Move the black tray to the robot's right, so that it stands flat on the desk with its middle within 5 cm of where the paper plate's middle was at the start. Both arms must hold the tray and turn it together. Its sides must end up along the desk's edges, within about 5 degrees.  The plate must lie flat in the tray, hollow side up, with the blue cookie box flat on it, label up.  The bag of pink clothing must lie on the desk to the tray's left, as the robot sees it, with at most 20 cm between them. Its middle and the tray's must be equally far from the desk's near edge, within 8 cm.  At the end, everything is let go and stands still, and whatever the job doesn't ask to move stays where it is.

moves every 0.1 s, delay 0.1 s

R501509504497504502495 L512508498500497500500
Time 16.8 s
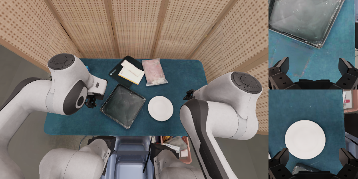C569 R570643278501600499484499401085e552558162 L447646295498600496484496401085e428559181

R503518507495508504495 L525517495500495500500
R504526511492511506495 L537525493500492500500
R505533515491513507494 L545531491500491499494
R506536518490514508494 L546535491500490499494
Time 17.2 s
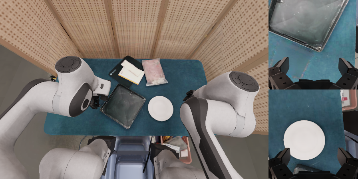C569 R571646278499600496478496402080e553557166 L453648294498600498488497401085e429559181

R506536520489515508495 L545536491499489499495
R506535520489515508495 L544536492499489499500
R506533520489515508495 L544536493499489499500
R505533520490515508495 L544536493498489499500
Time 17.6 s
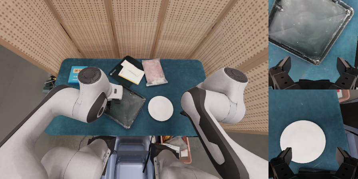C569 R572656282492599487466485407072e555553179 L465656291498600499497499400079e430558183

R505532520490515508495 L545536492498489499495
R505533519490515508495 L545536492498489499495
R505533519490515508495 L545536492498490499495
R506533519490515508494 L545536492498490499500
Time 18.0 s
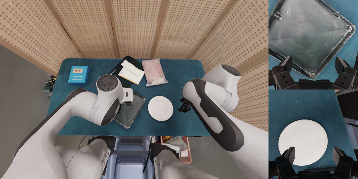C569 R574664285482596480456474414064e558551194 L477664289498600500506500400074e432555189

R506534520490514508494 L545536491498489499500
R506534520490514508495 L546536491498489499500
R505534519490515507495 L547536491498489498495
R505534519490515507495 L548535491497489498495
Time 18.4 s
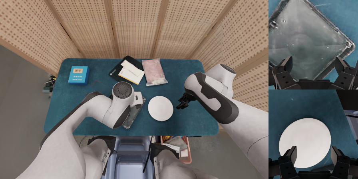C569 R575673289473593475447464423058e562551208 L489673286498600501515502401073e436553196

R505534518490515507495 L549535492497489498495
R505533518490514508495 L550535492497489498500
R505533518489514508495 L550535492497489498500
R505532517489514508495 L548536493497489498500
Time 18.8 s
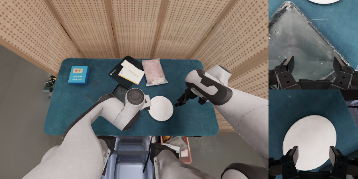C569 R577682293463589472440455434051e565554221 L501681283499600502525502403068e442551206

R505532517489515508495 L546536494497490499495
R505533517489515508495 L545536496497490500495
R505531516489514508495 L543534497497491500495
R503524513492510507500 L535528498497492499500
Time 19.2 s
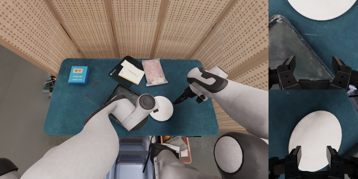C569 R578690297454584470435445447044e570560233 L513689280499600502534502406063e447552218

R503520512493509506494 L531525499497493498500
R501516511494508505495 L526523499497494499500
R500513509494508505495 L523520499498495499500
R500512508495507505500 L522518498498495499500
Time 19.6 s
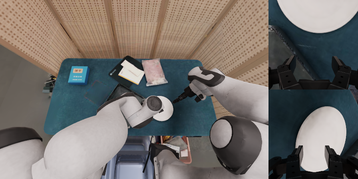C569 R579697300447579469434439457038e573565241 L522695279499600501540502408062e451554231

R501511507495506504500 L520517497498496499500
R501510506496506504500 L518515496498497499500
R500509506496505504500 L516514496498497499500
R500508506496505504500 L514513497499497499500
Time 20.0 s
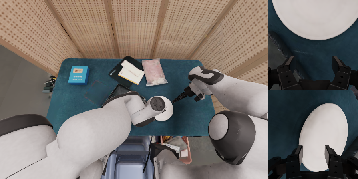C569 R580699301445578470433437461038e575567244 L525697279499600501543501410062e453555235

R500508506496505504500 L513513497499497500500
R500508506496505503500 L513514498
R500507505497504503500 L511512498
R499505503498503503500 L509511499
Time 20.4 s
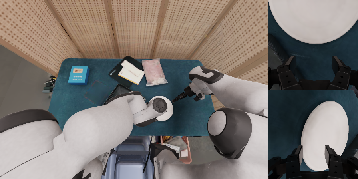C569 R580701302443576470433435464038e576569246 L528699278499600501545501410062e454556238

R499503503498502503500 L506510499
R498502502498502502500 L504509500
R498502502498502502500 L504508500
R499502502 L504508500
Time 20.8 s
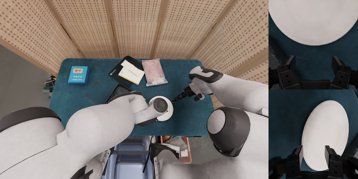C569 R580701302442575469433434465038e576570246 L529699278499600501545501411062e455557239

R500503501 L504507499
R501502501 L504506499
L503503500
L501501500
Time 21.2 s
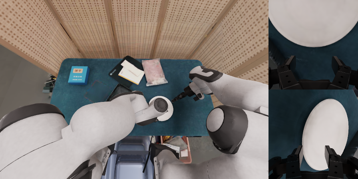C569 R580702303441574469434433467038e577571248 L530701277499600500545500411062e456557241

hold
L499498501
L499498500
L499498500
L498498500
L498498500
L498498500
L498498500
L498498500
R497511499 L498513501
R496523498 L497528501
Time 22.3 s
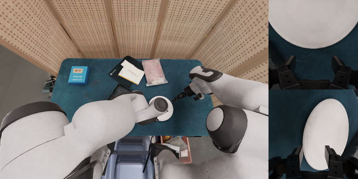C569 R580702303440574469434433467038e577571248 L530702278499600500545500411062e456558243

R496527498 L498533500
R495534498 L500540496
R495536499 L502543495496499499500
R494528499 L504535496497499499500
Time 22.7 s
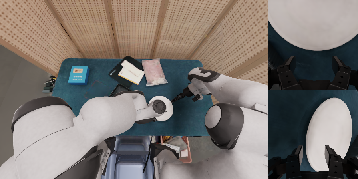C569 R580707302440574469433432469038e577573250 L529708279499600502545503411062e459560247

R494520499503498500500 L505526498
R492512499503498501494 L506516500
R490507498502498502494 L506509502
R488506495502498502492 L506505502
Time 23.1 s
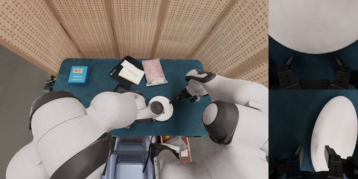C569 R578711302440573469434432469035e578575252 L528715277499600501546501411062e462564252

R485506492501498503500 L505504502
R484504491499498506495 L504505501
R485501490497499510500 L502505500
R486499491496499512493 L501505499
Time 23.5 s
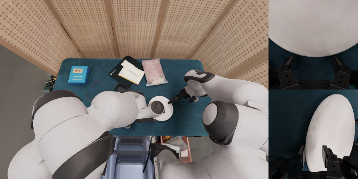C569 R575711301437571468436429470028e578576252 L529715278500600501546501411062e462564252

R488499493495499514500 L501503499
R496501499497499512482
R501503503498499509486 L501498501
R503503505500499506483 L499482500
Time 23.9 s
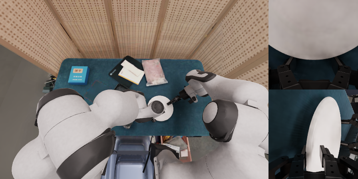C569 R571709298430562464444421474015e579577253 L530717278500600499546500411062e463565254

R502501505501498504495 L496468499
R500499504501498503500 L493457497
R499495503502498502495 L486445495
R498489501501498501495 L480439493
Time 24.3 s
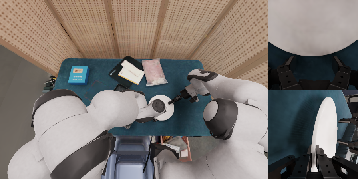C569 R573708299428559464446420475005e581579254 L532712278501600498547498412062e461563251

R498485500501498501495 L471442490502502503500
R499468500 L457442485502502504500
R500452500 L448441480502502504500
R501440499 L441440477502502503500
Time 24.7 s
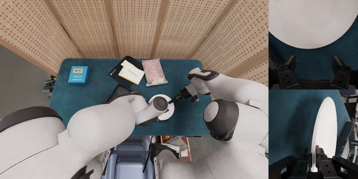C569 R572704300427558463448418474005e580577253 L530697276502600497547496412062e454556236

R502452497 L449455482504501503500
R504451494 L449454480504501503500
R504470490 L461469483503500502500
R504484487 L471481485
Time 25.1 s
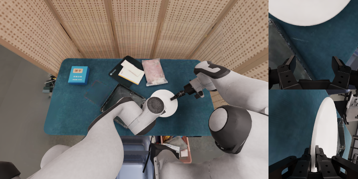C569 R571686303426558465449418473003e578571247 L519682272500600499546499411062e446551212

R504496486 L479491489
R503503486 L484498491
R504504487 L486501491
R504503488 L489500493
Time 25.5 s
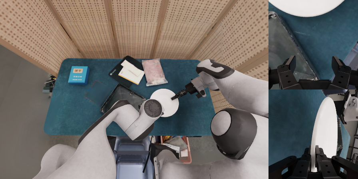C569 R571685302427558465449419473003e578569245 L516680271500600500546500411062e443552205

R504502491 L492498496
R502500495 L495496498
R501499498 L498496500
L500498500
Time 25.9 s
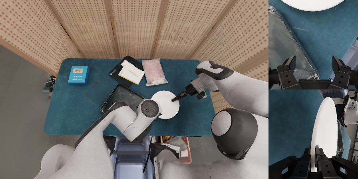C569 R572685299428558462448419474003e578569244 L513680270500600499546500411062e442552203

hold
L502502499
L502502499
R499502501 L502502499
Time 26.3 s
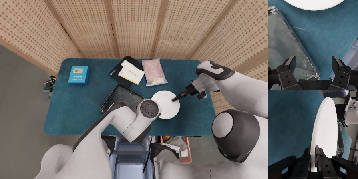C569 R572685299428559463447419473003e578568244 L513679270500600500546500411062e441552201

R499502501 L502502499
L502502499
L502502499
L502502500
L502502500
L501502500
L501502500
R487502501500502500497 L488502508500501500500
R472503501500503500497 L475502515500502499500
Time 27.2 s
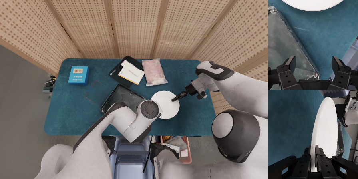C569 R572685299428559463447419473003e577568243 L513679270500600500546500411062e441552201

R459503501500504500497 L463501522500503499500
R461500501500505500497 L466499522500503498500
R458497501501506499497 L462497524502503498500
R456495501501507499497 L461494525503503498500
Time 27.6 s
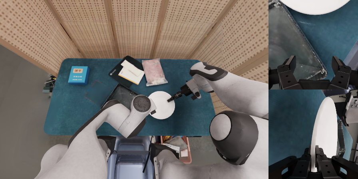C569 R563688299429560463446420474003e575567243 L506681274500600497543497410062e440552202

R453495502501508500497 L456493526504503498500
R462494501501507500497 L463492522505502498500
R461495500501507500497 L461492523505503499507
R459496501501507500497 L459492523505503499507
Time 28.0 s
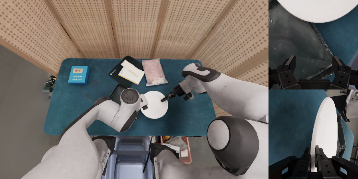C569 R552688300428561466445421475003e571565241 L496681280502600496541496409063e439552202

R454496502501508500497 L454493526505504499507
R462496501501507500497 L460493522505503500500
R460496501501507499497 L458494523505504500500
R459496501501507500497 L456494524505504501500
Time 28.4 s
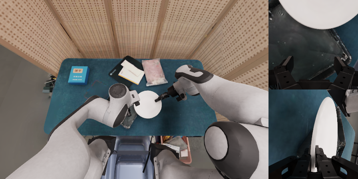C569 R541689300428562469443421476003e568563240 L486681286504600496539495408070e437552202

R455496502501508500497 L452494527505505501500
R463495501500507500497 L459494523505504501500
R462495501500507500497 L457494523505504501506
R460495502500507500497 L456495523505505501506
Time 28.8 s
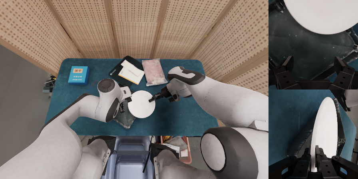C569 R529690300427563472441422478003e564562238 L476680292506600497536495407070e437552203

R455496503501508500497 L452496525504505502505
R463496502501506500497 L459496521504504502500
R462496501501506500497 L459498522503504502500
R460496502500507500497 L458499524503505501500
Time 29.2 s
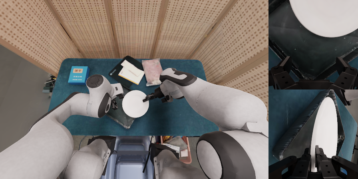C569 R518691301427564475440423480003e561561238 L465680297507600498533496406076e436551203

R456496503500508500497 L454500528503505501500
R464496502500507500497 L461500525502504502500
R467501500500506500497 L460502528502504502505
R471507500500506500497 L459504530501505502505
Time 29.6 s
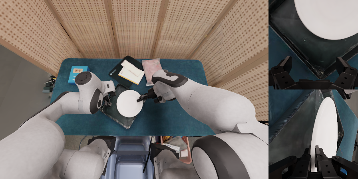C569 R507692301427565478438424482003e557561237 L455679302509600500530497405076e435551205

R470512500500506501497 L455505532501505502500
R476511501500505501497 L461505528501504502500
R479517501499504501497 L459506529501504502500
R481523502499503502497 L457507530501505502500
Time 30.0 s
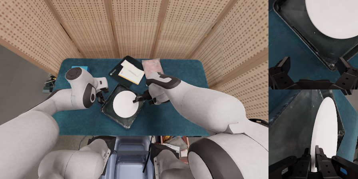C569 R500694300428566480436425483003e555561238 L445679308510599501527498404081e434551210

R482529503499503502497 L453507532501505502500
R484526504500502503497 L459506527500504503500
R488522506501502501514 L457507528500504503500
R491518509502502499508 L456508529500505503500
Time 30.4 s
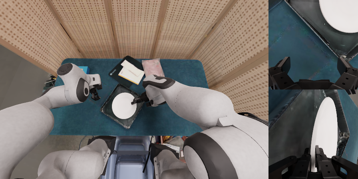C569 R497701298428567480435425484003e554563241 L435680314511599501525498403081e433550217

R492515512502502497508 L452508531500506502500
R491510512502502499500 L458507527500505502500
R493509511502502496512 L457508527500504502500
R497510511502502494512 L457509528500504502500
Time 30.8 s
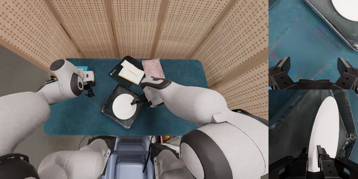C569 R497705298431570481432429482012e553565243 L425682321512599501521499402081e431551225

R499511511503503491511 L453509530500505501500
R499509508501502493500 L461507525499504501500
R502509506501501491507 L460508526499503500500
R506509505501501489507 L459508527499503500500
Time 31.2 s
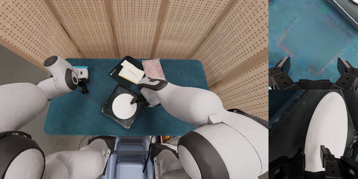C569 R498707300437576485427435481024e551565243 L414683327511599502517500401081e430552233

R509509505502501486507 L456508529499504499500
R507507503502501489500 L462507524499503499500
R504504501501501493500 L460508525499503499500
R503501500500501497500 L459508526499504499500
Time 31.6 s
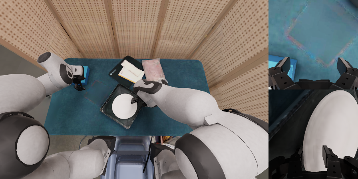C569 R499710302446583487420444479031e549565242 L404685333512599501514500401081e428555241

R504499500 L455508529500504499500
R504499500 L461506524499503499500
R503498500 L459507525499503499500
R501498499 L458507526499504499500
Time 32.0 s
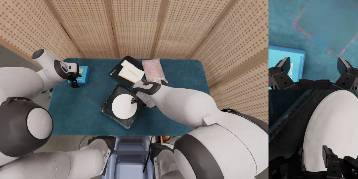C569 R500710302447584487419445479031e548565242 L394687339513599501511500401081e425558249

R499498499 L454507529500504499500
R498497499 L461506525500503500500
R499497499 L459507525500503499500
R500497499 L458508526499504499500
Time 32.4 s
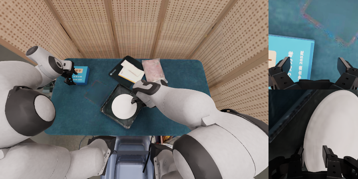C569 R500710302448584487418446480031e548565242 L385689346514599501508500400081e422562256

R500498499 L453507528500504499500
L459506524500503499500
L458507525500503499500
L457507526500504499500
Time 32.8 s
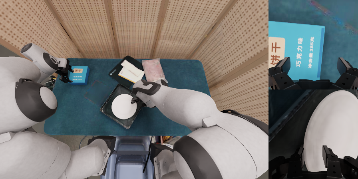C569 R500709302447584487419446480031e548564242 L375691351515599501505500400081e418567263

L455506528500504499500
L460505525500503499500
L463505524
L467505522500503499500
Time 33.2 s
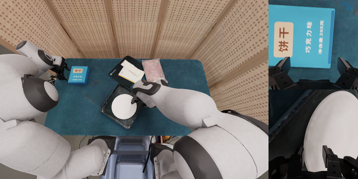C569 R500710301447584487419446480031e548564242 L365692357516599500502500400081e413574269

L471503520
L474502518
L477501515
L479500513500502500500
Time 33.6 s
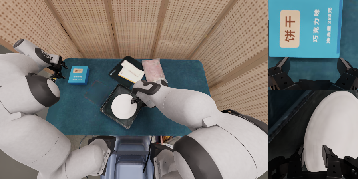C569 R500710301447584487419446480031e548564242 L359694362517599499500499400081e409579273

L481500511
L482499510
L482499510
L482499509501502500500
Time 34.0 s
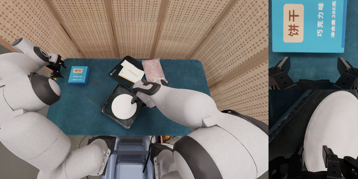C569 R500710301447584487419446480031e548564242 L356695364517599499499499400081e408582275

L484499508
L487499506
L489498505
L491497504
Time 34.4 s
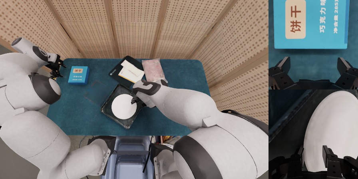C569 R500710301447584487419446480031e548564242 L354695365517599499498500400081e406584276

L491497504
L491497503
L492497503
L494499502
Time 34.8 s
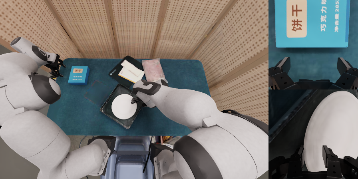C569 R500710301447584487419446480031e548564242 L353695366517599500498500400081e406584276

L497500501
hold
hold
hold
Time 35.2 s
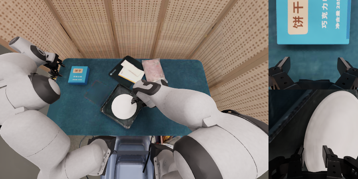C569 R500710301447584487419446480031e548564242 L351695366517599500498500400081e405585277

hold
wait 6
R504489501501499500507
R507477502503497501507
R506458505508492502507
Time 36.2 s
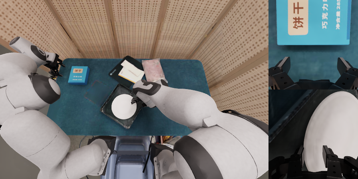C569 R500709302447584487419446479034e548564241 L352695366517599500497500400081e405585277

R505442508512489504500
R493448514515486504506
R482460519516485504505
R481479515513487503500
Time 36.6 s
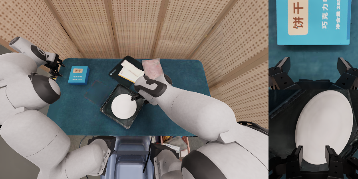C569 R500696306445583490424446464041e550560234 L352695366517599500497500400081e405585277

R473494519511488503505
R468504525511488503505
R465508530511488503505
R461512536512488503505
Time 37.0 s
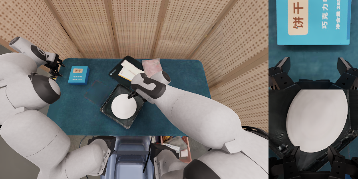C569 R494690310444583493432449448048e549559232 L351695366517599500497500400081e405585277

R458515539513488504505
R459515539512489504500
R458515540512489504505
R458514540513489504505
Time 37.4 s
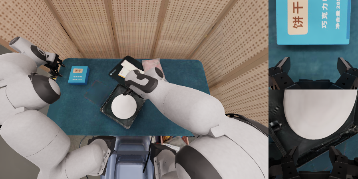C569 R484691319442582495441454433053e547563239 L351695366517599500497500400081e405585277

R459513539512490504500
R458513539513489504505
R458513539513489504505
R460514538512489503505
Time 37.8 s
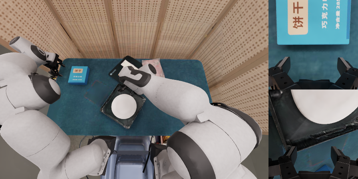C569 R472692329439579498453462420062e544569247 L351694366517599500497500400081e405585277

R459514539512489503505
R458515540513488503505
R459515539513489504505
R458515539513489504506
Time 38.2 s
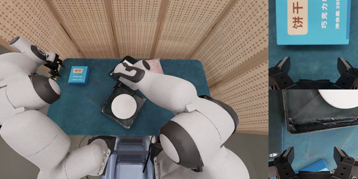C569 R463693337437578499464469412067e542575253 L351695366517599500497500400081e405585277

R457515539513488504505
R458515538513489503505
R456515539513489504505
R456515538513489504505
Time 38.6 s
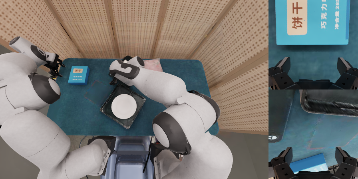C569 R454694347434575500476479405073e539583260 L351695366517599500497500400081e405585277

R458514536512489504505
R467514528509492503500
R471513523507493503505
R474512520507493502505
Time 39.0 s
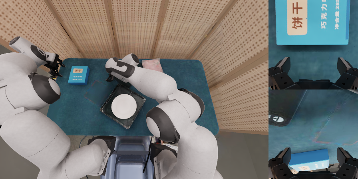C569 R444695356432573502486490401078e535593265 L352694366517599500497500400081e405585277

R475510518506493502500
R477509516505494502500
R478510513505495502500
R481511511504496502500
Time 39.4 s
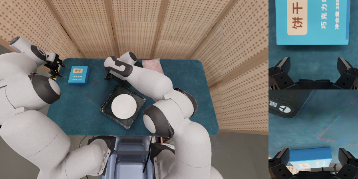C569 R440696360431572502492495400083e533598267 L352694366517599500497500400081e405585277

R482511509504496501500
R483510508503496501500
R483510508503496501500
R484509507503497501500
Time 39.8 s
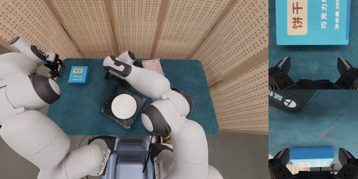C569 R438696363430571502495498400083e532602269 L352694366517599500497500400081e405585277

R486510506502498501500
R488510503
R489510501
R490509501
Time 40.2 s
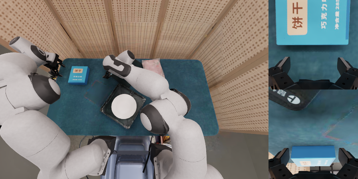C569 R436696364429571502496499400083e531604269 L352694366517599500497500400081e405585277

R491509500
R491509500
R492508500
R494507500
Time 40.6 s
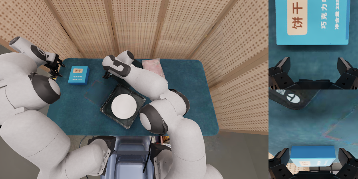C569 R435697364429571502497499400083e531605269 L352694366517599500497500400081e405585277

R498504502
R501501502
R503499502
R503498501
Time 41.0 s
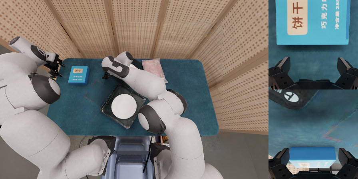C569 R433699364429570502497500400083e530607270 L351694366517599500497500400081e405585277

R502498499
R501498498
R501499498
R501499498
R501499498
R501499498
R501499498
R500512499 L499515501500499500500
R499524500500499499500 L499530501
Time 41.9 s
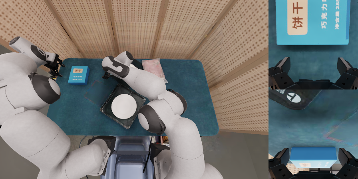C569 R434699365429571502497500400083e529608270 L351695366517599500497500400081e405585277

R497536500 L499544502499498499500
R494546501 L502554503
R492551504 L504559505
R491543508 L503548507
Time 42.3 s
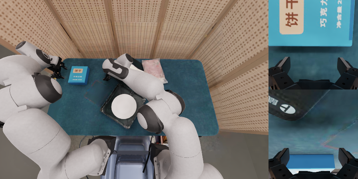C569 R434707363430572500499499400083e529611270 L352704365516599498498498400081e405588279

R492529510 L514531508
R492515511502501502500 L524515509502499498500
R493505511502501502500 L534504509503499498500
R494500510 L541499507502499498500
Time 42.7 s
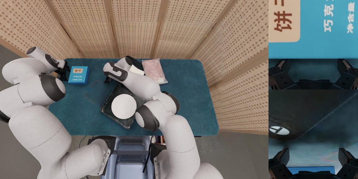C569 R433716363430572499499498400083e527618272 L355715365515599497498498400081e405592281

R494500508 L546497503502499497500
R495503506 L549496501502499497500
R495504505 L549495499502498497500
R495505505 L549495498502498497500
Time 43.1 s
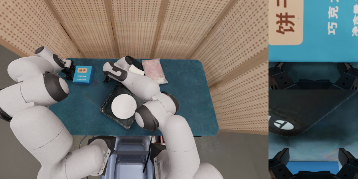C569 R432714364430572500500500400083e526619271 L367716367514599498497498400081e409590282

R495505505 L548495498501498497500
R495506505 L548495498501498496500
R495506505 L547496499501498496500
R495506506 L546496499502498496500
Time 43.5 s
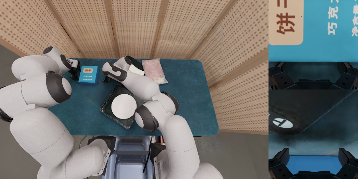C569 R431714363430571500500500400083e526619271 L379715366514599498498498400081e415586281

R492505506 L537496499502498497500
R490505506 L528496499502498497500
R487505505 L521496499501498497500
R485506505 L518497499501498496500
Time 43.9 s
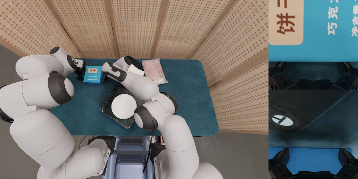C569 R430714364430571500500501400083e525620271 L389715366514599498497499400081e418583280

R483506504 L519497500501498496500
R481506504 L522497500501498496500
R481503503 L523496500501498496500
R480500502 L524494500501499496500
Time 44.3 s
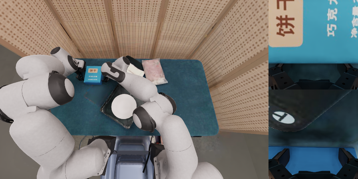C569 R429715364431572500500501400083e524622271 L390715366513599499498499400081e419582279

R481492501 L524489500501499495500
R482483501499502502500 L524484500500499495500
R483466500499502503500 L523468500500500495500
R484451499499502503500 L522454500500500495500
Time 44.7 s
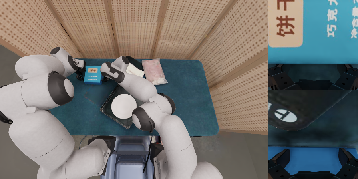C569 R428714365432573501500501400083e524622271 L390714366513599500499500400081e419581278

R488437497498502503500 L519441498499500495500
R492430494498502503500 L516432494498500495500
R494445491497502502500 L518449492497501495500
R495465489497501502500 L519468491497501495500
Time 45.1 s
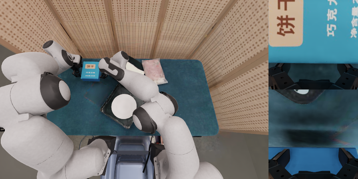C569 R427700368431572502500503400083e524616270 L389699368513599503500502400081e420576274

R495483488496501502500 L520488491497501496500
R494496489496501502500 L519500492496501496500
R493499491496502502500 L518502493496502496500
R491497492497502502500 L517500496497502497500
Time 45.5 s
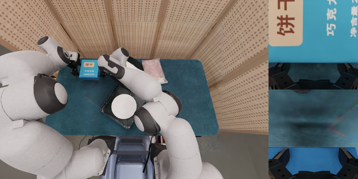C569 R428695366431572502500502400083e526610269 L389693367515599502501502400081e421572270

R490493495498502502500 L515499498498502497500
R489491496499501503500 L514499499498501497500
R489490497499501503500 L514499499498501497500
R489490497499501503500 L514499499498501497500
R489490497499501503500 L514499499498501497500
R489490497499501503500 L514498499498501497500
R489490497499501503500 L514499499498501497500
R489490497499501503500 L514499499498501497500
R489490497499501503500 L514498499498501497500
R489490497499501503500 L514499499498501497500
R489490497499501503500 L514499499498501497500
R494488487499503500500 L527499491498503497500
R500487477499505498500 L539499483498505497500
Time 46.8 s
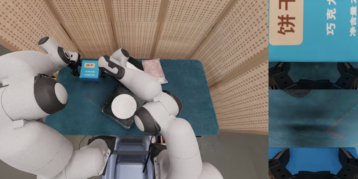C569 R429696366431573501500501400083e526609269 L390694366515599501500501400081e421572270

R505484468499507496500 L551498476498507497500
R502482470500507497500 L550496477499507497500
R506480465500507497500 L554494473499508497500
R509479462500508497500 L557493469499509496500
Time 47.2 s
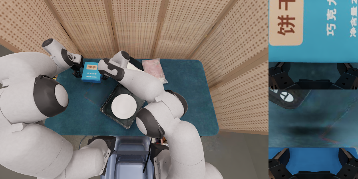C569 R434697360436577503495500400083e527601266 L395695363514599500497500400081e423570268

R511480459500508496500 L558494467499509496500
R513480457499509496500 L561494464499510495500
R514480455499510496500 L562494462499511495500
R512480457499510497500 L560494463499511496500
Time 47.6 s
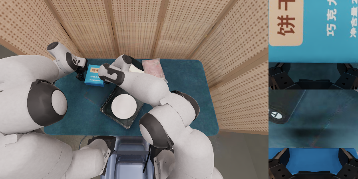C569 R443696351443582506490500401083e530589260 L404694355514599499491500400081e426565263

R512480457500510496500 L559494463499511496500
R511480458500510496500 L559493463499511496500
R509480460500510496500 L557493464500511496500
R509480460500510496500 L557493463500511496500
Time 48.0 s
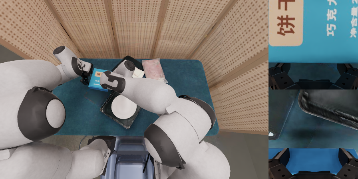C569 R453695339451587509482499402083e532578252 L415694347514599497483499401081e429561257

R509480460500510496500 L557493463500511497500
R508480463500509496500 L555493464499510497500
R508480463500509496500 L556493464499510497500
R509480464500509496500 L556492463500510497500
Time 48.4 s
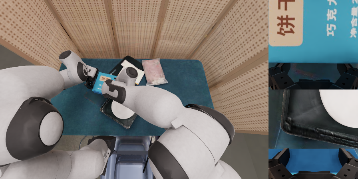C569 R463695327458590510474499403083e533569243 L425694338514599496476499403081e431558250

R507480466501509496500 L554492465500510497500
R508480466501509495500 L554492463500510497500
R508480466501509495500 L554492463500510497500
R507480469501508496500 L552492464500510497500
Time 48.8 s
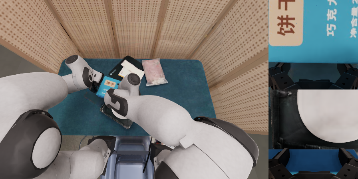C569 R472694316467594510466498406083e535563234 L435693330514599494468499405081e433555244

R507479470501508496500 L553492464500510497500
R508479470502508496500 L554492463500509497500
R507479473502508496500 L552493464500509497500
R508478472502507496500 L553493463500508497500
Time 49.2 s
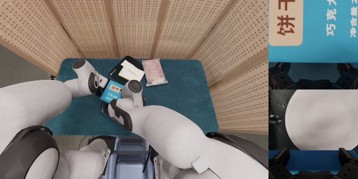C569 R481694304476597509459498409083e538558226 L445693321513599493460499408081e435553237

R510478473502507497500 L553493462500508497500
R509477475502506497500 L552493463499507497500
R507485479502506498500 L550501465499506497500
R503492484502505498500 L545507469499505497500
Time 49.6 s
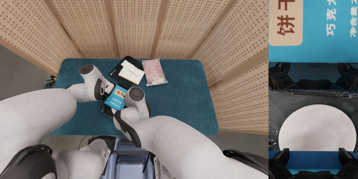C569 R489694293484599507452498413083e543555218 L454692313512599492452499412081e437552232

R498495491503503500500 L539511474499504496500
R492500499504502501500 L528513482499502496500
R488501507505501502500 L520513490499501496500
R485501512506500503500 L515512496499501497500
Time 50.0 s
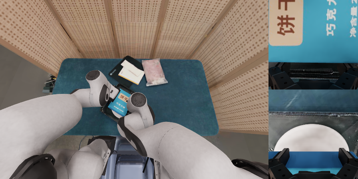C569 R495696285488599504448497414083e545553215 L460696306512599492450499414081e438552230

R485502514506500503500 L513513499499502497500
R485504514505501503500 L512513501499502497500
R486505514505501503500 L511514502499502497500
R487507514504501503500 L510514502498501497500
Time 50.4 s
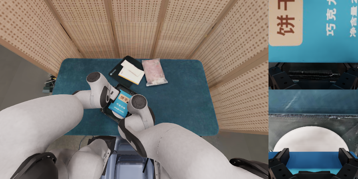C569 R495698285488599505449499414083e544554215 L461697306512599493450500414081e438552231

R488507513504501503500 L509514503498501497500
R488507513504501503500 L509513503499501496500
R488504513504500503500 L509511504499501496500
R488502513504500503500 L509509504499501497500
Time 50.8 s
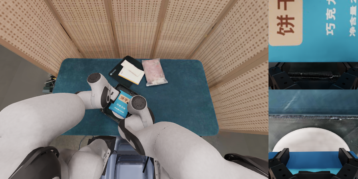C569 R495700285488599506448499414083e543554217 L460700305512599492450499414081e439552233

R488499513504500503500 L509507504499501497500
R488498513504501503500 L509506505499501497500
R488498513504501503500 L509505505499502497500
R488498513503501503500 L509505505499502497500
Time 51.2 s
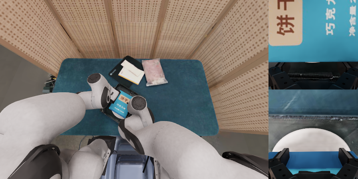C569 R495701285488599506448500414083e542554218 L460700305513599492450500414081e439552234

R488498512503500503500 L509505503499501498500
R488498511503500503500 L509505502
R489498511503500502500 L508504501
R489497510502500502500 L508503501
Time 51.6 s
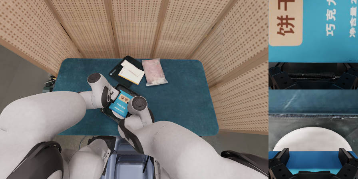C569 R495701285487599507448500415083e542555218 L461701306513599492449500414081e439553235

R489497509502500502500 L508502500
R489496509502500502500 L508502500
R489496510502500502500 L508502500
R489496510502500502500 L508502500
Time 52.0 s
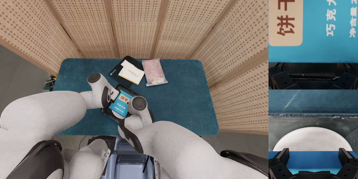C569 R495701285487599507448500415083e542555218 L461701306513599492449500414081e439553236

R489496510502500502500 L508502500
R489496510502500502500 L508502500
R489496510502499502500 L508501500
R489496510502499502500 L508501500
R489496510 L508501500
R492503507501500501500 L511509497498501497500
R495510504500500500500 L514517494497501496500
R494515504 L513523494497501497500
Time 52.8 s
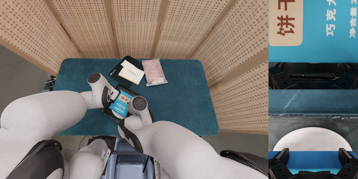C569 R495702285488599507448499415083e541555219 L461702306515599492449500414081e439553237

R493518505 L512526495497501498500
R498513504 L505520501
R504507502 L498513506
R510500499 L492505512
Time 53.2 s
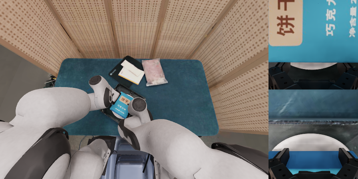C569 R496707284488599506448499415083e539556222 L462708305515598490449499414081e440555242

R516496496 L484499516
R521488491 L478491518
R525481487 L474484520
R527476484498496496480 L471477523503496504483
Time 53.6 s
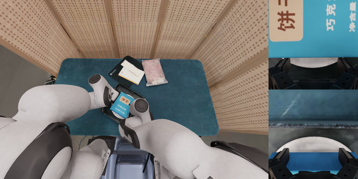C569 R498707284487599508448500415083e540556222 L460708306516598489448499414081e440555244

R528473483496493492480 L470471524506494510483
R530473484494491488462 L472466523508491514465
R531474486493492487477 L474462522510489516479
R526482489496474489482 L480468516508470512482
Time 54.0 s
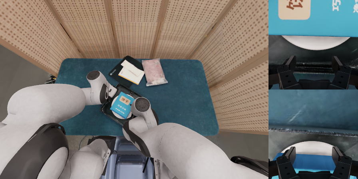C569 R503700281494600504456501410047e546553215 L454702313505600494453497412047e438554241

R520488492498456492500 L484477510505452508500
R515495494499441495500 L486486503503438504500
R514498495499434496500 L486491500501433503500
R513500495499432496500 L486492500501431502500
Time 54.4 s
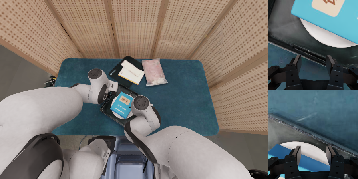C569 R505697281497600502497502400044e549552211 L453699315501600498497498400044e438553237

R511500494499431496500 L486492501501430502500
R510500493499431496500 L487491502501430502500
R509500492499430496500 L487491502502429502500
R509500492498451496500 L487491502502450502500
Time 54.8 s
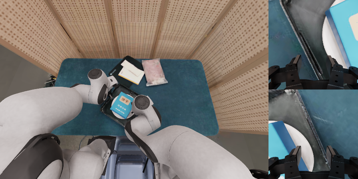C569 R506697281497600502564504423044e549552211 L453699315501600498563497423044e438553237

R509500493498472496500 L487491502502471502500
R509499493498488496500 L487491502502487502500
R509499494498494496500 L487491502502493502500
R510499494498496497500 L488491502502496502500
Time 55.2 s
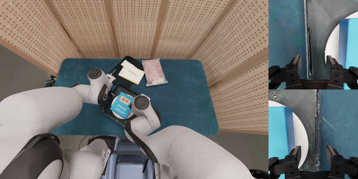C569 R506697281497600502584503446044e549552211 L452699315502600497584497446044e438553237

R510499495498497497500 L488491502502497502500
R509498496499498498500 L490492501502498502500
R506498498 L493493500
R503497498 L497496499
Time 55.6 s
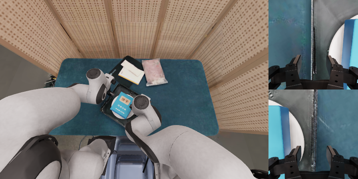C569 R508698280500600500586500448044e549552211 L450697316500600499586499448044e437553236

R501498498 L500498498
R500499497
R501500498
R501501498
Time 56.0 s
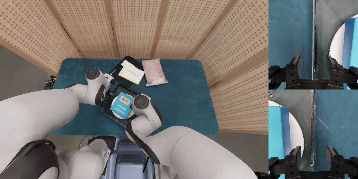C569 R508697280500600500586500449044e550552210 L450696315500600500586500448044e437552234

R501501498
hold
hold
L500501502
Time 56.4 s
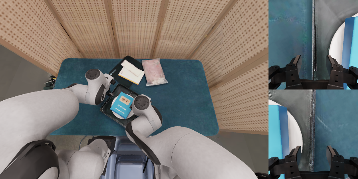C569 R509697279500600500586500449044e550552210 L450696315500600500586500448044e437552234

L500501502
L500501502
R500516501 L500516502
R500530501 L500530503
R500531501 L500532503
R500537502 L500538503
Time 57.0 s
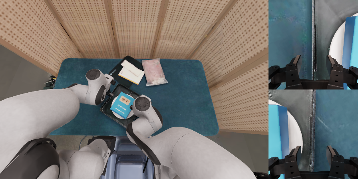C569 R509699279499600502586502449044e549552211 L449698315499600499585500448044e437553236

R498539503 L500539504
R497533505 L500531505
R497526505 L499523506
R496518505498501499470 L499515507501499499470
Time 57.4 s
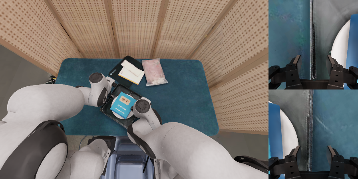C569 R510706278499600502586501449044e546554217 L450706314499600498585500448044e438555243

R495512507499501500470 L498509509502499499470
R494509508499501500471 L498507509502499499472
R494509508499501500487 L498506508502499499487
R496509506 L498507507
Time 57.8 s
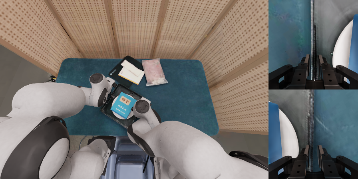C569 R510707278500600502586501449014e544554219 L450708314500600499585500448014e438556245

R496510505 L498507506
R497508504 L499506504
R498506502 L500505503
R498503501 L501502502
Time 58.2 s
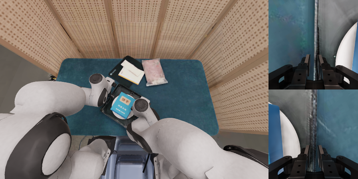C569 R509709279500600501586500448014e543555221 L449709315500600500586500449014e438556247

hold
R499497499 L501498500
R500496499501500501486 L501497499500501500486
R501496500501500501486 L501497499500501500486
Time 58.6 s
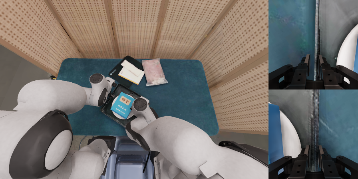C569 R508711280500600500585500448013e541556223 L449710316500600500586500449013e438557248

R501496499501500500487 L501497499500501500487
R501497499500500500495 L501498498500501500494
R501497498500500500494 L501498498500501500494
R501497498500500500494 L501498498500501500494
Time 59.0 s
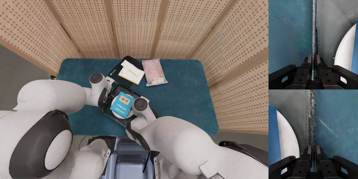C569 R508710280500600500585500448005e542556223 L449710316500600500586500449006e438557248

R501497498 L501498498
R501497498 L501498498
R501497498 L501498498
R501497498 L501498498
R501491498 L501492498
R501485498 L501486498
R501474499 L500474499
R500464499 L500464499
R500469500 L499468499
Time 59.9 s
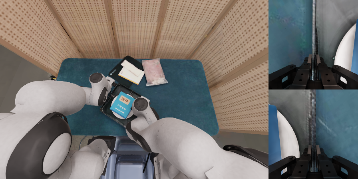C569 R509708280500600500585500448005e543555220 L450708316500600499586499449006e438556246

R500477500 L500476499
R501487499 L500486498
R501495498 L500494497
R501498499 L500498497
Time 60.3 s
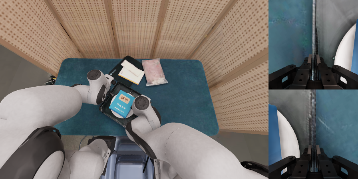C569 R509701280499600500585501447005e547553214 L450701316500600499586500448006e437554240

L499498498
L499498499
L499498499
R500498501 L499497500
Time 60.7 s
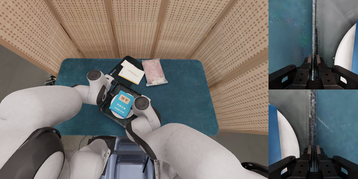C569 R509701279500600500585500447005e547553214 L450701316500600499585499448006e437554239

L499498500
L499498500
hold
hold
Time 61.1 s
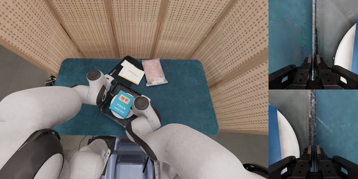C569 R509701279500600500585500447005e548553214 L450701316500600500585500448006e437554239

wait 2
R515501503500497500494 L511501496500497500494
R530501505500494500494 L523501493500494500494
R544501506500492500494 L534500489500492500494
R539501505500493500494 L531500490500494500494
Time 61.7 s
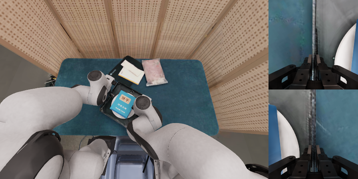C569 R512701280500600500587500450005e549552213 L452701315500600500587500451006e438553238

R541500504501493501494 L534499490500494500494
R542500503501493501494 L535499488500493500494
R546501504501492501494 L538499487500492500494
R536501503501493501494 L530499490500493500494
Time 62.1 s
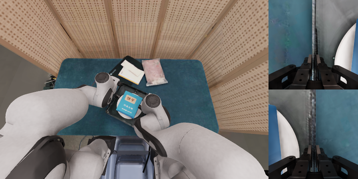C569 R524701282501600499590499456005e552552212 L462701312500600499590499457006e440553238

R538501504501493501494 L532499490500493500494
R539501505501493501494 L534499489500493500494
R545501506501492501494 L539498488500491500494
R535501504501494501494 L531498491500494500494
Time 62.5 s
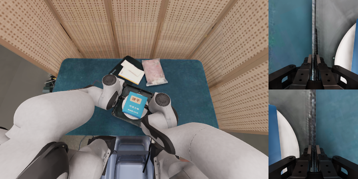C569 R536701283501600499593499463005e555552211 L471701308500600499593499464006e442553237

R537501504501494501494 L533498490500494500494
R539501505501493501494 L535499491500493500494
R545501507501492501494 L541499490500491500494
R551501508501491501494 L547499489500491500494
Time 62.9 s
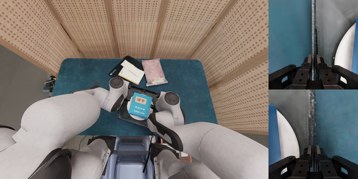C569 R546701284501600499595499470005e558551210 L480701304501600499595499470006e444553236

R553501508502491501494 L549499489500491501494
R552501509502492501494 L549500490500491501494
R551501510501492500494 L549502491499491501494
R551502511501491500494 L549503491499491501494
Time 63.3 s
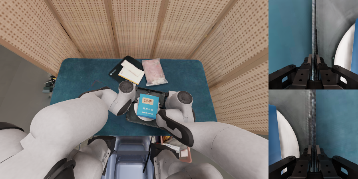C569 R563700285499600500598501480005e561551210 L495699299501600501598499481006e447553235

R550502512501491499494 L548505492498492501494
R552504512500491499494 L550507492498492502494
R553505512500491499494 L552508492497491502494
R552507513499491499494 L551509493497491502494
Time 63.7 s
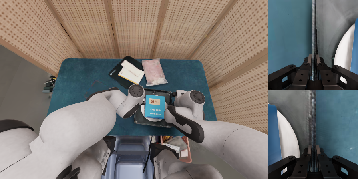C569 R574699286499600501599501488005e564552209 L506698295502600502599498489006e449554235

R539508511499494499494 L539510496497494502494
R532514511499495499494 L532515499497495502494
R526519511499496499494 L526519500498496502494
R524521511499496499494 L525522500498496502494
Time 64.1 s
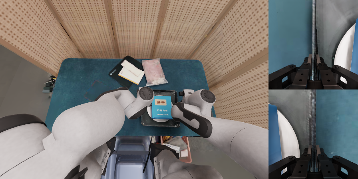C569 R585699288499600501600502495005e565552211 L516698292502600501600498496006e452555237

R522520510499496498494 L522521501498497502494
R518521508499498498494 L518522503498498501494
R513521508 L514523505
R510521508 L511523506
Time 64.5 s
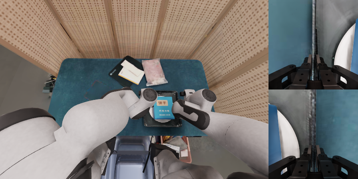C569 R589702288498600500600502498005e564553217 L519701290501600500600499499006e455557240

R509520508 L509523507
R508517509 L509519507
R508517509 L509519507
R508517508 L509519507
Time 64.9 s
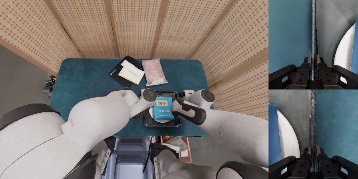C569 R589705288498600499600502498005e563554221 L520704290501600499600499499006e456558242

R508518508 L509520506
R509516507 L509518506
R509514507 L510516506
R509511508 L510514506
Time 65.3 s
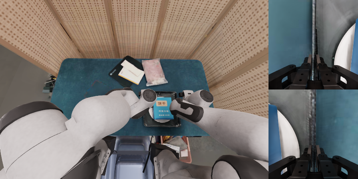C569 R589707288498600499600502498005e562555223 L519706290501600499600499499006e457559244

R509510508 L510512506
R509509508 L509512506
R508509506 L509512506
R507508504 L508511504
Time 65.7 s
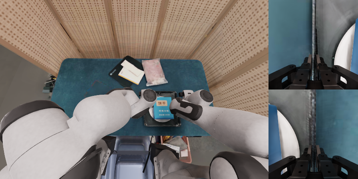C569 R590708289498600500600502498005e562555225 L520706291501600500600499499006e458559245

R505506502 L506510502
R502504501 L503506501
hold
R498498500 L498498500
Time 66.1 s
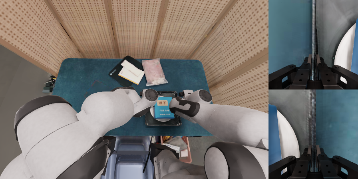C569 R592710290500600499600500498005e562557229 L522710292501600499600499499006e460561248

R497497499 L498496499
R497496499 L498496499
R497497499 L498496499
R497497499 L498496499
R497497499 L498496499
R497497499 L498496499
R497497499 L498496499
R497497499 L498496499
R497497499501500501518 L498496499500500501518
R497497498500500501518 L498497498500500501518
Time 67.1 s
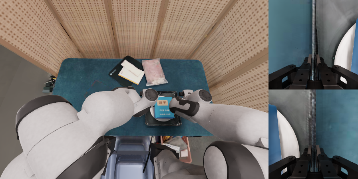C569 R592710291500600500600500498005e561557229 L522710292501600499600499499006e460561248

R497498497500500501518 L498498497500500501518
R499500495500501501507 L498500497500499500507
R501503493 L497503498
R502504493 L496505498
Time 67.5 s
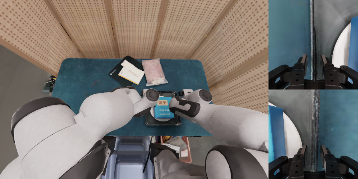C569 R590709291500600501600500499023e562556227 L523708292500600500600500498023e459561247

R503504496 L497505499
R503502498 L499504501
R502502500 L500503502
R501501501 L501502503
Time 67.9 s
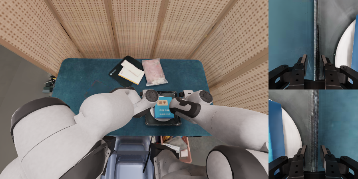C569 R591709290499600501600501498023e562556227 L522709291500600500600500499024e459561246

R501501501 L502502503
R501482503499502499510 L502490502500500499509
R501463504499504499510 L502478501499500500509
R499449512499512500511 L502464504499500498509
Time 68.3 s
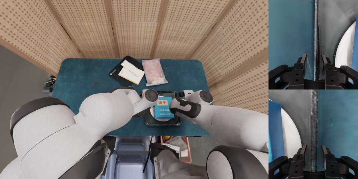C569 R591708290500600500600500498029e562556225 L521708292500600500600500499028e459560246

R497441521501519501500 L502451505499500496500
R494454533502522501500 L502452515500500494505
R493473541501523499500 L502458522500499493500
R496491535499518498500 L500472518500500494500
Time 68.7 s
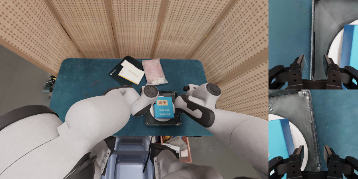C569 R590693297497600502597503478035e564553215 L523696297506600502600494502037e455557241

R495504539497518497500 L503486522499500494505
R494512544497520498500 L507496526498500493505
R496514541496518497500 L511500524498500493505
R497516546496518497507 L514504530498500492506
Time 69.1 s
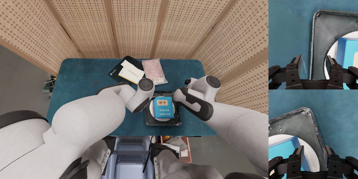C569 R588691305497600503593504463035e563553218 L522692303511599503599489505042e452556239

R496516549496520497507 L517509535498500491506
R497513544497518498506 L517511532498501491505
R496513547497519498500 L518513535498500491505
R496513549497520498500 L519513537498500490505
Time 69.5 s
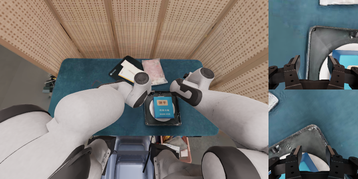C569 R586693317498600502585503447041e559557229 L523692312517598504598482507048e452557243

R496512544497518498500 L519511532498500491505
R496512547497519498504 L520510535499500490505
R495513550498520498500 L521510537499500490505
R495512544498518497500 L520509533499501491505
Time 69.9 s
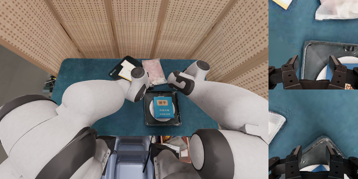C569 R585694328497600502574503433043e557561238 L524694322524597505596475509056e453560250

R495513547498519497500 L520510535499500490505
R494514549497520498500 L521510538499500489505
R495513544498518498500 L520509533499500490505
R495513548498518498505 L520510536499500490506
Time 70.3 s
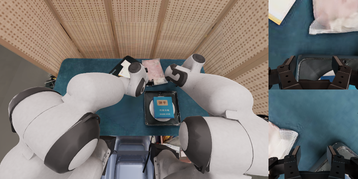C569 R583696339498600502560503420045e554567246 L526695332531595506594468511063e453564257

R494514550498520498505 L521510539500500489506
R495513545498518498505 L520509534500500490505
R494513547498518498500 L520509536500500490505
R495513546498518497500 L520509535499500490505
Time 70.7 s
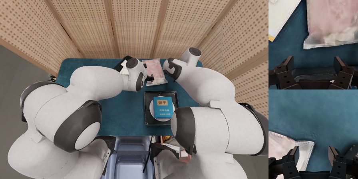C569 R581697351498600502546503411050e552573253 L528696341537592507592462513068e452569264

R495512544498518497500 L521508534500500490505
R497511534498513497500 L519506525500501491500
R499511530498511498500 L518506521500501492505
R500510526499510498500 L517505519499501492505
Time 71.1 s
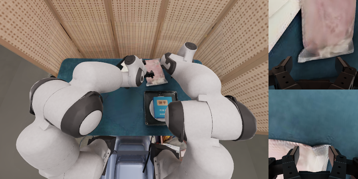C569 R579699361498600501532502405050e551580259 L530698350542590508589457514074e451573270

R501509525499510498500 L517504518500501493505
R501508523499509498500 L516504517500501493500
R501508520499508498500 L516504514500502493500
R501508519499507498500 L515504513500502494500
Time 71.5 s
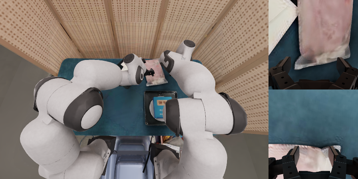C569 R578700366498600501525502403050e551584263 L531698354545589509587454515079e450576273

R500508517498507498500 L515504512500502494500
R500508517498507498500 L515504512499501494500
R500507517498506498500 L515503511499501494500
R501507514499505498500 L514503508499502495500
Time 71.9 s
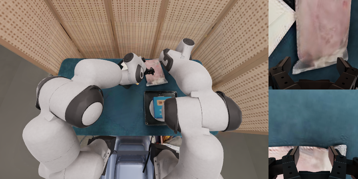C569 R578700369498600501520501402050e551586264 L532698356547588509586452516079e450577275

R502507511499504497500 L513503506500502495500
R502507508499503497500 L513503504499502495500
R502507506499502498500 L513502503499502496500
R502506505499502498500 L512502503500502496500
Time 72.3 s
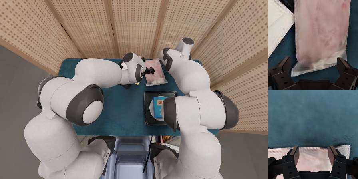C569 R578700371498600501518502402050e551588266 L532699358548587509586451516079e450578276

R502506505499502498500 L512502502500503496500
R501505505499502498500 L511502502500502497500
R502504504 L507503502
R502502503 L503502502
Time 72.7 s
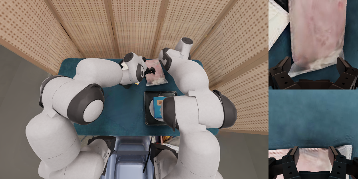C569 R578701372498600501516501401050e551589266 L535699358550586509585449515079e450580277

R503500501
R502498499
R501498498 L499498498
R500498498 L499498498
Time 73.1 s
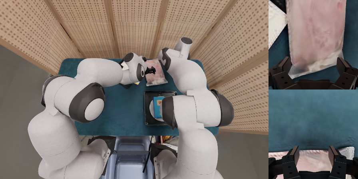C569 R578702373499600500516501401050e551591267 L535700359551586509584448515079e450581278

R499498498 L499498498
R499498498 L499498498
R499498498 L499498498
R499498498 L499498498
R500498498 L499498498
R500499497 L499498498
R501499497 L499498498
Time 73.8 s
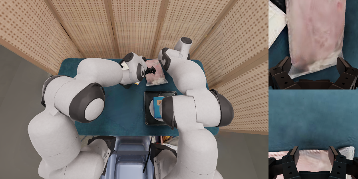C569 R578702373500600500516500401050e550591267 L536700359551586509584448515079e450581278

R500499498 L499498498
R500499498 L499498498
R500499498 L499498498
R500499498 L499498498
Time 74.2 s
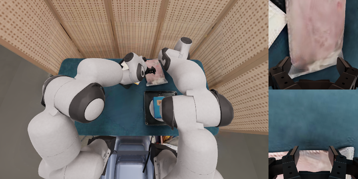C569 R578702373500600500516500401050e550591267 L536700359551586508584448514079e450581278

R499499498 L498499498
R500499498 L498500498
R500500498 L498501498
R500500498 L498501498
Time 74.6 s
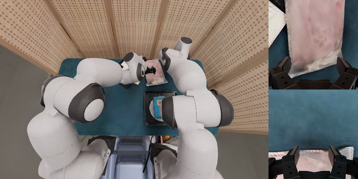C569 R578702373500600500516500401050e550591267 L536699359551586508584448514079e450580277

L499501499
R500515500 L499515500499500501500
R501530501 L499529501499501502500
R501533502 L500532501
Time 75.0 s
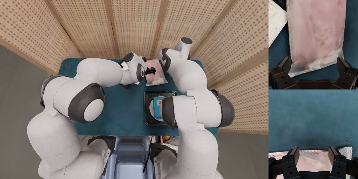C569 R578702371500600499516499401050e550591267 L535700358551586508585449515079e450580277

R502538506 L502536503
R503539509 L505536505
R502534507 L505532508
R501527505 L505528511
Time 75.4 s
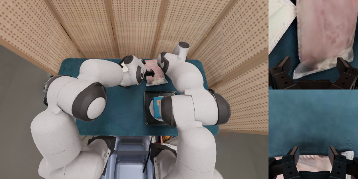C569 R578710369501600498516498401050e550593268 L533707355549587505586451515079e451583279

R498519505 L506524513503500499500
R496514504 L506521514503500499500
R495511505 L512518515503500499500
R495510504 L517515515503500499500
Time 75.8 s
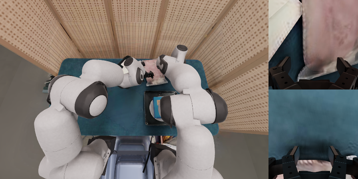C569 R578715368501600498516498401050e550595269 L533711355549587505586451515079e451585281

R496509505 L522513516503500499500
R497507505 L523512516503500499500
R498506506 L522512515
R498505507 L518512515
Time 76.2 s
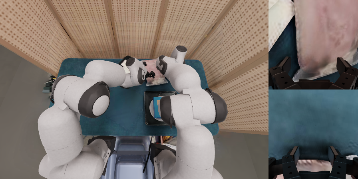C569 R578716368501600498516498401050e550595269 L537712355549587505586450514079e453586281

R498505507 L516512514
R498505507 L515512514
R498505506 L516511514
R499506504 L516511514
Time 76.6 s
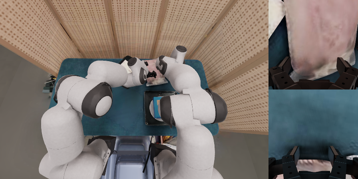C569 R577716369501600499516499401050e550595269 L539712356550587506586450513079e455588281

R500505503 L515511513
R501505503 L512511512
R501503502 L510511512
R500502502 L509510512
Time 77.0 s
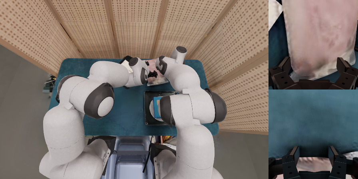C569 R577717369500600500515500401050e550595270 L541712356549587506586450513079e456588281

R500502502 L509510512
R500502502 L509510511
R500502502 L509510511
R500502502 L508507509
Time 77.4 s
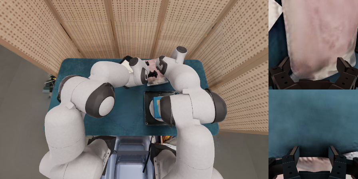C569 R577717369500600501516501401050e550595270 L542713357550587506585450514079e457589282

R499502501 L506504507
R499502501 L504502505
R499502500 L502499503
R499502500 L500497502
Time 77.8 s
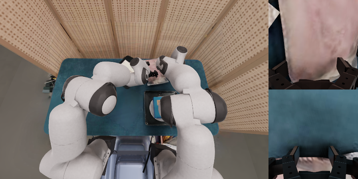C569 R578717369500600501516501401050e550595270 L543715359550586506585450515079e458592283

R499502500 L499496500
R499502500 L498497500
R499502500 L498497499
R499502500 L498498498
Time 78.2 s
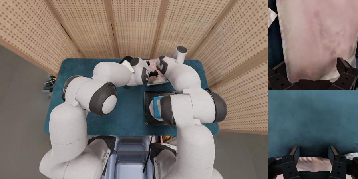C569 R578717369500600501516501401050e550595270 L544715360550586507585450514079e458593284

R499502500 L498498498
R499502500 L498498498
R499502501 L498498497
R499502500 L498498497
R499502500 L499491497
R499502500 L500485497
R499502500 L500478497501500496500
R499502500 L500472497501500493500
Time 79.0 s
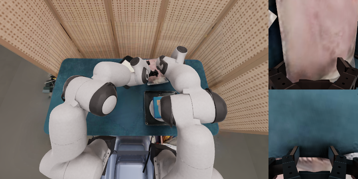C569 R578717369500600500516501401050e550595270 L544713360550586508585449514079e457592284

R499502500 L497474495502500485488
R499502500 L493477494503501479488
R499502500 L491485493504502474482
R499502500 L491494495504501473493
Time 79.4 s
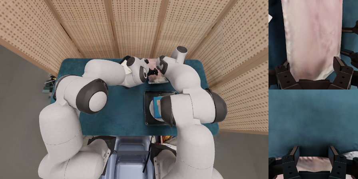C569 R578717369500600500516501401050e551596270 L544706360561579510578439513067e448591285

R499502500 L496504498503500473486
R499502500 L504511501503500474492
R499502500 L509512502502499478484
R499502500 L512510502501499481491
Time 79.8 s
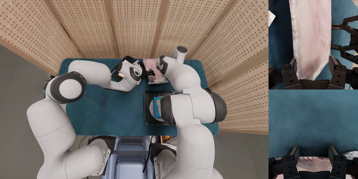C569 R578717369500600500516501401050e551596270 L540705359577563512562422509052e427601291

R500500501 L508506501501499486479
R501498501 L504501502501499489487
R507487502 L498498502502499491474
R512477503 L495496502502500492486
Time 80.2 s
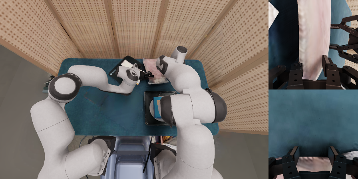C569 R578717370500600500516500401050e551596270 L541708359584553513553415509029e418614294

R512477502 L495497500501500494471
R511479500 L497498498501501495483
R508483498 L500499496500501496484
R506485496 L502499495500501496485
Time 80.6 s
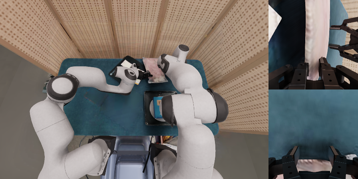C569 R579714371499600501516501401050e552596270 L539707360585552514551414509014e415616294

R504486495 L502499495500501496486
R504487495 L502499495500501496487
R504488495 L502500495500501496490
R503492495 L501500497500501497490
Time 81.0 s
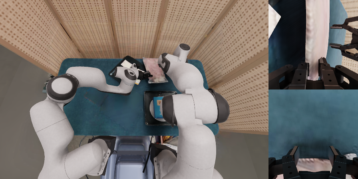C569 R580712371499600501516501401050e552595270 L540707359585551514550414509013e415616294

R502496495
R500501495
R514490491 L499487500500500497490
R528478489 L497476500501500496490
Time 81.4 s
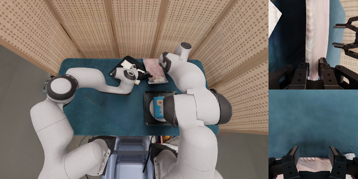C569 R581710371499600500517500401050e553593269 L540707359587548513547412509013e412618294

R540465488 L495459500502500492490
R546457487 L491447498502501488490
R548454486 L489440496503501486490
R547455486 L488439495503501485490
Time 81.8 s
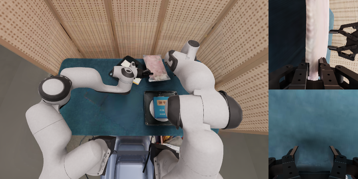C569 R592702367501600500515499401050e555588266 L539694360591540514539408507013e407617292

R530470490 L491460494502500489490
R514484495 L497481493500501494490
R501497499 L502499492
R495504502 L506507492
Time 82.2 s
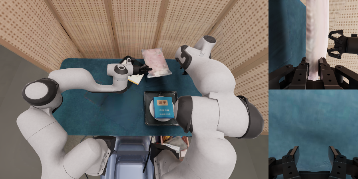C569 R603691363500600500514500401050e560583262 L535680360594529516528404504013e398617288

R495505503 L507508493
R497504504 L506508494
R499503504 L505507496
R501503504 L504506498
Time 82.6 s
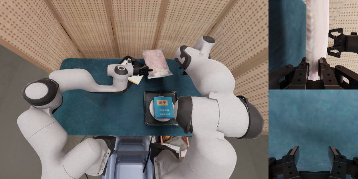C569 R602691363500600500515500401050e560582262 L536680359595528515528404505013e397617288

R502502504 L501505500
R502502504 L500503502
R502502504 L498502503
R502502504 L498501504
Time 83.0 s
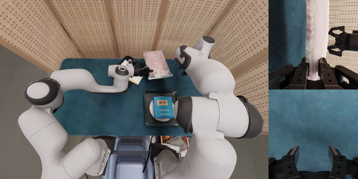C569 R602692363500600500516500401050e560582262 L537682357595529514528404505012e398618288

R502502503 L499500504
R501501503 L499499503
R501500503
R501499502
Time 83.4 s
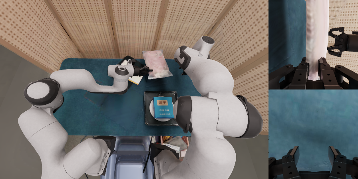C569 R602692364500600500516500401050e560583262 L536682358595529514528404505012e398618288

R501499502
hold
hold
hold
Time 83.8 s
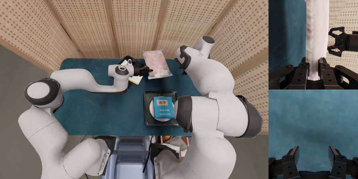C569 R602692364500600501516501401050e560583262 L537682358595529514528404505012e398618288

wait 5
L489500488500501501490
L479500477500503501490
L469501466500504501490
L471500468500504501490
L467499463500505500490
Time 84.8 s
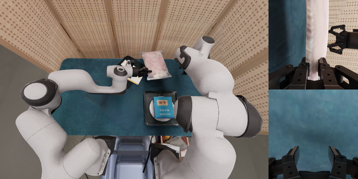C569 R602692364500600501516500401050e560583262 L533682356595530513529404505012e395617286

L466498460500506500490
L465497455500507500490
L472497462500506500490
L471498461500506501490
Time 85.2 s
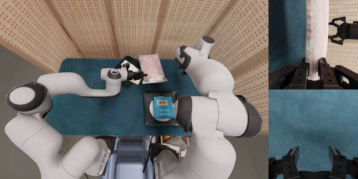C569 R602692364500600500516500401050e560583262 L524682348595529510529404504012e387613280

L470498459500506501490
L468498455501507501490
L474498463501506501490
L471498461501506501490
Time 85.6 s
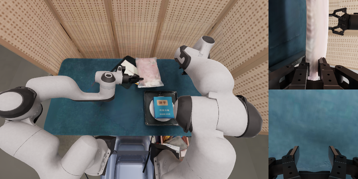C569 R602692364500600500516500401050e560583262 L516682339595529506529404503012e381609274

L470498460501506501490
L467498455501507501490
L474498463501506501490
L472498461501506501490
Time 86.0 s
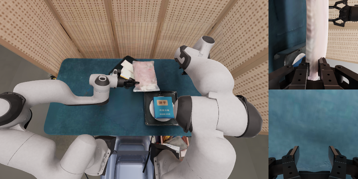C569 R602692364500600500516500401050e560583262 L507683330596529502529404503012e375603265

L471498459501507501490
L468497455501508501490
L475498462502507501490
L472498461502507502490
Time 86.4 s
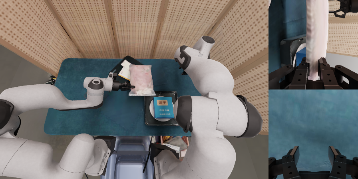C569 R602692364500600500516500401050e560583262 L500682323596529499529404502012e372599258

L472498458502507502490
L469498454501508502490
L476498462501506502490
L474498461501506502490
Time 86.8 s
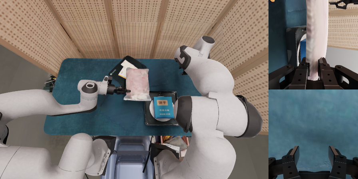C569 R602692364500600500516500401050e560583262 L491683315595530495530405500012e370594249

L473497459502507502490
L470497454502508501490
L476498462502507501490
L474499461501507502490
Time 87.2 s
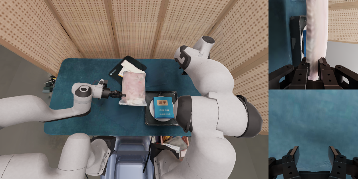C569 R602692364500600500516500401050e560583262 L483683306595530491530405499012e369588240

L473499459501507502490
L471498455501508502490
L477498462501507502490
L475500460501506502490
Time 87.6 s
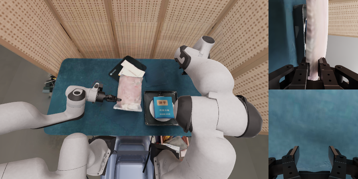C569 R602692364500600500516500401050e560583262 L475682298594530488530405498012e370583231

L474501458502507502490
L471501454502508502490
L478500462501507501490
L479511464501506504490
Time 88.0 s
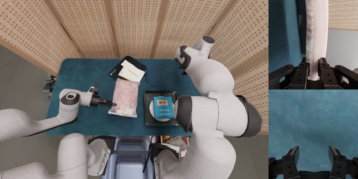C569 R602692364500600500516500401050e560583262 L467683290594531484531405496012e373578224

L481522465502506507490
L482529464502506509490
L486537467503505511490e515485508
L490541473503504512490
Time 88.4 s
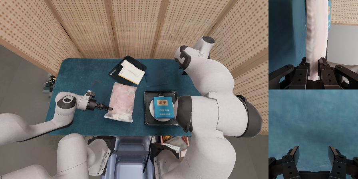C569 R602692364500600500516500401050e560583262 L460689282591537482537407494012e376574222

L494541478503504512490
L498537482502504511490
L501525486502505507490
L503520488502504508514
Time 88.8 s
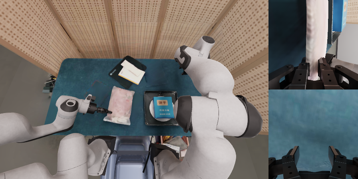C569 R602692364500600500516500401050e560583262 L457698279587546483546411492012e379573225

L503518489502504508500
L502517489502503508500
L502516488502504509508
L502515487502504509500e513490510
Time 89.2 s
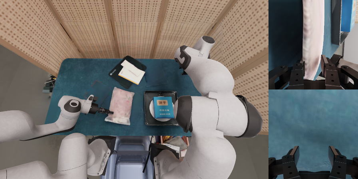C569 R602692364500600500516500401050e560583262 L458703280584552483551415490026e379573228

L502515487502503510500e515489510
L502514488502503511514
L503514488502503512514
L504510489501502510512
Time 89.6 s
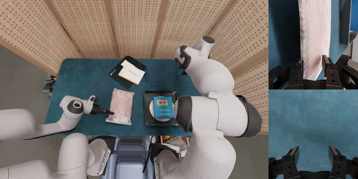C569 R602692364500600500516500401050e560583262 L458707279579559484558420488036e381571230

L504507490500502507500
L504504491499501505500
L503502492499501503500
L504501493
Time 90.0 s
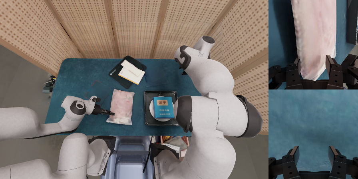C569 R602692364500600500516500401050e560583262 L458708278575564483563423485042e384569232

L504501492
L504501493
L503501495
L501500497
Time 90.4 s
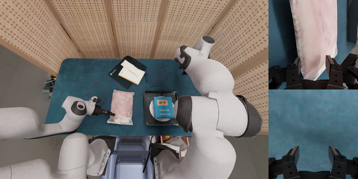C569 R602692364500600500516500401050e560583262 L458709277574565483563424485042e385569232

hold
hold
hold
hold
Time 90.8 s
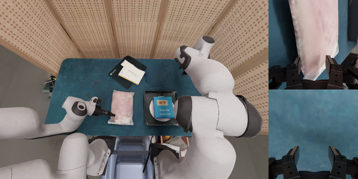C569 R602692364500600500516500401050e560583262 L459709276573566482564425486042e386568232

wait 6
L489500504501499504505
L478500506502499508505
L467494509503500512509
L461489510503500515505
L464471512502501517509
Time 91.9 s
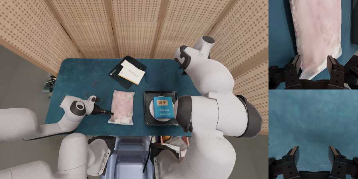C569 R602692364500600500516500401050e560583262 L454707280570570486569429484049e389565229

L470455511500502516505e555469444
L475442512500502516509e541480429
L476433515500501516500e523494419
L479446512501501513500e510501432
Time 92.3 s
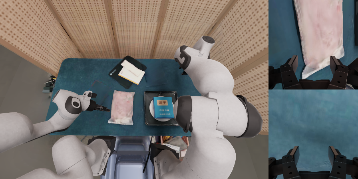C569 R602692364500600500516500401050e560583262 L448697284559579486578439483058e401557218

L484459513503500507500e498506447
L492473510505499501500
L498484504504500499500
L500490501
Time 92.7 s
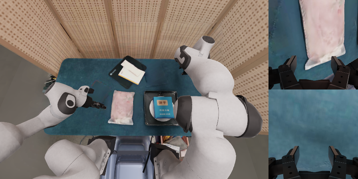C569 R602692364500600500516500401050e560583262 L443687288551585487583447484060e405556206

L501492499
L501492499
L501492500
L502493500
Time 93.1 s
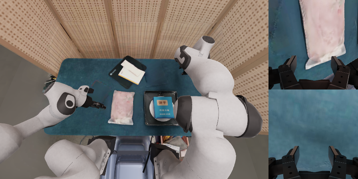C569 R602692364500600500516500401050e560583262 L443687288550585487584448482060e404557205

L501495500
L500498499
hold
L499502499
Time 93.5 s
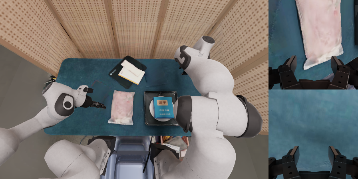C569 R602692364500600500516500401050e560583262 L443685288552585489583447481060e402558201

L499502500
L499502501
L499502501
L499502501
L499502501
L499502501
L499502501
L499502501
L499502501
L499502501
L499502501
L499502501
L498502501
L498502501
L498501501
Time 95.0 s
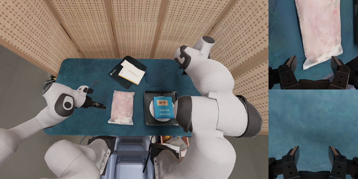C569 R602692364500600500516500401050e560583262 L444685287552585488582447481060e402558201

L498501502
L499500502
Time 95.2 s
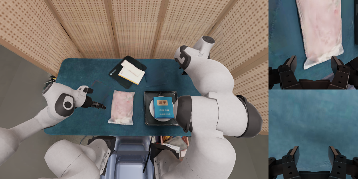C569 R602692364500600500516500401050e560583262 L443685287552585488583447482060e402558202

done
